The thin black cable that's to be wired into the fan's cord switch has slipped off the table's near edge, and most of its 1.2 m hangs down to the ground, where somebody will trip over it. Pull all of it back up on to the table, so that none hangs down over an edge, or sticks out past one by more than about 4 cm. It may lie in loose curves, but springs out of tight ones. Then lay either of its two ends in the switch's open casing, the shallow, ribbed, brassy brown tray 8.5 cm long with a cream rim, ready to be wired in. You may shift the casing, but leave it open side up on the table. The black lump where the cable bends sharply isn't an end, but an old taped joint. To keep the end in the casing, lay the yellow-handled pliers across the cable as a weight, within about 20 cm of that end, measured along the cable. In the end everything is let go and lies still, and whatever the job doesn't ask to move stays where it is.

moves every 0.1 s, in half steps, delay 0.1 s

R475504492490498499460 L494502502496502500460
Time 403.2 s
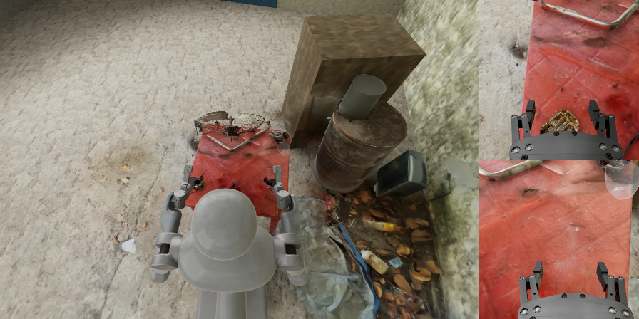C559 R551795392494560579600499508070e571783268 L432792394512557582599501484069e404784271

R449510481482494497460 L488504505492504503460
R427504481480490497466 L480500507490506503470
R431506480478490495484e577466575 L480500507490506503489
R430508476473490492494e564466590 L479498509490506505500e458480533
R453506485482492493500e547472569 L486498507494504502500e461480523
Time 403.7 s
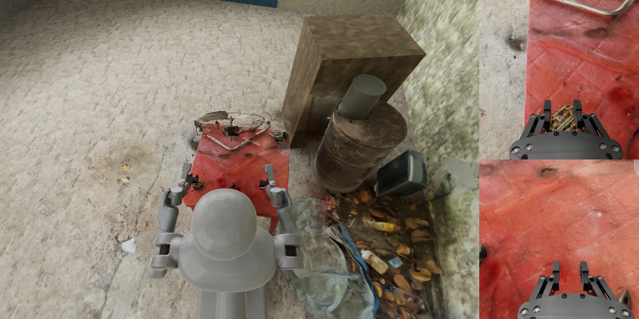C559 R538798387491572568599501513025e576781278 L429793395515563576598501480029e400782275

R451506485482492493500e512486563 L482498507494502504500
R443510482480492493500 L486504505490504503500
R427508481478492495500 L485502509490506503500e446464530
R449504489486494497500e601392610 L484500507494504504500
R488510495487498487500e590370614 L482500507494504504500
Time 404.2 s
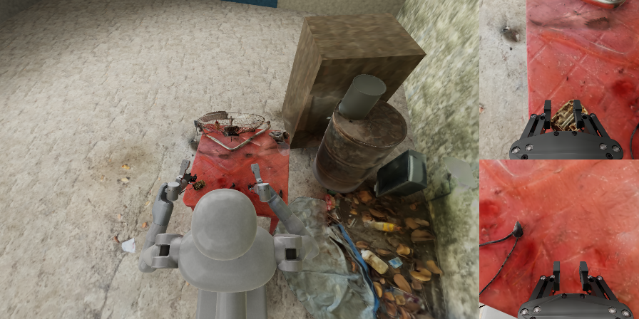C559 R521800381487584553598503520025e583773297 L426794396517569570597501476028e391776281

R461512488483496491500 L486502505490506503500
R443508488483492491500 L480502507490506503500e450454527
R462500496492494495500 L482498507494504504500
R458502499 L482500507492504505500
R443516486e469476546 L486502505490504503500
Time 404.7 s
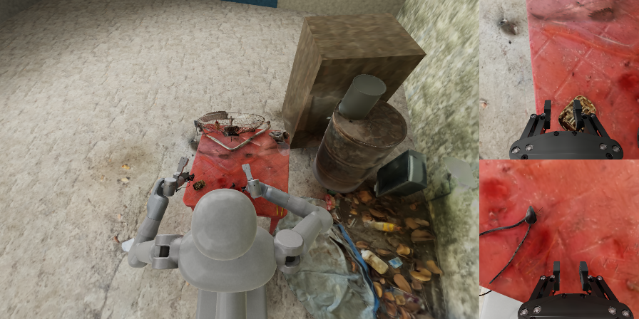C559 R511804378491590542597500523025e591751319 L423794397519574564596500472028e382769286

R430520476e459472555 L478500507490504505500
R455510487 L484500505494504504500e467460516
R453512487 L484500507494504504500
R443520484502502500500e452486539 L482502507490504503500
R430524476e443480548 L482502507490506503500e474454526
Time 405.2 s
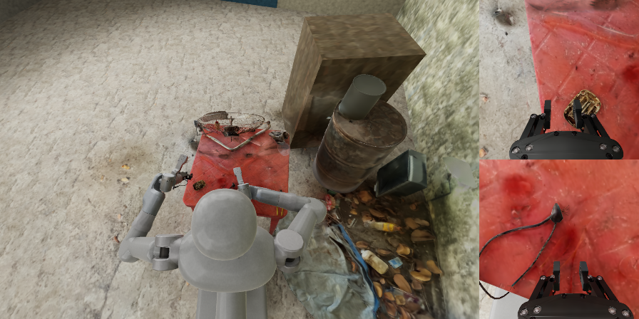C559 R497808373491590542598500522025e582748328 L420795398520579558595500468028e376761290

R455514485 L484498507494504502500e473456518
R453514485 L488496505
R443522482502502500500e442494528 L494498502
R430528474e430490533
R455516485 Le482466503
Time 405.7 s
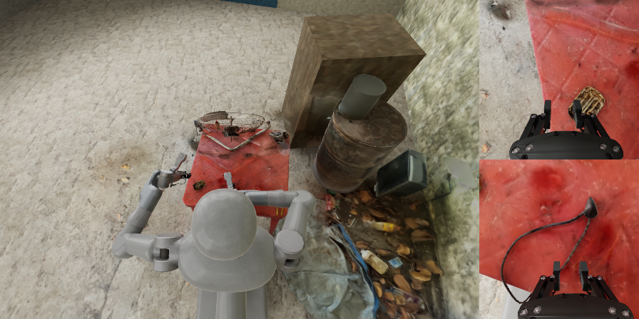C559 R483813369491590543598500521025e570746336 L417795399520582554594499466028e372754293

R453516485 Le478460505
R443522482e437494518 L490496503
R434526474e427490519
R455514487502500500500 Le486468505
R461512488 Le480460503
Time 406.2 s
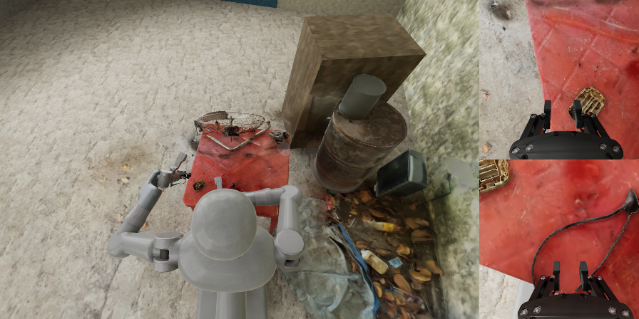C559 R470818364491590543598500521025e556745340 L418795399521582554594499465028e370750294

R465514488e454490509 L490500501
R467514486e454484509
R474508496
R478508495 Le488468503
R482508493 Le486466505
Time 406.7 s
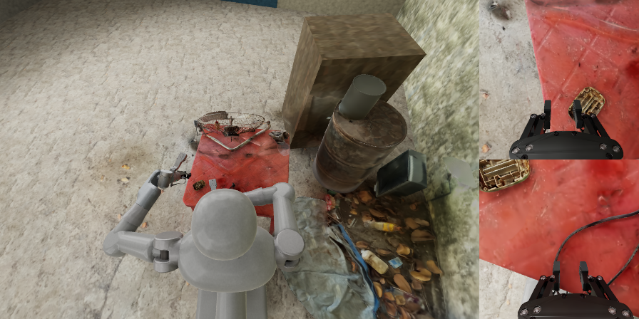C559 R462821362491589544598500520025e547743342 L418796399521582554594499466028e368746294

R485508491502500500500e476492504 L494498500
R486508493e476488504
R486504497
R488504497
R490504495 Le492478503
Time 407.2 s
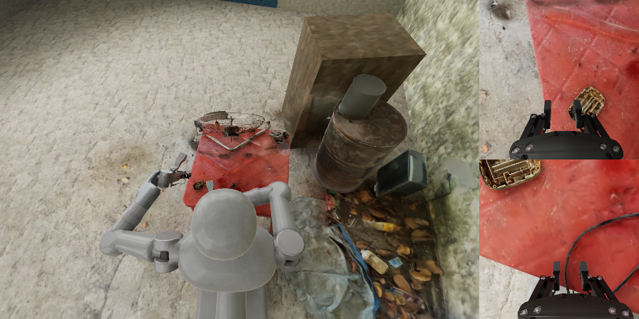C559 R459822361491589545598500520025e542742342 L417796399520582554594499466028e366742295

R496504496 Le494480502
L496496500
hold
hold
hold
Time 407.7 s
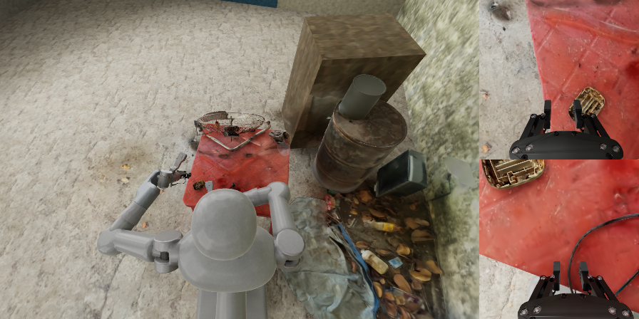C559 R458822361491589545598500521025e541743342 L417795399520582554594500466028e366740295

hold
hold
hold
hold
hold
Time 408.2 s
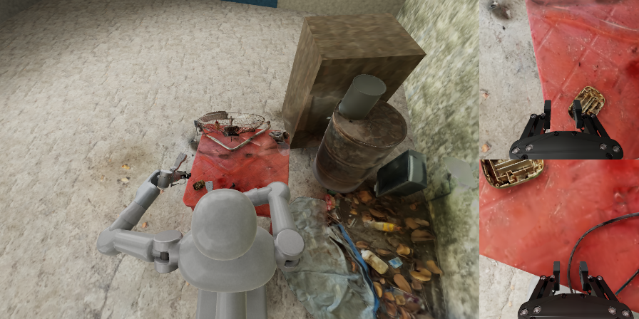C559 R458822360491589545598500521025e541743342 L417795399520582554594499466028e366740295

R500504500
R500508500
R500512500500502500500
R500512500
R498508498
R498508500
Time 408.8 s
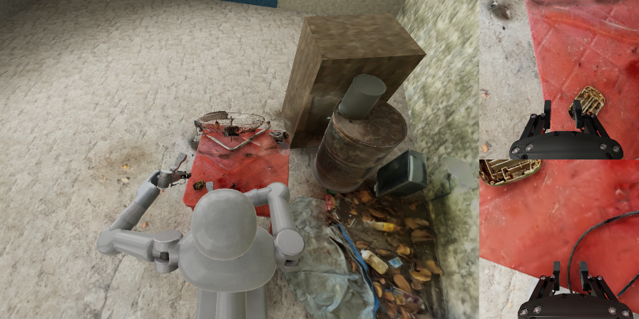C559 R458825360492589544598500519025e541744341 L417795399520582554594499466028e366740295

R498510500
R500508500
R500506500
R498508500
R498510500
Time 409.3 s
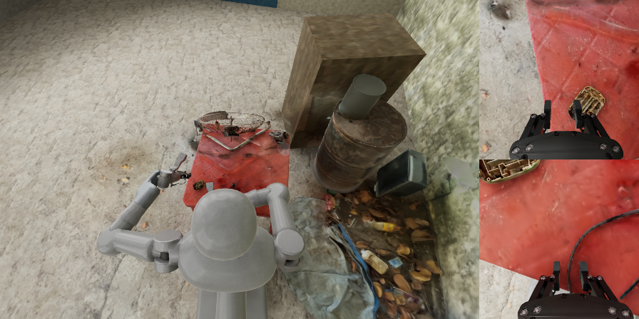C559 R458827360492589544598500519025e540745341 L417795399520582554594499466028e366740295

R498510500
R500510500
R500500500
R500500500
R500498500
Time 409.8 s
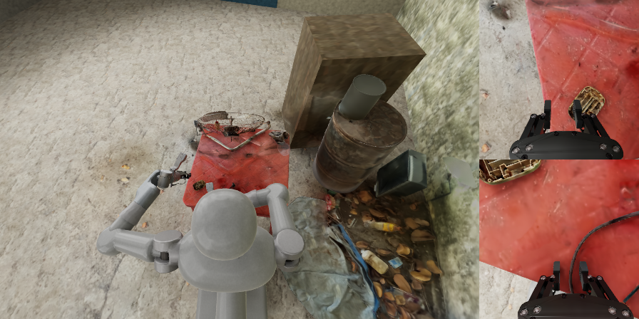C559 R457828361491589545598500519024e540745340 L417795399520582554594499466028e366740295

hold
R500502500500500500486
R500504500500500500486
R500504500500500500480
R500502500502500500487
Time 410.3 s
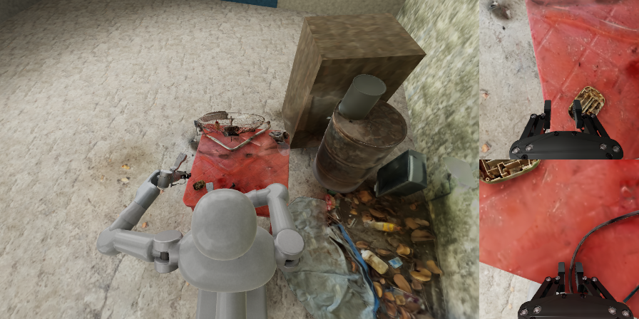C559 R458828361491589544598500519009e540745340 L417795399520582554594499466028e366740295

R500500500502500500495
hold
hold
hold
R503474510504498502497
R505448520506498502497
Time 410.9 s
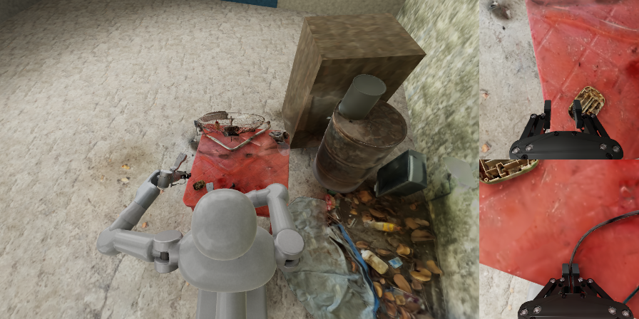C559 R458828361491589545598500519003e540745341 L417795399520582554594499466028e366740295

R510416537510498503497
R513398543512498503497
R517390547514500503497
R515390547516498503497
R515390547514498503497
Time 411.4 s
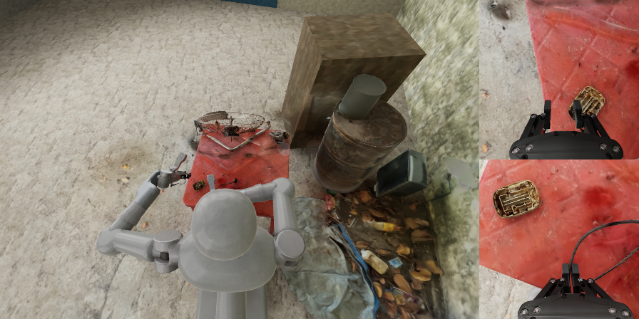C559 R461807369489584553598500521003e546734344 L417795399520582554594499466028e366740295

R515390547514498505497
R515386549516498505497
R517388547516498503497e526416504
R515386547516498503498e526420500
R515384547516498503498
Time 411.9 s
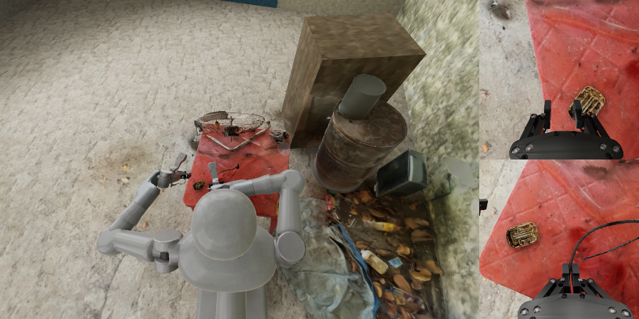C559 R465781379486577562597500522003e554717346 L417795399520582554594499466028e366740295

R517386547514498503498
R517388547514500503498
R519388547516500505498
R519388547516500505498
R521390547514498505498
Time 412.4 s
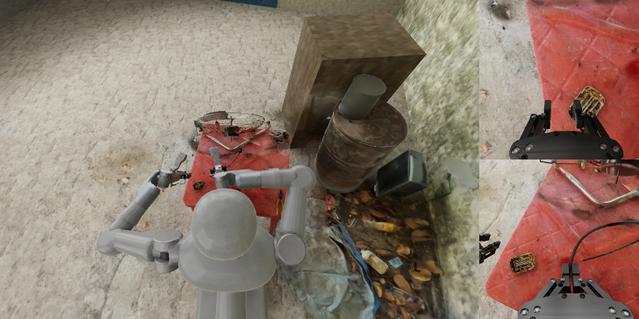C559 R469754390483568571597500524003e561704344 L417795399520582554594499466028e366740295

R519388547514498505498
R523388549514500505498e525452480
R521388547514500505498e523454480
R523388549514500503498
R523388547514498505498
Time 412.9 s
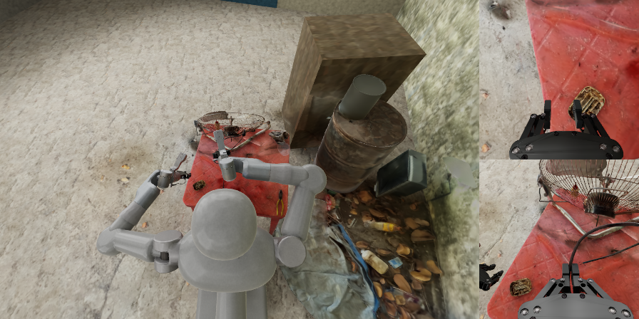C559 R474728401479559578597500526003e567694340 L417795399520582554594499466028e366740295

R525388546514498505498
R527390548514500505498
R527390548514500505498
R527390546514498505498
R527388546514498505498e502490494
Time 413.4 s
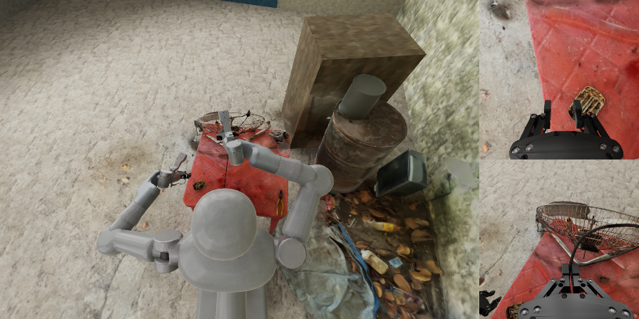C559 R479702413476549584596500528003e570687337 L417795399520582554594499466028e366740295

R527388546514500505498e496494498
R523394545512500507498
R523396545512498505498
R525392544514498505498
R525390544514498505498e478488501
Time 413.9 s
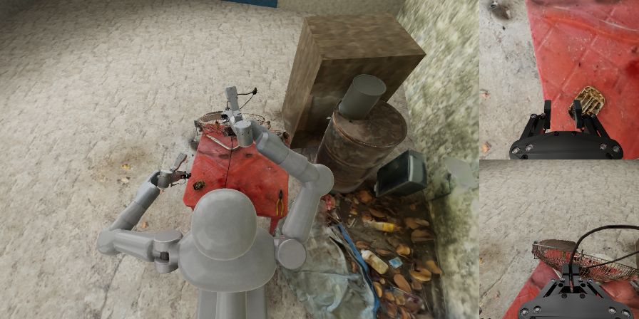C559 R486676425473538588596500530003e569684335 L417795399520582554594499466028e366740295

R525394546514498505498e474490504
R523402553514498507498
R528450558510500503498
R528492562
R524516559500500500498
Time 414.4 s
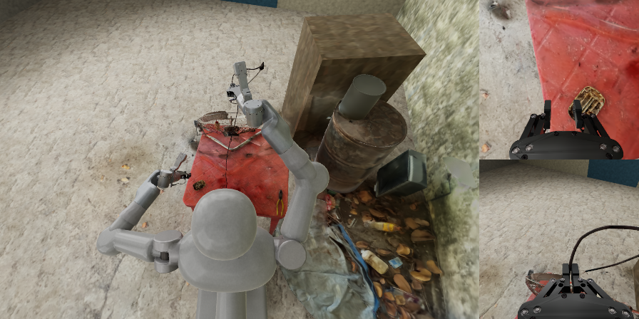C559 R492656438470526592595500531003e565681335 L417795399520582554594499466028e366740295

R523538543
R522558531
R522566525496502500498
R515542515
R510532501
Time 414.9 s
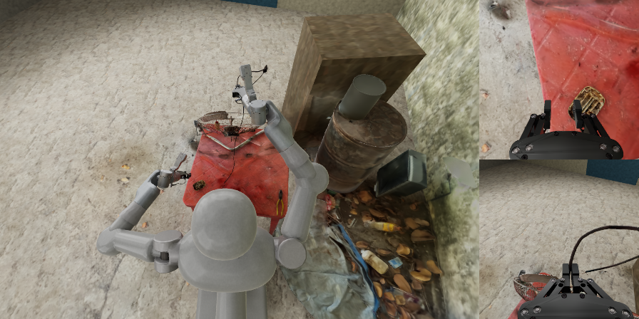C559 R497666447471527592595500531003e566686337 L417795399520582554594499466028e366740295

R512532493498500498498e518526505
R511534491e518528505
R507526492496502500498
R508522493
R506516496
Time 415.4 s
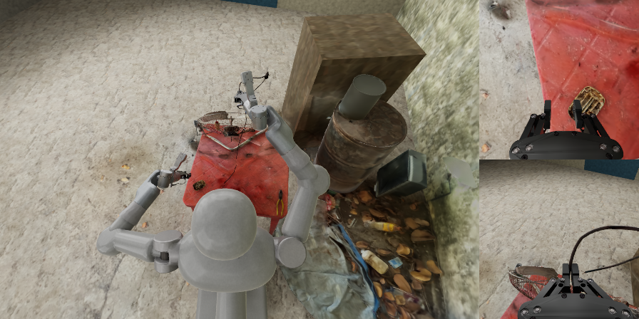C559 R499674446472530591596499529003e570691338 L417795399520582554594499466028e366740295

R506514496
R506512496
R504512496498500500498
R506512496
R504506498
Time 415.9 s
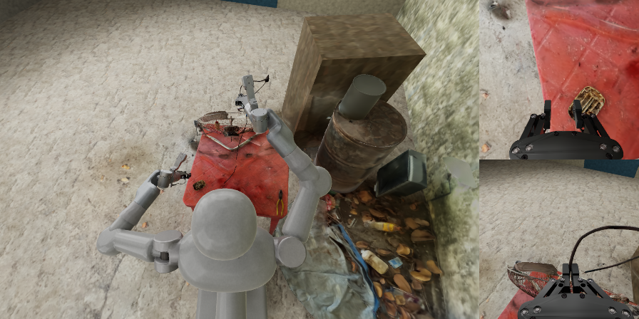C559 R500677445472530591596500529003e572693338 L417795399520582554594499466028e366740295

hold
hold
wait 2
L524510502498504502500
L549518507496506502500
L571524507496510500500
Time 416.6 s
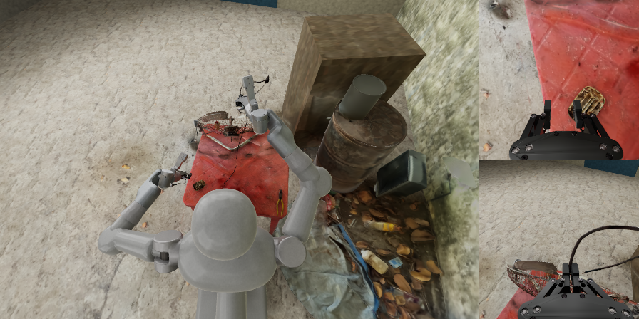C559 R500678445472531591596500529003e573693338 L420797399520582553594500465028e367741297

L575524509496510500500
L571524507496510502500
L573522509496510502500e529510548
L573524509496510502500e529502552
L569520512496510502500
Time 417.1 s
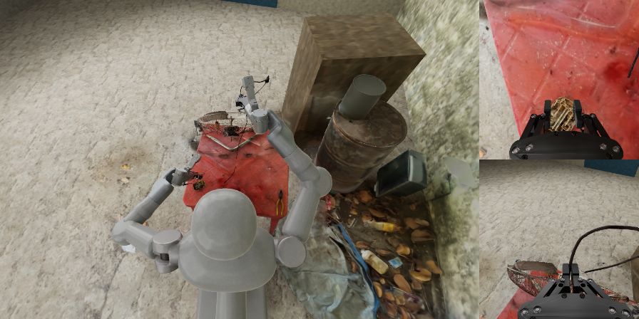C559 R500678445472531591596500529003e573693338 L436803401522585548590501457028e374748307

L573520509496510500500
L575522509496510500500
L573524507496510502500e537500548
L571524507494510502500e537492552
L569520512496510504500
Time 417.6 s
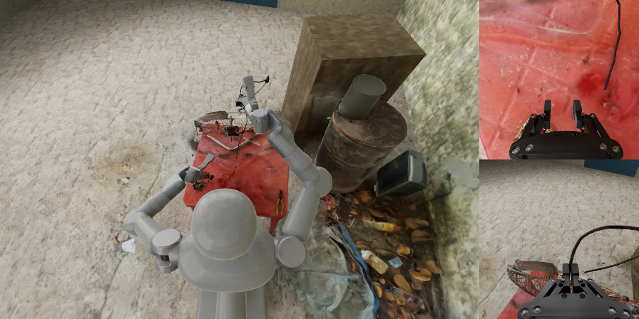C559 R500678445472531591596500529003e573693338 L453809403524587543587500450028e383751318

L571518511496510502500
L573522507496510502500
L571524507496510502500e547490545
L569522506496510502500e543482543
L541510507498506502500
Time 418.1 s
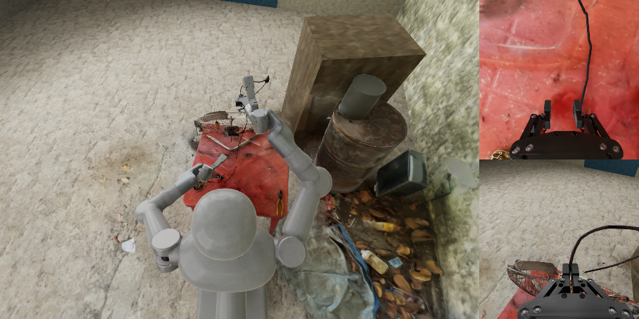C559 R500678445472531591596500529003e573693338 L470815405526589537582500443028e394751328

L536508506498504500500
L534512504498504500500
L536510502498506500500e526480524
L528508502e520474525
L520502507500504502500
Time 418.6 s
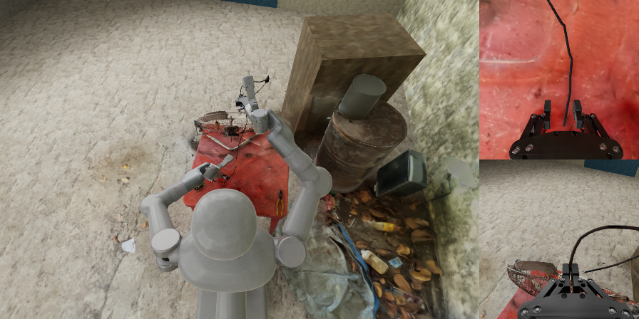C559 R500678445472531591596500529003e573693338 L478818405527590535580499440028e401749334

L520504503
L518504501
L516506501498502502500
L518506501e515480517
L518504501e513476517
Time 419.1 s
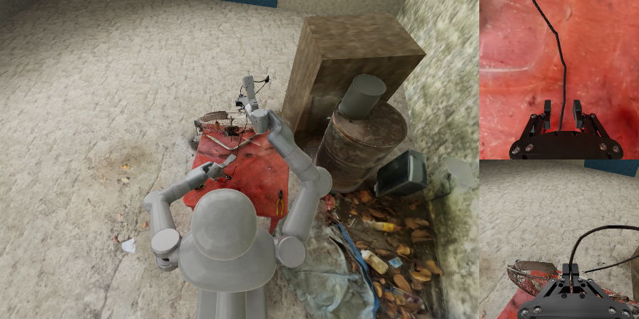C559 R500678445472531591596500529003e573693338 L482819406526591533579499439028e404747336

L506498506
L504500502
hold
L504500500
hold
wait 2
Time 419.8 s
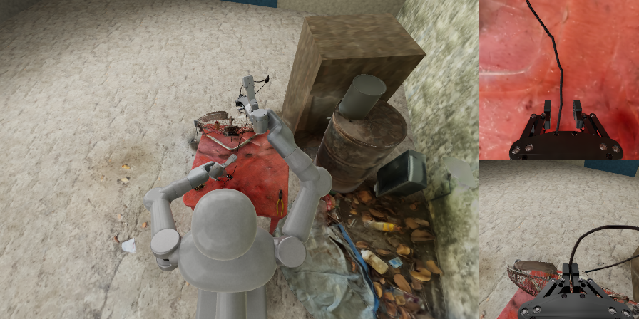C559 R500678445472531591596500529003e573693338 L484819407526591533579500439028e405744338

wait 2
L504512504
L507524508
L504520504
L504520502
L504520504
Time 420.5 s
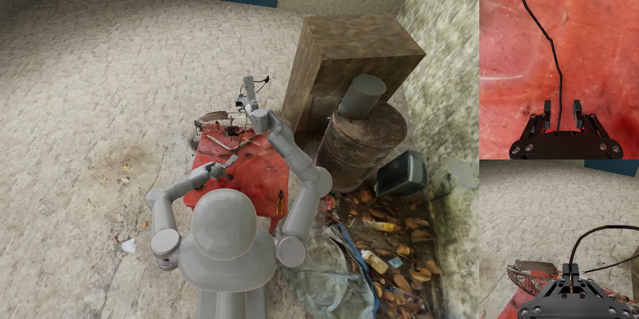C559 R500678445472531591596500529003e573693338 L485822408526591533579500439028e407744339

L504522504e510494507
L504520502e510492507
L502512506
L504512506
L502508504
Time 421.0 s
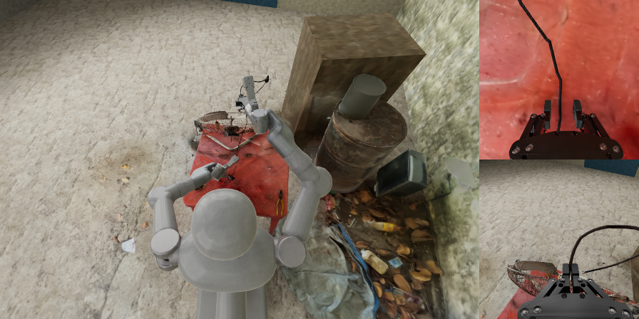C559 R500678445472531591596500529003e573693338 L486826409526591533579499439028e410744340

L500508502500502500472
L500510500500502500472
L498508500500500502483
L500504498
L500504498
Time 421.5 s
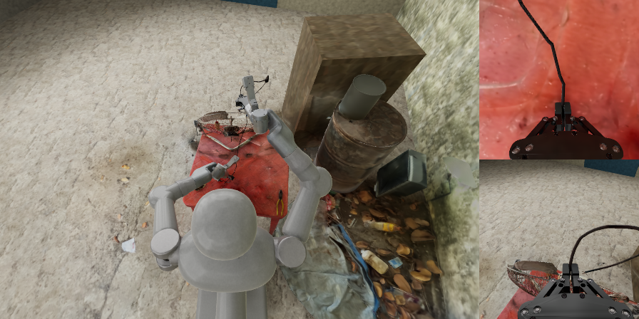C559 R500678445472531591596500529003e573693338 L486828410526591533579500438002e411744340

L500504496
L500504496
L498504496
hold
hold
hold
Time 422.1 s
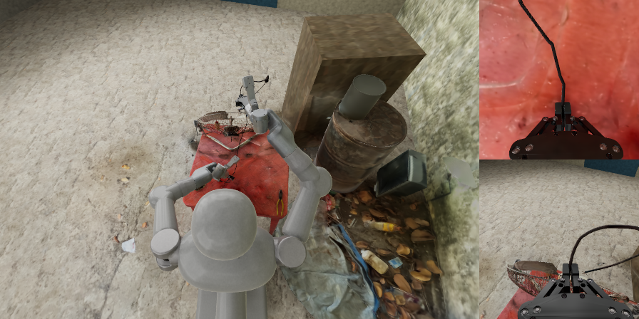C559 R500678445472531591596500529003e573693338 L486828409526591533579500438002e411744340

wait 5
R506516476498498498498 L496492498500504500498
R511530453496496498498 L490486497500508500498
R514540441494496498498 L484480499500508502498
R516542439494496498498 L484478499500508502498
R516540439496496496498 L486476499500510502498
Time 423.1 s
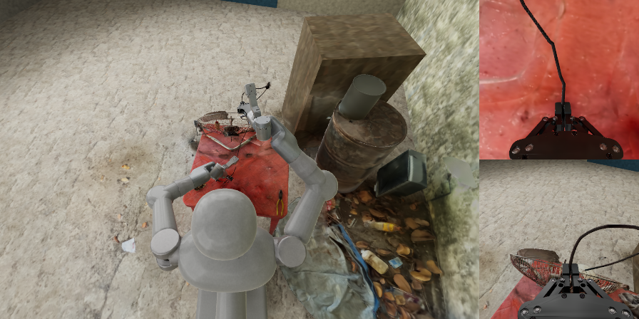C559 R503683436470534589595500531003e580696335 L484826407527591530575499434002e408742340

R512526463 L488484503502506502498
R510526461496496498498e525524490 L488486501502504502498
R513534447494496498498e533530484 L486486495500506502498
R514542439494496498498 L480484497500508502498e482472501
R510528461 L486488501e488474503
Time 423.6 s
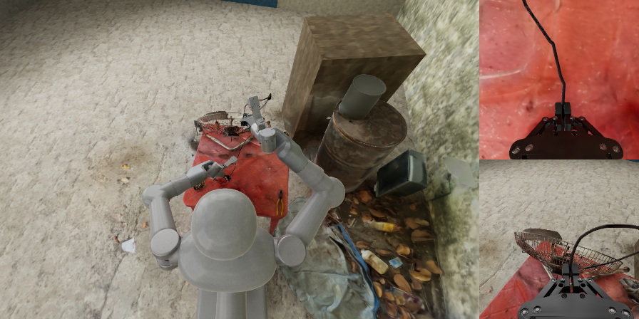C559 R506691423468538587594500534003e589701331 L481823406528592528571500430002e405739340

R510526461498496498498 L484488501502508502498
R513534447496496498498 L484490497500514502498
R516540439496496498498 L476488498500514504498
R512526461 L484490501502508502498
R512528461496498498498 L486492499500510502498
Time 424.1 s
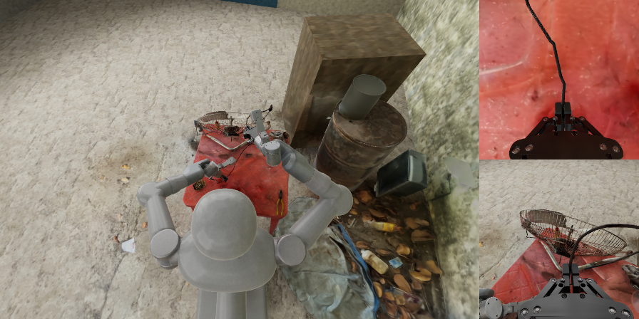C559 R509698411466541585593499537003e597705325 L477822404529593525564500423002e402733340

R513536449494496498498 L482494495500516504498
R516540441496496498498e532526468 L476490498500518506498
R512526463e519520481 L484492501500512502498
R512534463496496498498 L486492503502510502498
R515542453494496496498 L480494499500514504498
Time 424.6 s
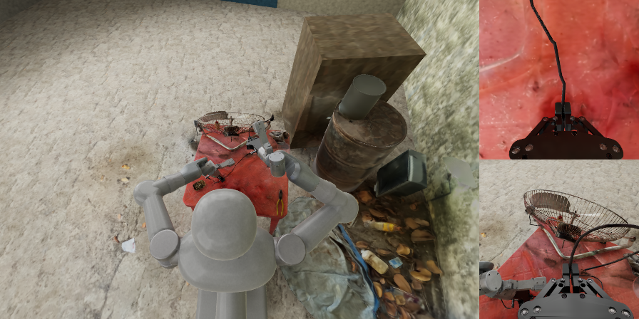C559 R512706400464544582592500540003e603709318 L473821402529594520554501416002e400729340

R518550445494496496498 L478492495500516504498e494470502
R512532465 L486492501502510502498
R514538471494496498498 L484492501500510502498
R518550465494494498498 L482494495500514502498
R523562458492494497498 L476494500500514504498
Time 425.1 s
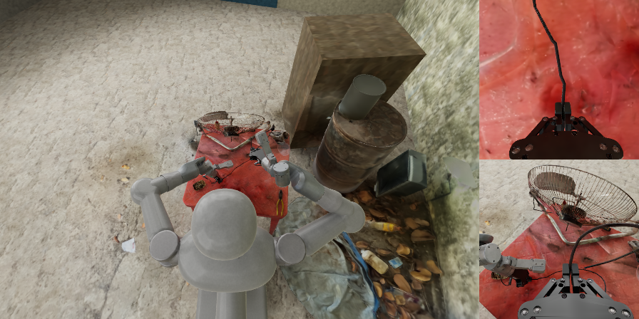C559 R515715390462548579590500544003e609712309 L469821400529594515544501410002e399725340

R514542473494498496498 L484494499500508502498
R515544481496494496498 L486494501502510502498
R519560479494486494498 L482496497500514502498
R529576478489484491498 L478494495500514504498
R517552487492492495498 L484494501502508504498
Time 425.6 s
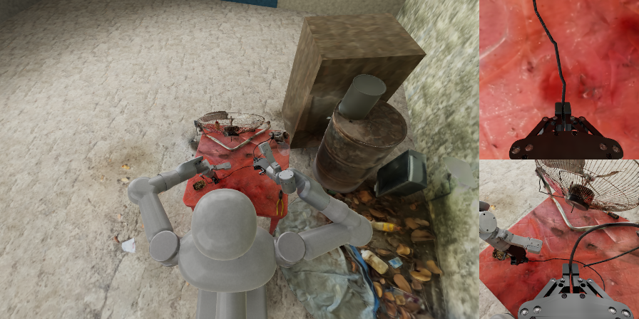C559 R520728383457553573586499551003e615715299 L465820398529595511534501406002e397721340

R516552495492492495498 L486494499500510502498
R518564499492486495498 L484494495498514502498
R528578502488486493498 L476494498500514504498
R520554501492492495498 L484494501502508502498
R514552507494492496498 L484496499500510502498
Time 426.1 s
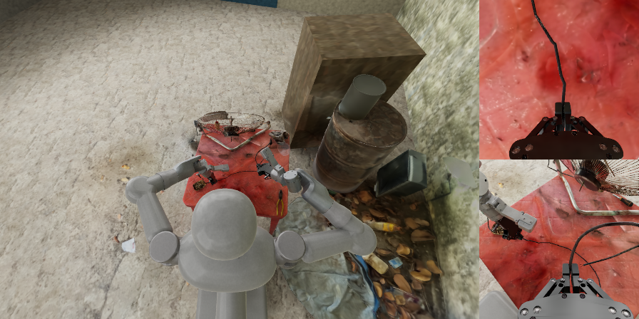C559 R524742382453560564580498560003e617718292 L460820396527596507524501403002e396718340

R515562515492486495498 L482496495500514502498
R519578517490486493498 L476494498500516504498
R513550511492492497498 L486494499500510502498
R505550510492492497498 L486496501500512502498
R505562518494488494498 L482500495500518504498
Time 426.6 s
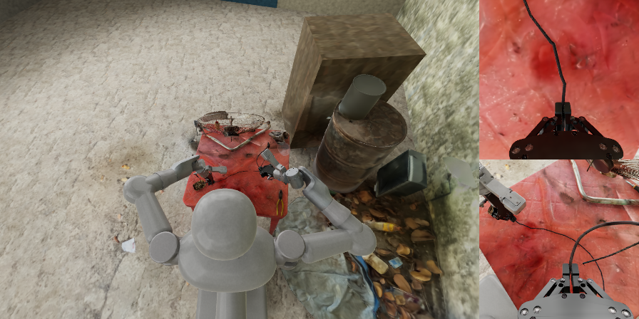C559 R528755385449565556573498568003e616719292 L456820394526597503513500401002e395716339

R505578520490484495498e490526529 L476500496500518506498
R503552512492490497498e493522518 L488498499500512502498
R497550512494492496498 L490502501500506500498
R495562518493486492498 L488508499500504502498
R495576520492484493498 L482514497500504502498
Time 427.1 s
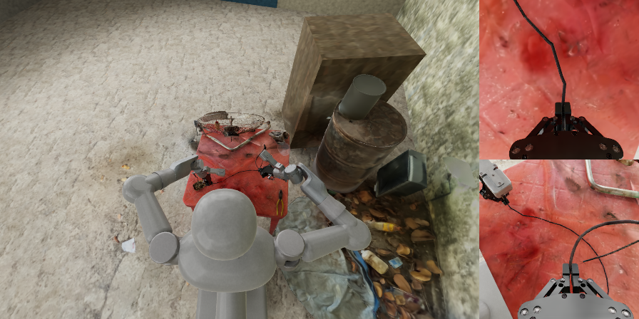C559 R529769390447571547565498576003e614723298 L453821392524597500502499400002e395715339

R495548512496492496498 L488510499e490512495
R491548515496492494498 L490514499e492514497
R487560521495486490498 L494516498500502500498
R483570523493484490498 L492520497500506500498
R487544515496490494498 L494514498
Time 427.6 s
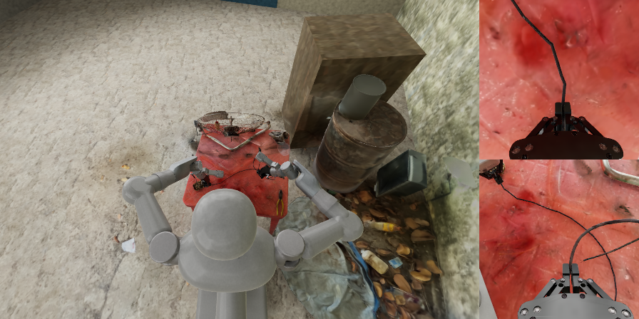C559 R527783395447576538556498583003e610727307 L450824391523597499500499400002e394717338

R485544517498490494498 L498506500
R479554523497488492498 L502502502
R476568526493486490498
R481542517496490494498e472522532
R481542517498490494498e470522530
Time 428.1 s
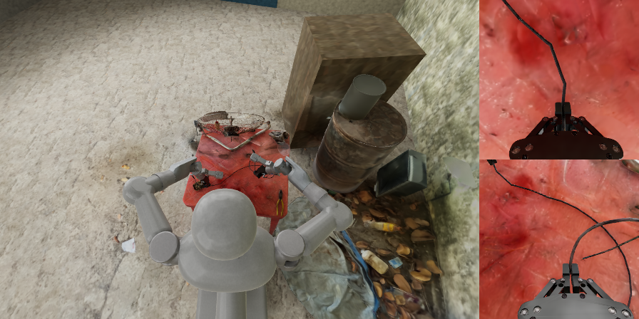C559 R523796400449581530548498588003e602730318 L449826391523597498499499400002e394718339

R477556521496488494498
R471570524493486492498
R481544515498490494498
R481542515498490494498
R479554523495488492498
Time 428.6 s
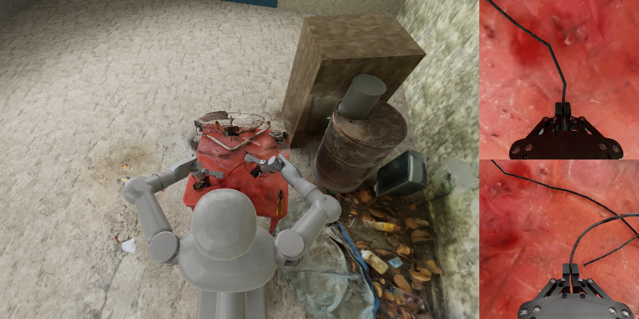C559 R519808405451584523539498592002e593734326 L449826391523597499498499400002e395718339

R473562524495486490498
R481540517498490494498
R485534515498492494498
R487534515498494494498
R483532511498492496498
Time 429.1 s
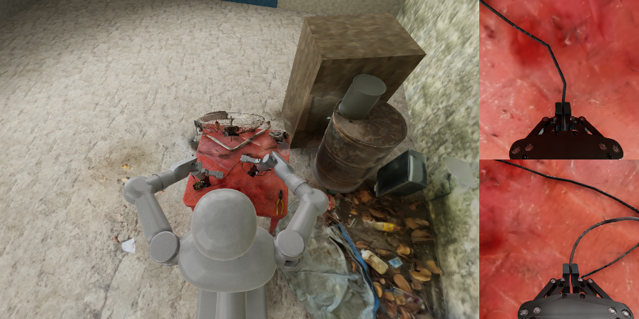C559 R515819410454587516531499595002e582736334 L449826391523597499498499400002e395718339

R489528509498494496498
R492526505498496496498
R492520503500496496498
R492518503
R492516503498496498498
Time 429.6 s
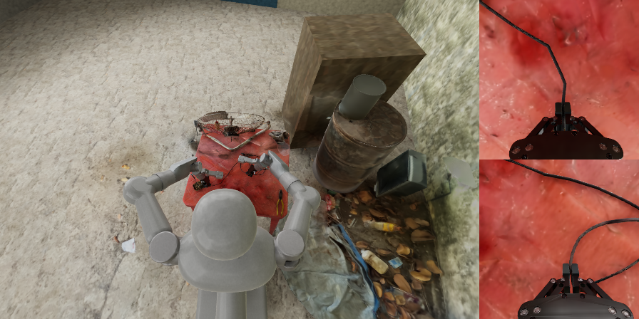C559 R513824413456589514527499596002e574738337 L449826391523597499498499400002e395718339

R494518502
R494518502500496498498
R496514500
R496508498498498498528
R498504496498498498528
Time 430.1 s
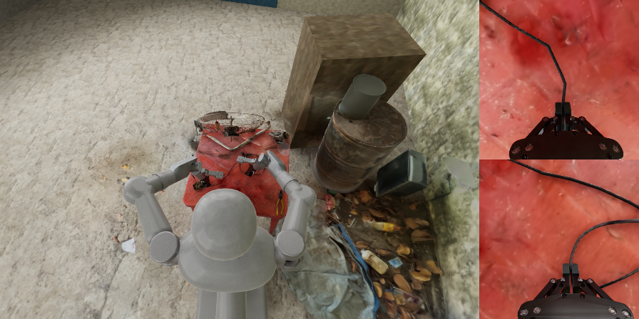C559 R512827414456589512525499597005e570739339 L449826391523597499498499400002e395718339

R498502498500498500522
R500502498502500500506
hold
hold
hold
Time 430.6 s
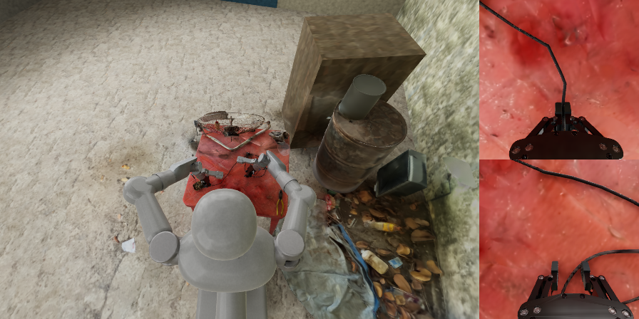C559 R512827414457589512525499597029e570739339 L449826391523597499498499400002e395718339

hold
hold
hold
hold
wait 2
R500472502 L500500502500494500498
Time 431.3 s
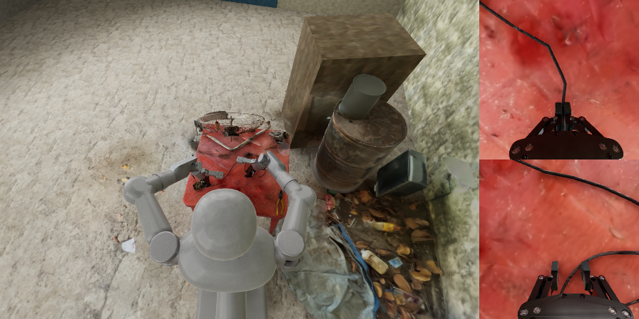C559 R511827413457589512525499597029e571739338 L449826391523597499498499400002e395718339

R500442502 L500500506502490498498
R514430493498508500519 L503502508500486496498
R527436480496518498519 L501504508500482494498
R542466469496530496513 L501504512502480494498
R546486463496536496500 L499504510500480494498
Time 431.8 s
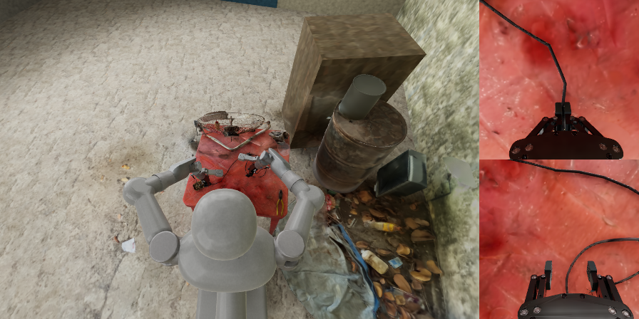C559 R515816410460590514535501594046e580735336 L450826394525597503509500400002e394719338

R549504453492536497500 L500502504500488496498
R549506453492536499500
R549506453494538496500 L500498498498498500514
R551508451492538497500 L500498498498500500510
R547506449492536499500 L502498500500500500525
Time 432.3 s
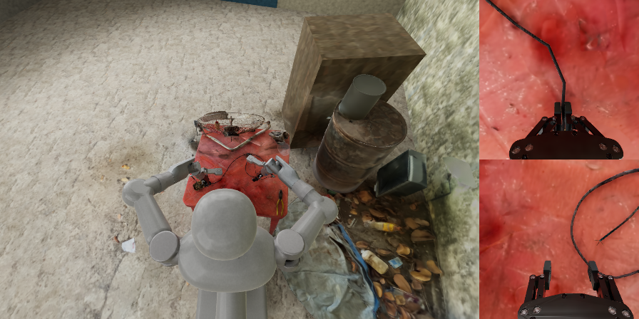C559 R528816400470593522565503576048e593739324 L450827394527596504516500401008e393721337

R549508451492538497500 L502498502500500500518
R549508451492538497500 L502498500500500500513
R547510449492536499500
R549510449492538499500e527512450
R553510451492538497500
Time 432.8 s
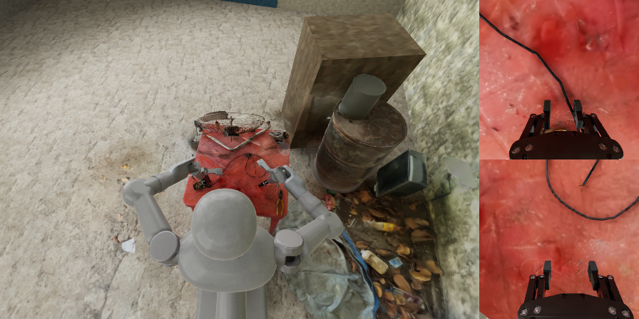C559 R541817389481595524587505549048e601747311 L450827394527596504516500401030e393721337

R551508455492538495500
R551508453492538495500
R549506453494538496500e532466468
R553506453494538496500e532458470
R551504459494534494500
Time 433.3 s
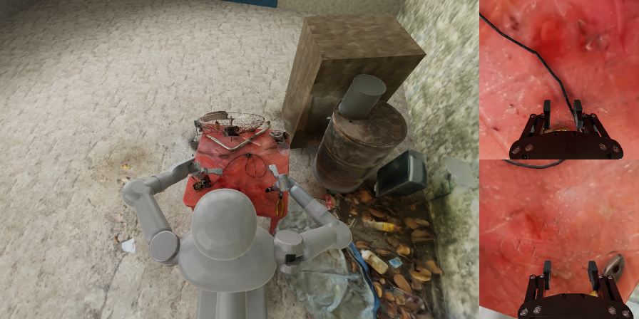C559 R554819377492597522599504516048e607745301 L450827394527596504516500401030e393721337

R542502467494528496500
R532506470494522496500
R519504483498514498500
R511504485498512500500
R513502483498512500500
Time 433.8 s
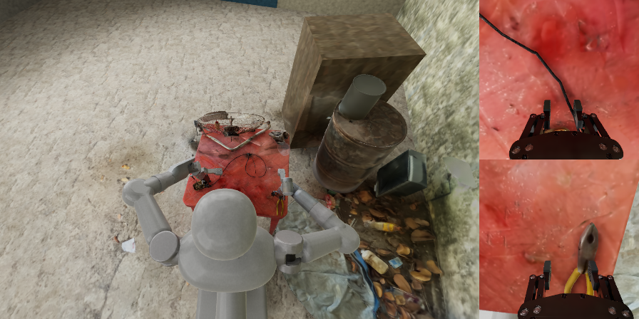C559 R562819370500598519600501495048e611740296 L450827394527596504516500401030e393721337

R515502485498512498500
R513502487498510498500
R511502489498508500500
R511502489498508500500
R509500491498510500500e506484500
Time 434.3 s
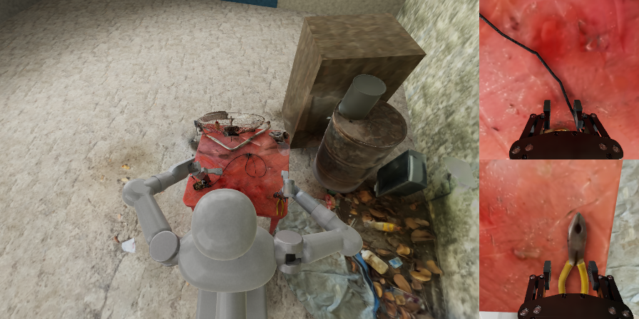C559 R566820367502598518599500487048e612738294 L450827394527596504516500401030e393721337

R507500492498508500500e504484502
R506498498
hold
hold
hold
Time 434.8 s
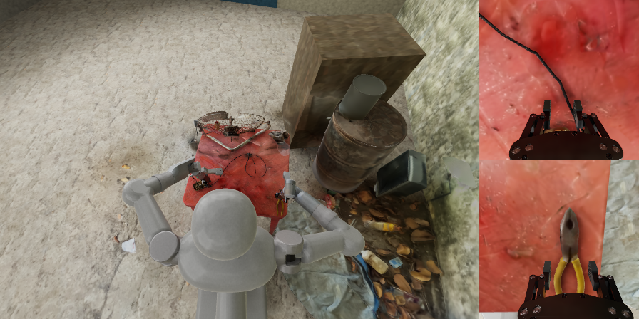C559 R568820366503599516598500483048e613736294 L450827394527596504516500401030e393721337

L502502498500490500500
L502502496500482500500
L501506488498474498500
L501508486498466498500
L503508486498464498500
L505508484498464498500
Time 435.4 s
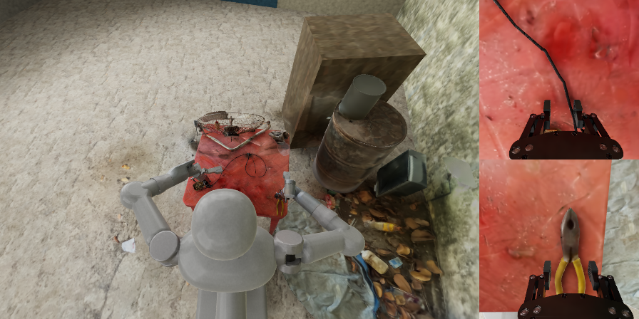C559 R567820366503599516598500483048e613736294 L451827394526596511537500407030e390723335

L503510488498480500470
L501512490498496500470
L500510496500500500481
L500508498
L500504498
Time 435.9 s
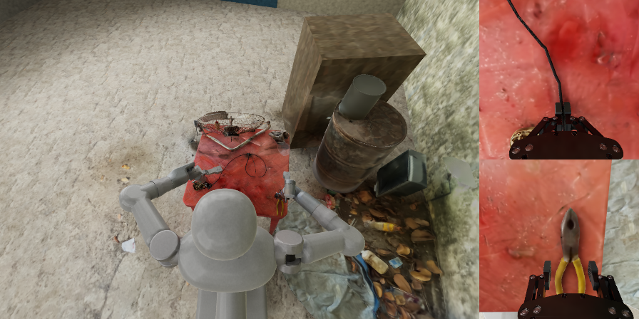C559 R567820366503599516598500482048e613736294 L451828392524596513549500413002e388726334

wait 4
L498492502
L498482506
L493480522
L490484535
L494490528
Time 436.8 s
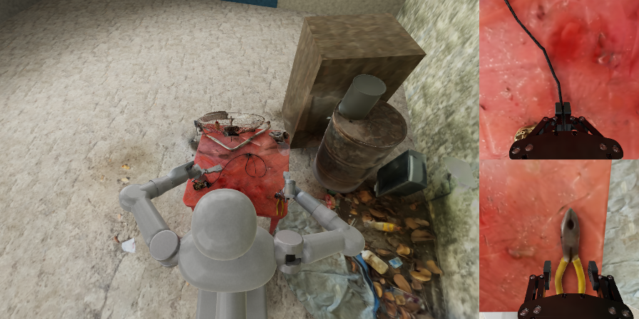C559 R567820366503599516598500482048e613736294 L450826394525596512548499413002e388725334

L495496522
L493498522
L494498524
L495498520
L497504514
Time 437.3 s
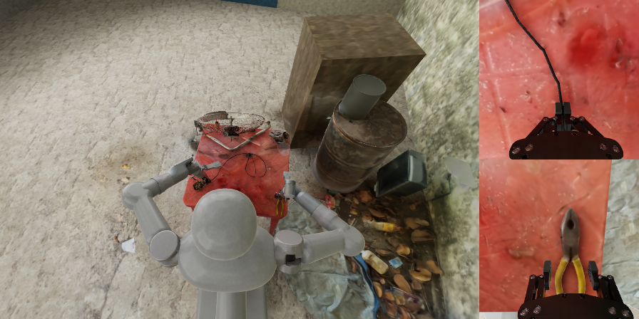C559 R567820366503599516598500482048e613736294 L449825399525596513549499413002e391724336

L499510510
L498514506
L498516504
L498512502
L500506500
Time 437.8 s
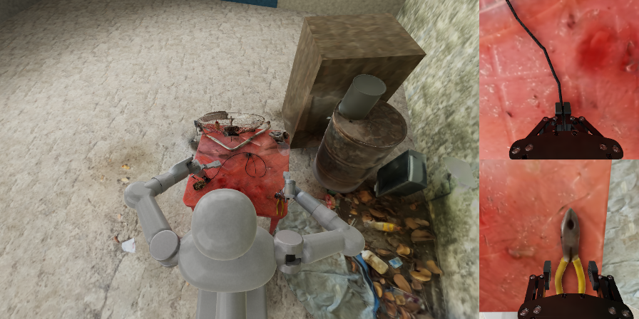C559 R567820366503599516598500482048e613736294 L448827402525596513549500413002e393725337

hold
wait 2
R502512502 L500502498500500500514
R502522504500498498500 L500500498500500500510
R502520500 L500500498500500500508
R500516500 L500498500500500500517
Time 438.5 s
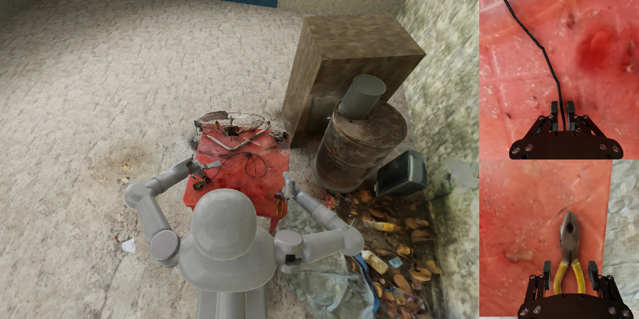C559 R568822366503599517599499483048e613737294 L449828402525596513548499412012e393726337

R502518502 L498498500500500500516
R502520500500498500500 L500498500500500500511
R502518500 L500496500
R504516500500498498500 L500496502
R502518500 L498496502
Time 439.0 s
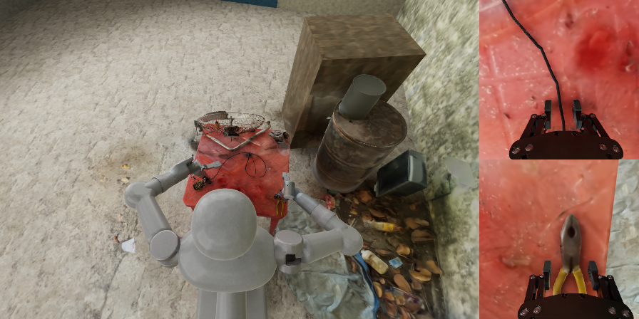C559 R568826367503598517599499484048e612738294 L449828402525596513548499412027e393726337

R500514498
R500508498498498500460
R502504500500498500460
R502502500500500500464
R502502500500500500474
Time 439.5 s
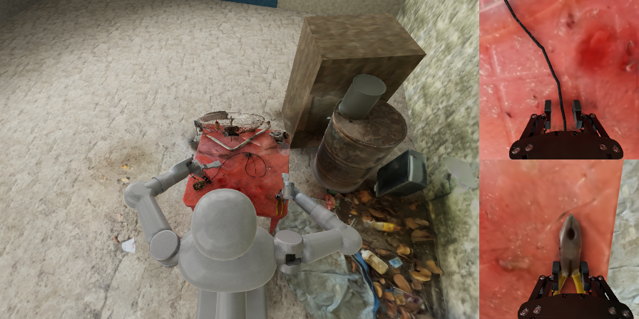C559 R568828367503598517599499485026e612739295 L449827402525596513548499412027e393725337

R502502500500500498474
R502502500500500498474
hold
hold
hold
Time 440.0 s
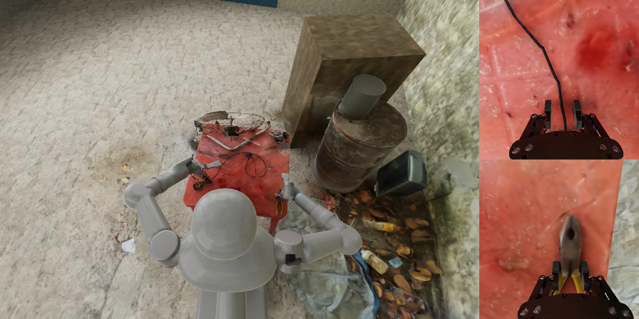C559 R568828367504598517599499485027e612739295 L449827402525596513548499412027e392725337

R502500500500500500514 L500474500500500500512
R500500500500500500510 L500448500500500500512
R500500500506500500509 L492430503502498498509
R500498500512500499500 L484428499504496496500
R498498496512500499500 L478432497504494498500
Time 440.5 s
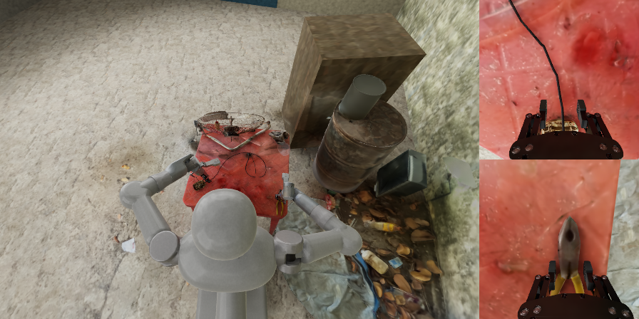C559 R568828368504598520599499485035e612739294 L447818401525596513549499413039e389721335

R498500496514500497500 L463446492506488496500
R498500496520498497500 L449456489507484492500
R498500494520498499500 L439464484507482492500
R497500492520500499500 L439462484507484492500
R498500494520500499500 L439464482507484492500
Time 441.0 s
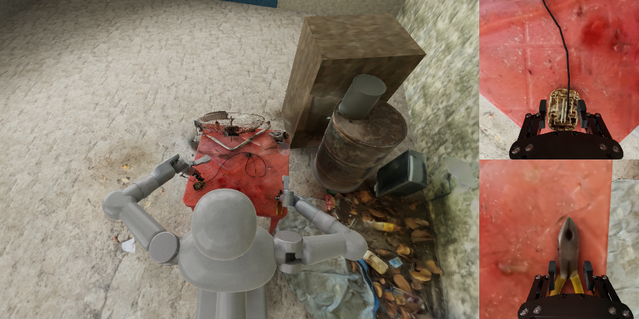C559 R568827368507593537599499485036e614736289 L436806398528594521558501419040e377716323

R495500490518498499500 L439464484507482492500e451506431
R497502492510498499464 L441464484507482492500e457508431
R497502492502500500464 L439470482507484492500
R498500498500500500475 L443474482505484492500
R498500498500500500475 L463480492504490496500
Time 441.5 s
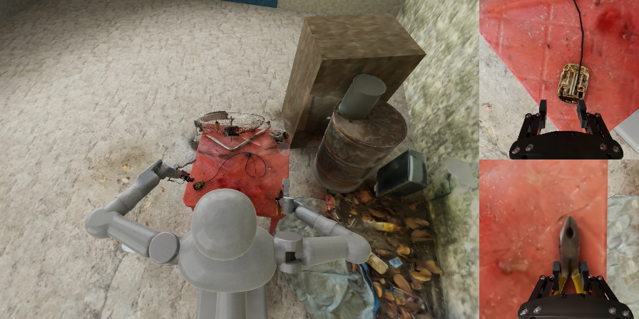C559 R568827367508588546599499485026e615735286 L421798393531590530570500428040e366717307

R498500498500500500475 L472482494504492496500
L474482494504492496500
L470482494504492496500
L480484495504494496500
L482488497504496498500
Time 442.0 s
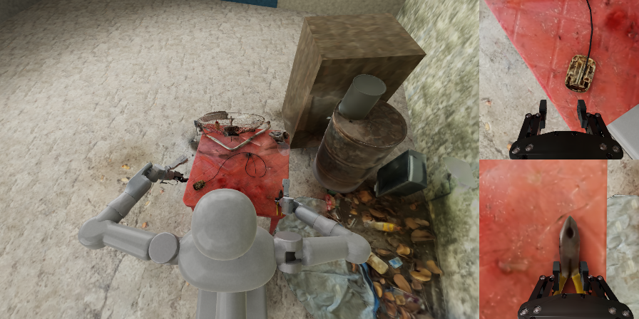C559 R568827367508588546599499485026e615735286 L414794391532588535575499434040e362717298

L486490499504496498500
L488490499
L488490499502496498500
L488492499
L488492497502496500500
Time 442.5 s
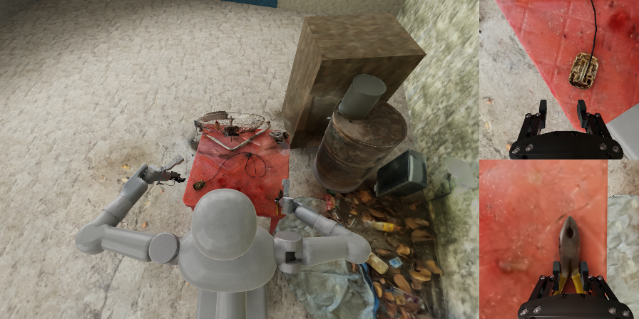C559 R568827367508588546599499485026e615735286 L410792390532587537577499436040e361717294

L494494498
hold
hold
hold
R498472502500492500490
R496446502500482500490
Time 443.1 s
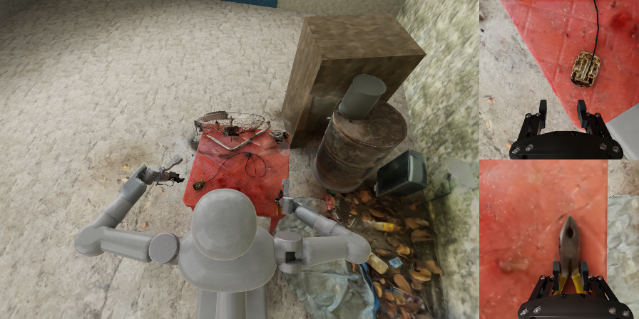C559 R568827366507589546599499486026e615735286 L409791390532587538578500437040e361717292

R477442523502478500490
R454458537502476500490
R444470540502476502490
R445480542504480502490
R443488544504480500490
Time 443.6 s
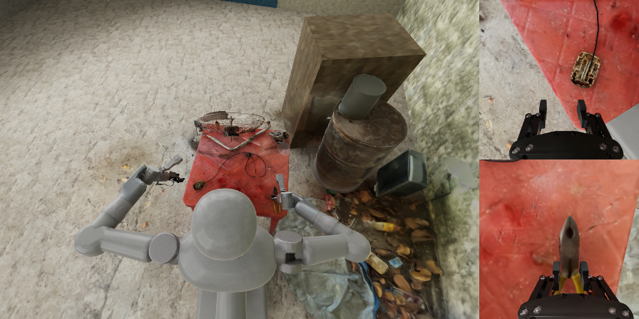C559 R558818371498589545600499506026e615734288 L409791390532587539578500437040e361717292

R435492544502480500490
R460494531502488500490
R460494531502488500490
R450496535502482500490
R433492542502478502490
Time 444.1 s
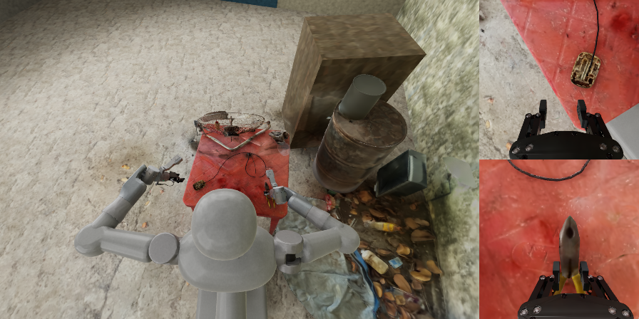C559 R545818378491589545598499521026e610742297 L409791390532587539578500437040e361717292

R460492529502488500490
R460492531502488500490e476526526
R450496535502484500490e468528534
R432494540502480502490
R460494529502488500490
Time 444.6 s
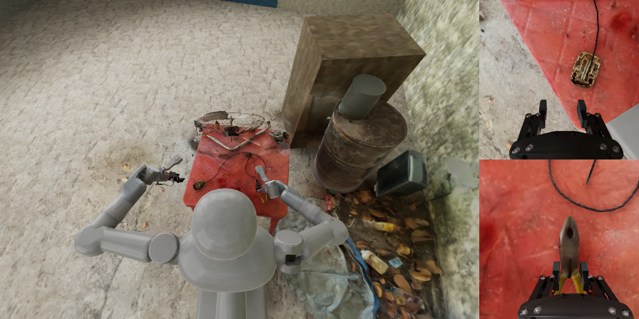C559 R532818385484589543593499536025e603748306 L409791390532587539578500437040e361717292

R460492531502488502490
R448496535500482500490
R435492542500480500490
R460490531502488500490
R460492531502488500490
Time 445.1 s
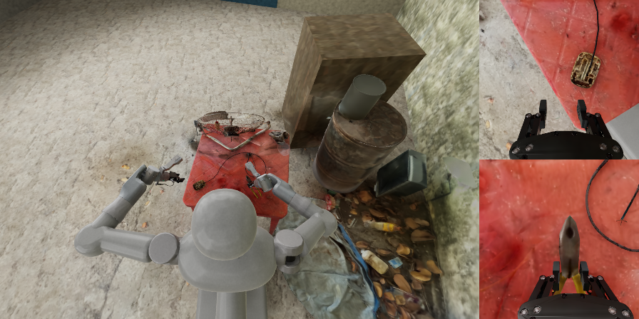C559 R518817392478589540587500549025e594750316 L409791390532587539578500437040e361717292

R450496533502484500490e467480548
R432492540502480502490e458474559
R464490534504488500490
R462490533502488500490
R450494535500482498490
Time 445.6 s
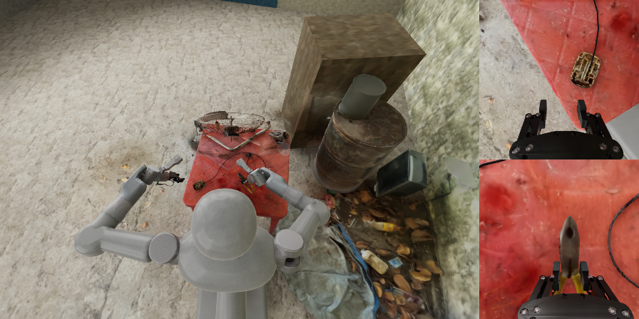C559 R507818398472589537580500560025e586747326 L409791390532587539578500437040e361717292

R435490542502480500490
R460490531504488500490
R462492531502488500490e464468534
R448494535500484500490e449462541
R437488546504480500490
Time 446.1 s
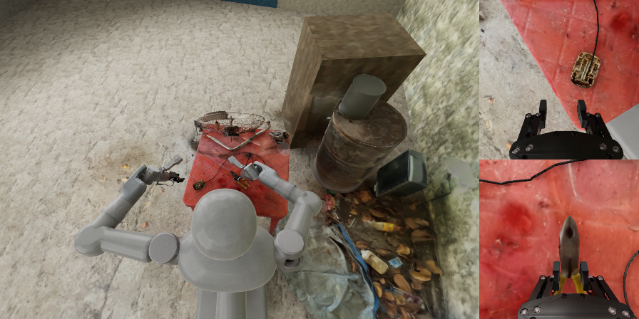C559 R494818404467589531570501572025e576743334 L409791390532587539578500437040e361717292

R460488533504488500490
R462492531502488500490
R450494537502484500490
R435490542502480500490
R460490531502488500490
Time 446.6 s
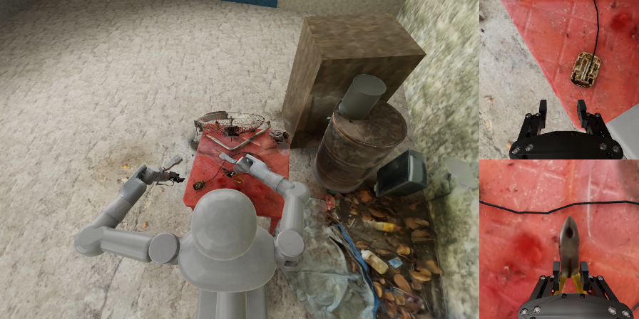C559 R480818411462589526558501582025e561737342 L409791390532587539578500437040e361717292

R464496530504490500490
R462506531502486500490
R456506527502484500490
R475500522502492498490
R493510514502496498490
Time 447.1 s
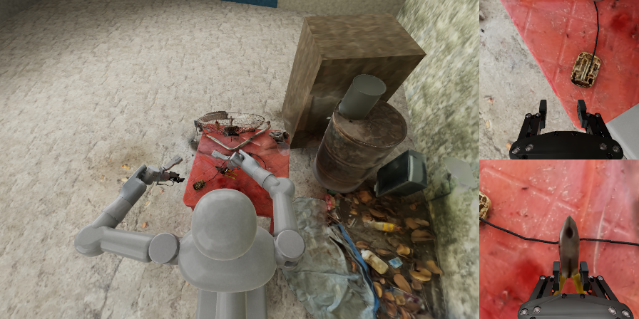C559 R470819417459589522547500588025e545735344 L409791390532587539578500437040e361717292

R499516510
R500522506500498500490
R498518504
R500512504
R500510504
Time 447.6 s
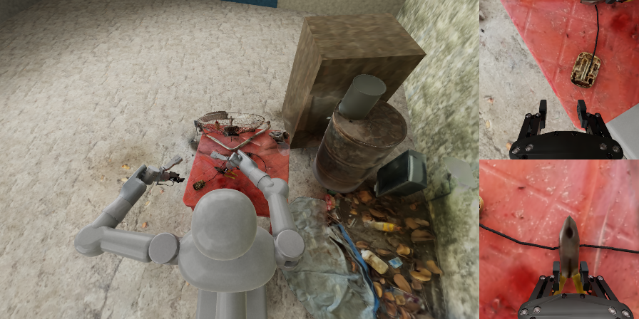C559 R469824418459589521545499589025e538737343 L409791390532587539578500437040e361717292

R498510504
R496510504
R496510504
R500506504
hold
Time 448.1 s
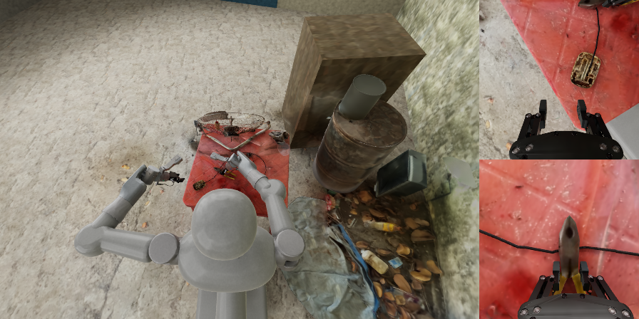C559 R468826418459589521545499589025e535738343 L409791390532587539578500437040e361717292

hold
hold
hold
hold
hold
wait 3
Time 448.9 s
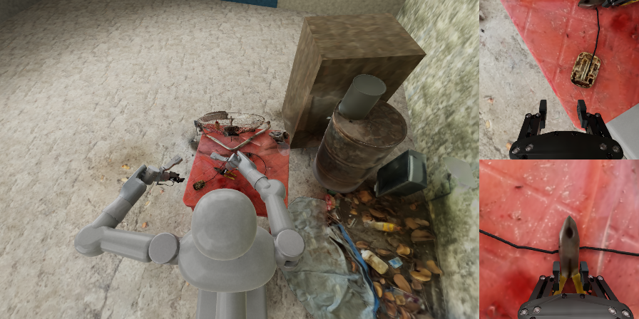C559 R468826418459589521545499589025e535739342 L409791390532587539578500437040e361717292

hold
hold
hold
hold
hold
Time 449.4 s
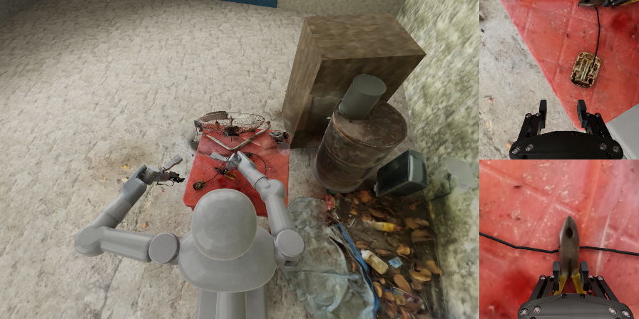C559 R468826418459589521545499589025e535739342 L409791390532587539578500437040e361717292

hold
hold
R500500500500498500521
R498500500500498500521
R498500500500498500519
R494500496500498502505
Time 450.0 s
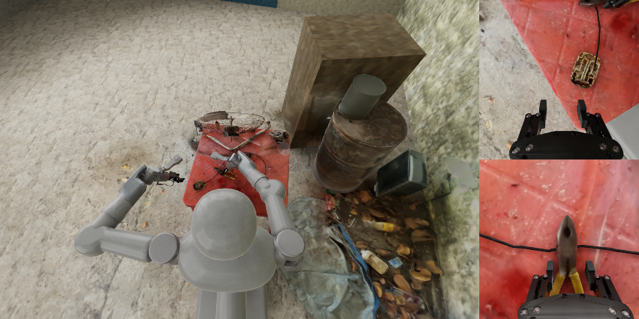C559 R469826419459589521545499589042e535739342 L409791390532587539578500437040e361717292

hold
hold
hold
R498498498
R498498500
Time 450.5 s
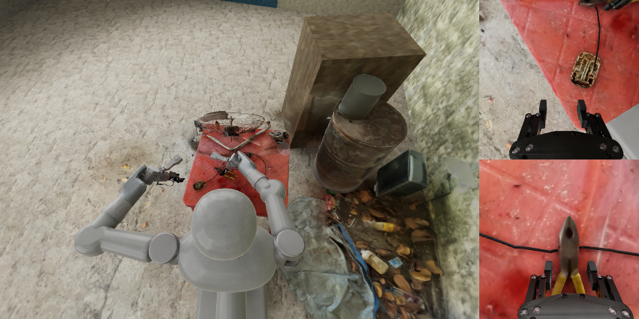C559 R469827419458588521544499590045e536738343 L409791390532587539578500437040e361717292

R502472500
R506448500
R520420493
R533408482
R548408473
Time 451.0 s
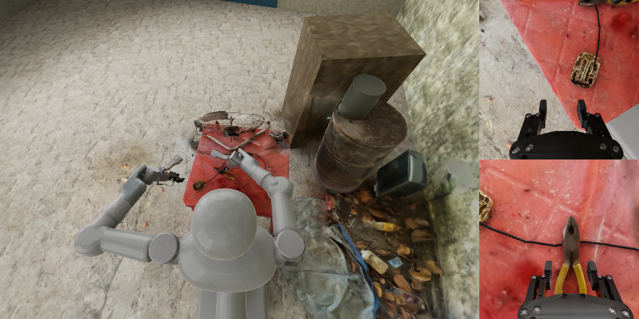C559 R471816416458589521544500590045e546733344 L409791390532587539578500437040e361717292

R556416466
R562422460e601476483
R563424458e595478478
R537454476
R514482495
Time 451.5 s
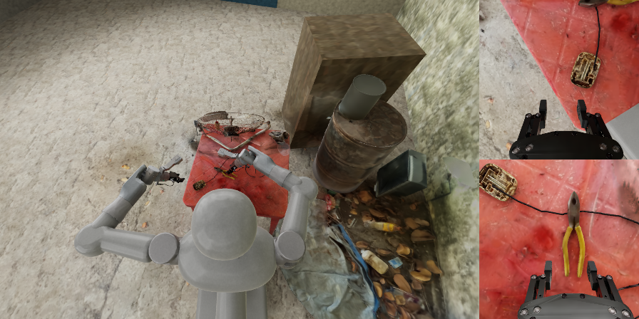C559 R484797407458588521544500590045e569726343 L409791390532587539578500437040e361717292

hold
hold
hold
R492514507 L508528495498508502476
R485530513 L513554491494518504476
R479544515 L517574485490522507484
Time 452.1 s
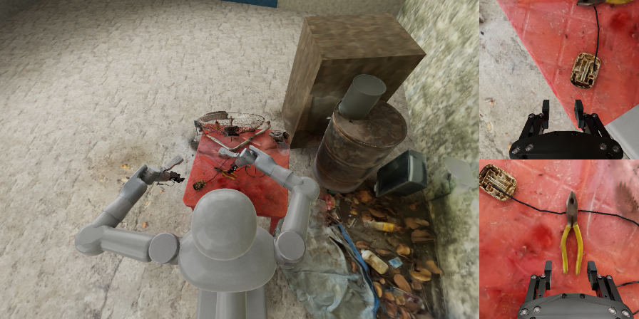C559 R484798408458588522544499590045e569725342 L410793390532587537575500434026e361717294

R479548515 L519576487491520509500
R477548516 L521578485491522509500
R487530509 L511550487494514504500
R487530509 L509550487494512506500
R483538515 L513564487495518508500
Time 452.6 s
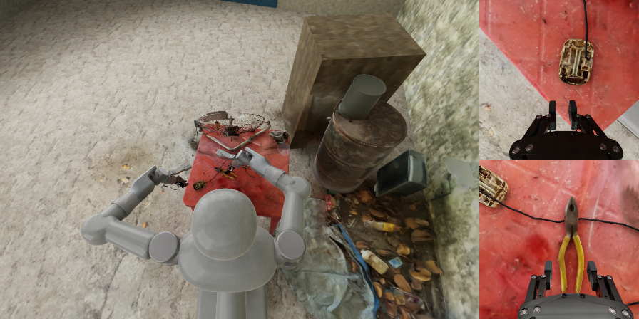C559 R479807412458588521544499590045e561729344 L414808387532591527563500422017e364719303

R477548514 L521578483491524509500
R484532507 L511550487492514505500
R483534511500500498500 L507542490494508502500e509522515
R481542517 L505544492496508504500e509524513
R477546514 L509548489496508502500
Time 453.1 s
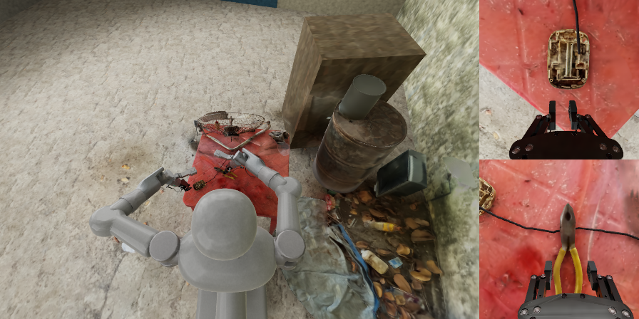C559 R474815416458588522545499590045e552733345 L418821385531593519552500415017e368722310

R488528507 L506528494
R496510500 L504518500
L510518505
L517514509
L517506509
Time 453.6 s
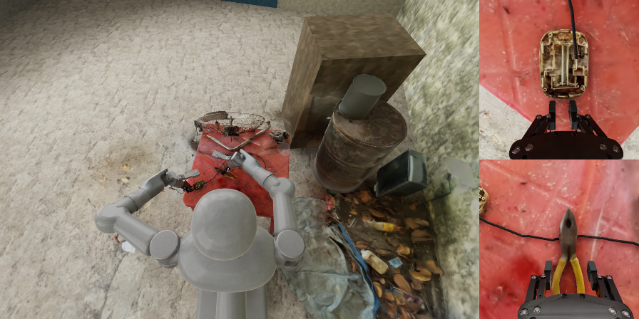C559 R472820417459588521544499590045e546735344 L420827386531594517550499413017e370724313

L513502509
L506504504
L506504504
L508504505
L512504505
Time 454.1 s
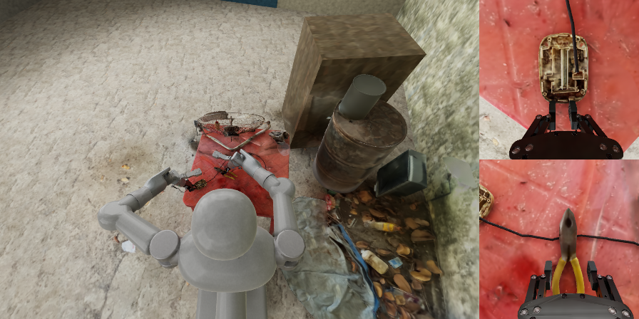C559 R472820417459588521544499590045e546735344 L423827388531594517550499413017e371725316

L510504505
L506504502
hold
L498502498
L498502498
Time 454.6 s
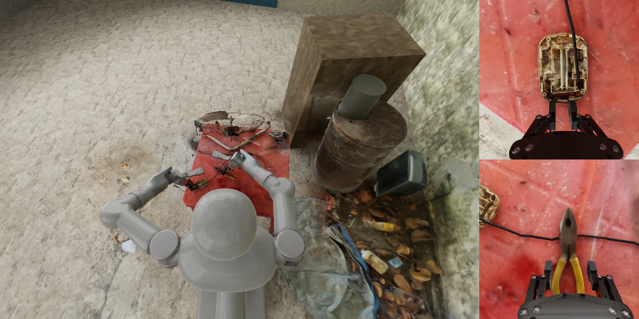C559 R472820417459589521544499590045e545736344 L425827389531594517550499413017e372725317

L498502498
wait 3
R496510502 L485482491
R490520505 L471462484
R484528505 L459442489504494498523
R482530505498502500500 L457436493508488495523
R484530505 L460438495508488493516
R490518501498500500460 L460436497507486492500
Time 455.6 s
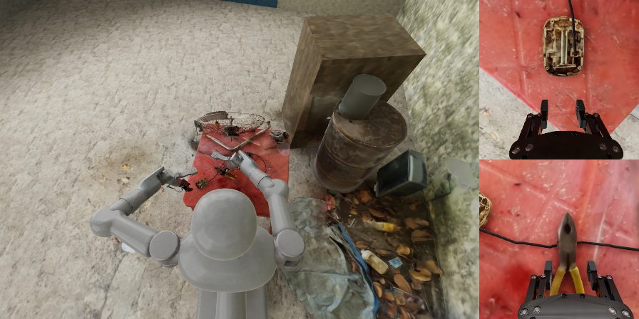C559 R470825419459588522545499589045e539738343 L418817385532593519554499416037e367721308

R496508498500500500460 L460434497509484491500
R500502500500500500466 L462438496509486491500
R500500500500500500474 L476460500506492494500
R500500500500500500474 L482466501506492496500
R500500500500500500474 L484466501506492496500
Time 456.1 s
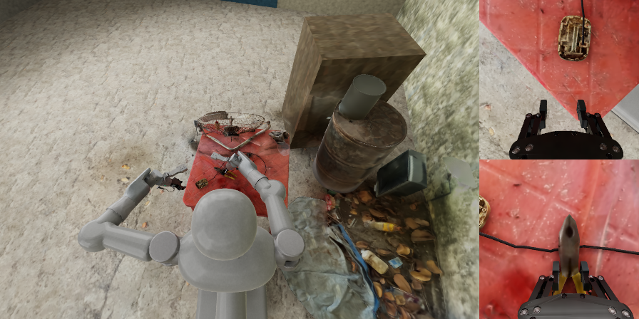C559 R469827419459588521545499589026e535739342 L410805383535590527562499422039e362719296

L480466501506492496500
L484472501504494496500
L488476501
L492480501504498498500
L492482501504496498500
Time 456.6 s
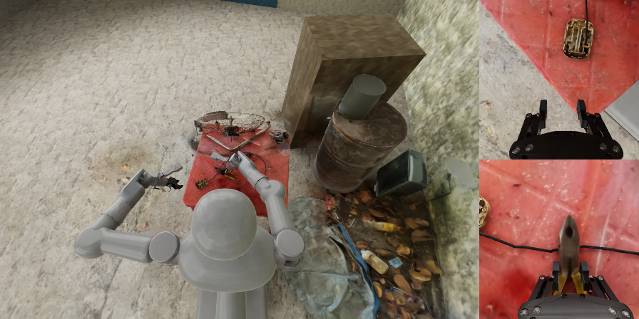C559 R469827419459588521545499589026e535739342 L406800383536588530566499425039e361718290

L490482501
L490482503504496498500
L492482503
L496488502
L498492504
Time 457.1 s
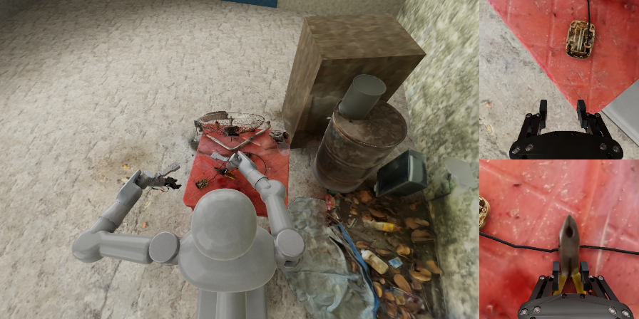C559 R469827418459588521545499589026e535739342 L404797382537587533568499427039e360718287

L498494504
L498494504
L498494504
L498494504
L500496502
hold
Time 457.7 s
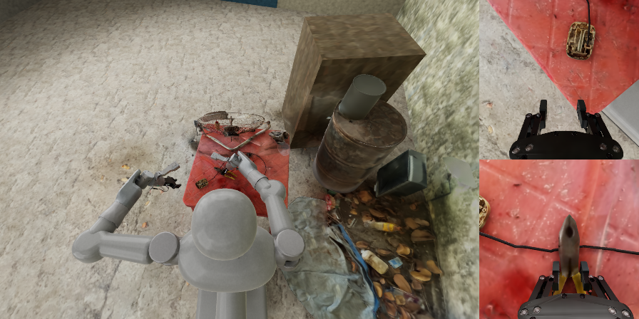C559 R469827418459588521545499589026e536739342 L404796383537587533568499427039e360718287

hold
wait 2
R500472500500504500490
R500446500500508502490
R479436485504518506490
R462442466507528508490
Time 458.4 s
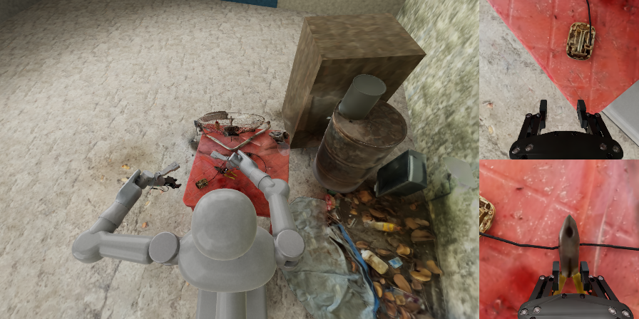C559 R469821418460589524550499587026e541738343 L404796383537587533568499427039e360718287

R446468441503526510490
R446490437503526508490
R454502445500520506490
R450500443500520506490
R453498449502524506490
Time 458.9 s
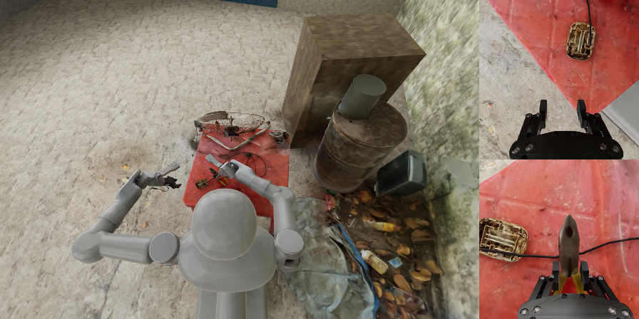C559 R460816407465586537569497572026e548748339 L404796383537587533568499427039e360718287

R448500445501520508490
R468500466498510506490
R474498474498508504490e490508495
R479494479502512502490e490504497
R472494476502508502490
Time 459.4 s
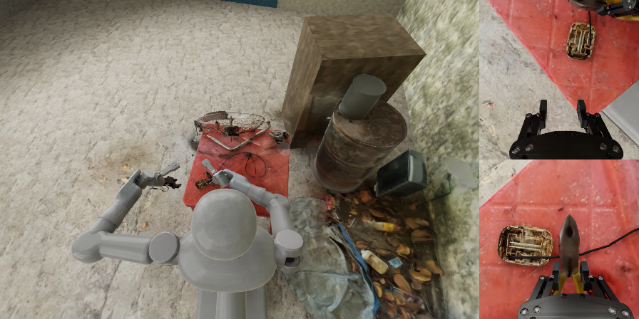C559 R452817398468585543579499561026e544757334 L404796383537587533568499427039e360718287

R477496479502506504490
R483496485502506504490
R485496487500506502490
R483494487500506502490
R483494487500506504490
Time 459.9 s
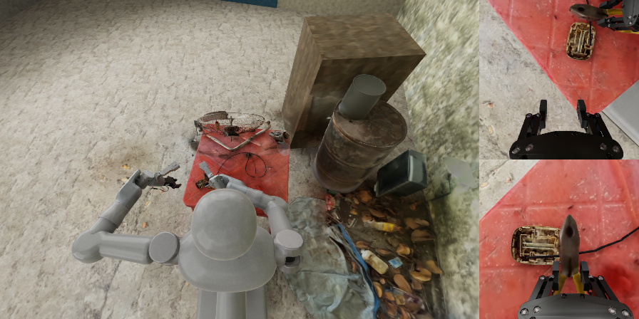C559 R449817394471584546583498556026e541759333 L404796383537587533568499427039e360718287

R485496487500506504490e494498502
R489496491e496492506
R494492498
R496492502
R496492502
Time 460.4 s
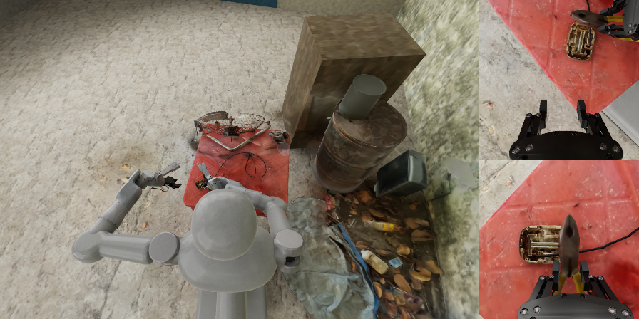C559 R447817392471584547585500553026e540759332 L404796383537587533568499427039e360718287

R496494502
R496494500
R498496500
hold
hold
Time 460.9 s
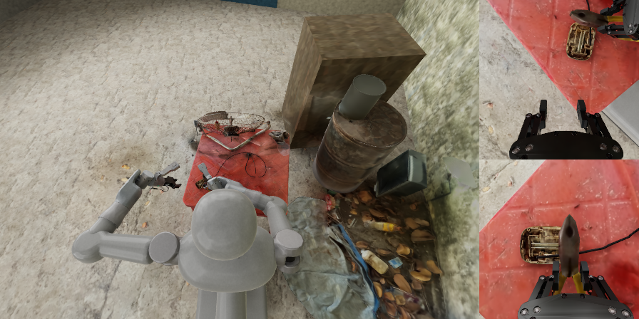C559 R446817392470583547585500553026e540759332 L404796383537587533568499427039e360718287

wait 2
R500504500
R500510498
R500516496
R502516496
R500516498
R500516498
R502518496
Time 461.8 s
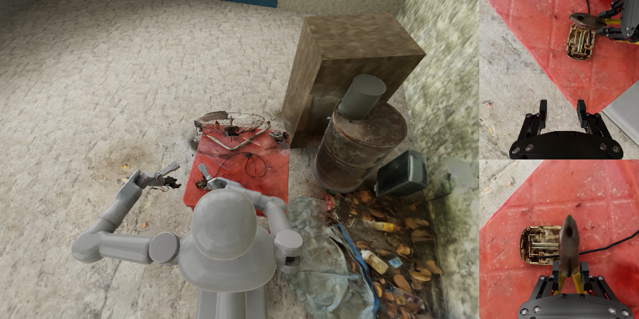C559 R446819392470583547585500553026e540759332 L404796383537587533568499427039e360718287

R502518496e500494504
R502514498e500492506
R504512504
R502514504
R502516502
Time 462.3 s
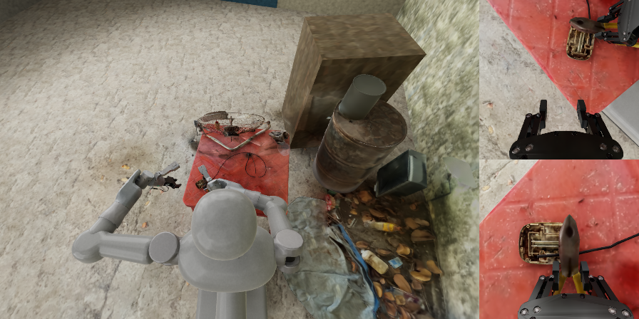C559 R446822391470583547585500553026e540759332 L404796383537587533568499427039e360718287

R502510498
R502506498
R502504500
R502504500
R502504500
R502504500
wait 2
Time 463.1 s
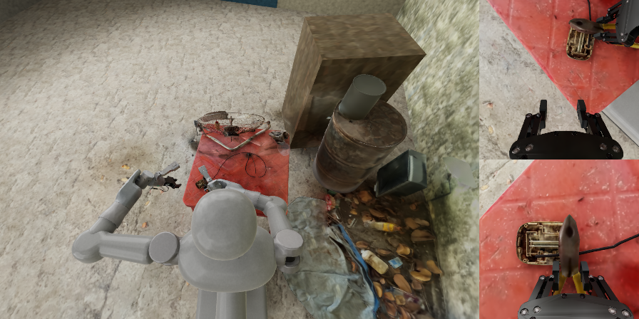C559 R446824391470583547585500553026e540759332 L404796383537587533568499427039e360718287

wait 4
R500502500
R500504502
hold
hold
R500502500500500500518
R500502500500500500518
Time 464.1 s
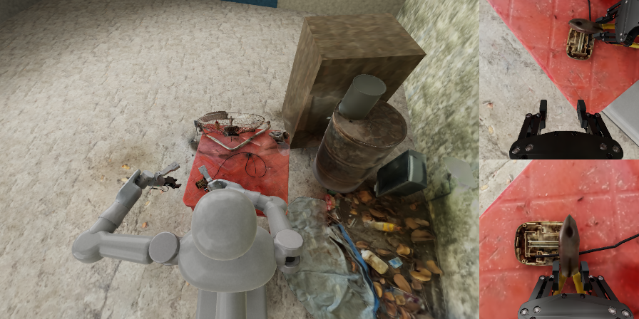C559 R446824392470583547585500553027e540759332 L404796383537587533568499427039e360718287

R500502500500500498516
R498500498500500500505
hold
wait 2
R502472496
R504444494
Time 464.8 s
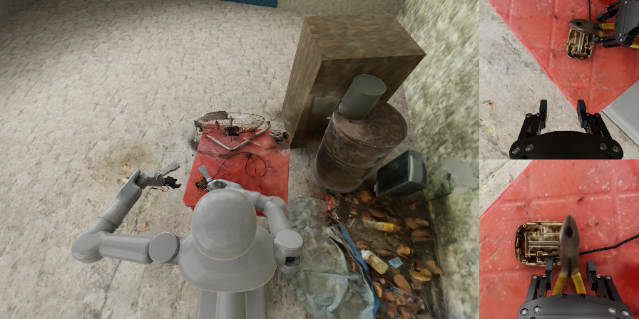C559 R446824391471583547585500553043e541759332 L404796383537587533568499427039e360718287

R526418502
R551406509
R575412519
R585422521
R596428524
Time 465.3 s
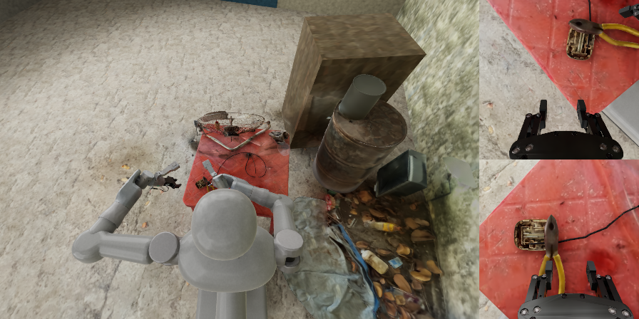C559 R457805392470584546584500554043e551756334 L404796383537587533568499427039e360718287

R594428524
R557454516
R521482509e518482505
Re504488506
hold
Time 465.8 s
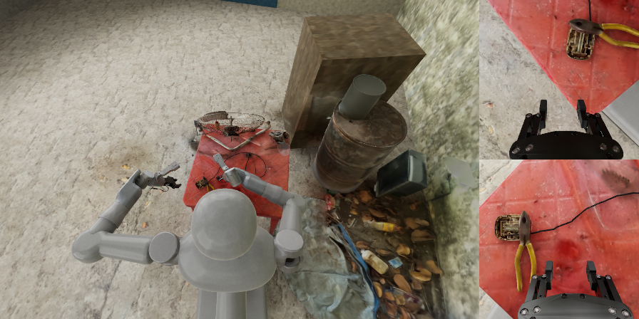C559 R471795395470583547585500553043e564752335 L404796383537587533568499427039e360718287

hold
hold
hold
hold
hold
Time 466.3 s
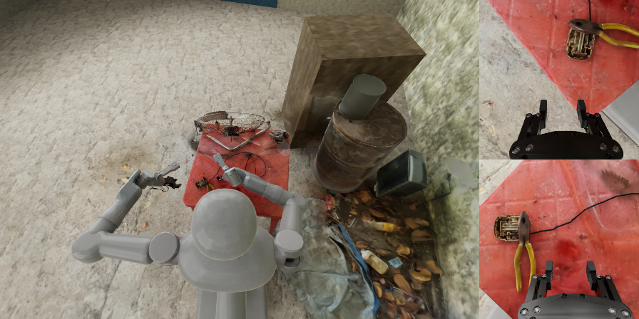C559 R471795395470583547585500553043e564751335 L404796383537587533568499427039e360718287

hold
hold
hold
hold
hold
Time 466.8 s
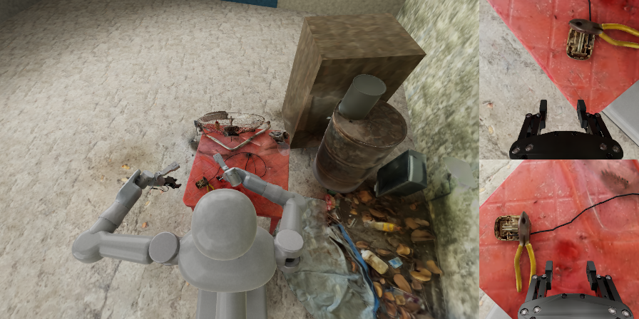C559 R471794395470583547585500553043e564751335 L404796383537587533568499427039e360718287

hold
hold
hold
hold
hold
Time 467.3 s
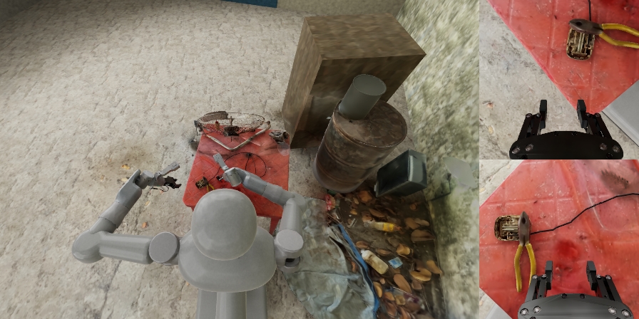C559 R471794395470583547585500553043e564751335 L404796383537587533568499427039e360718287

done
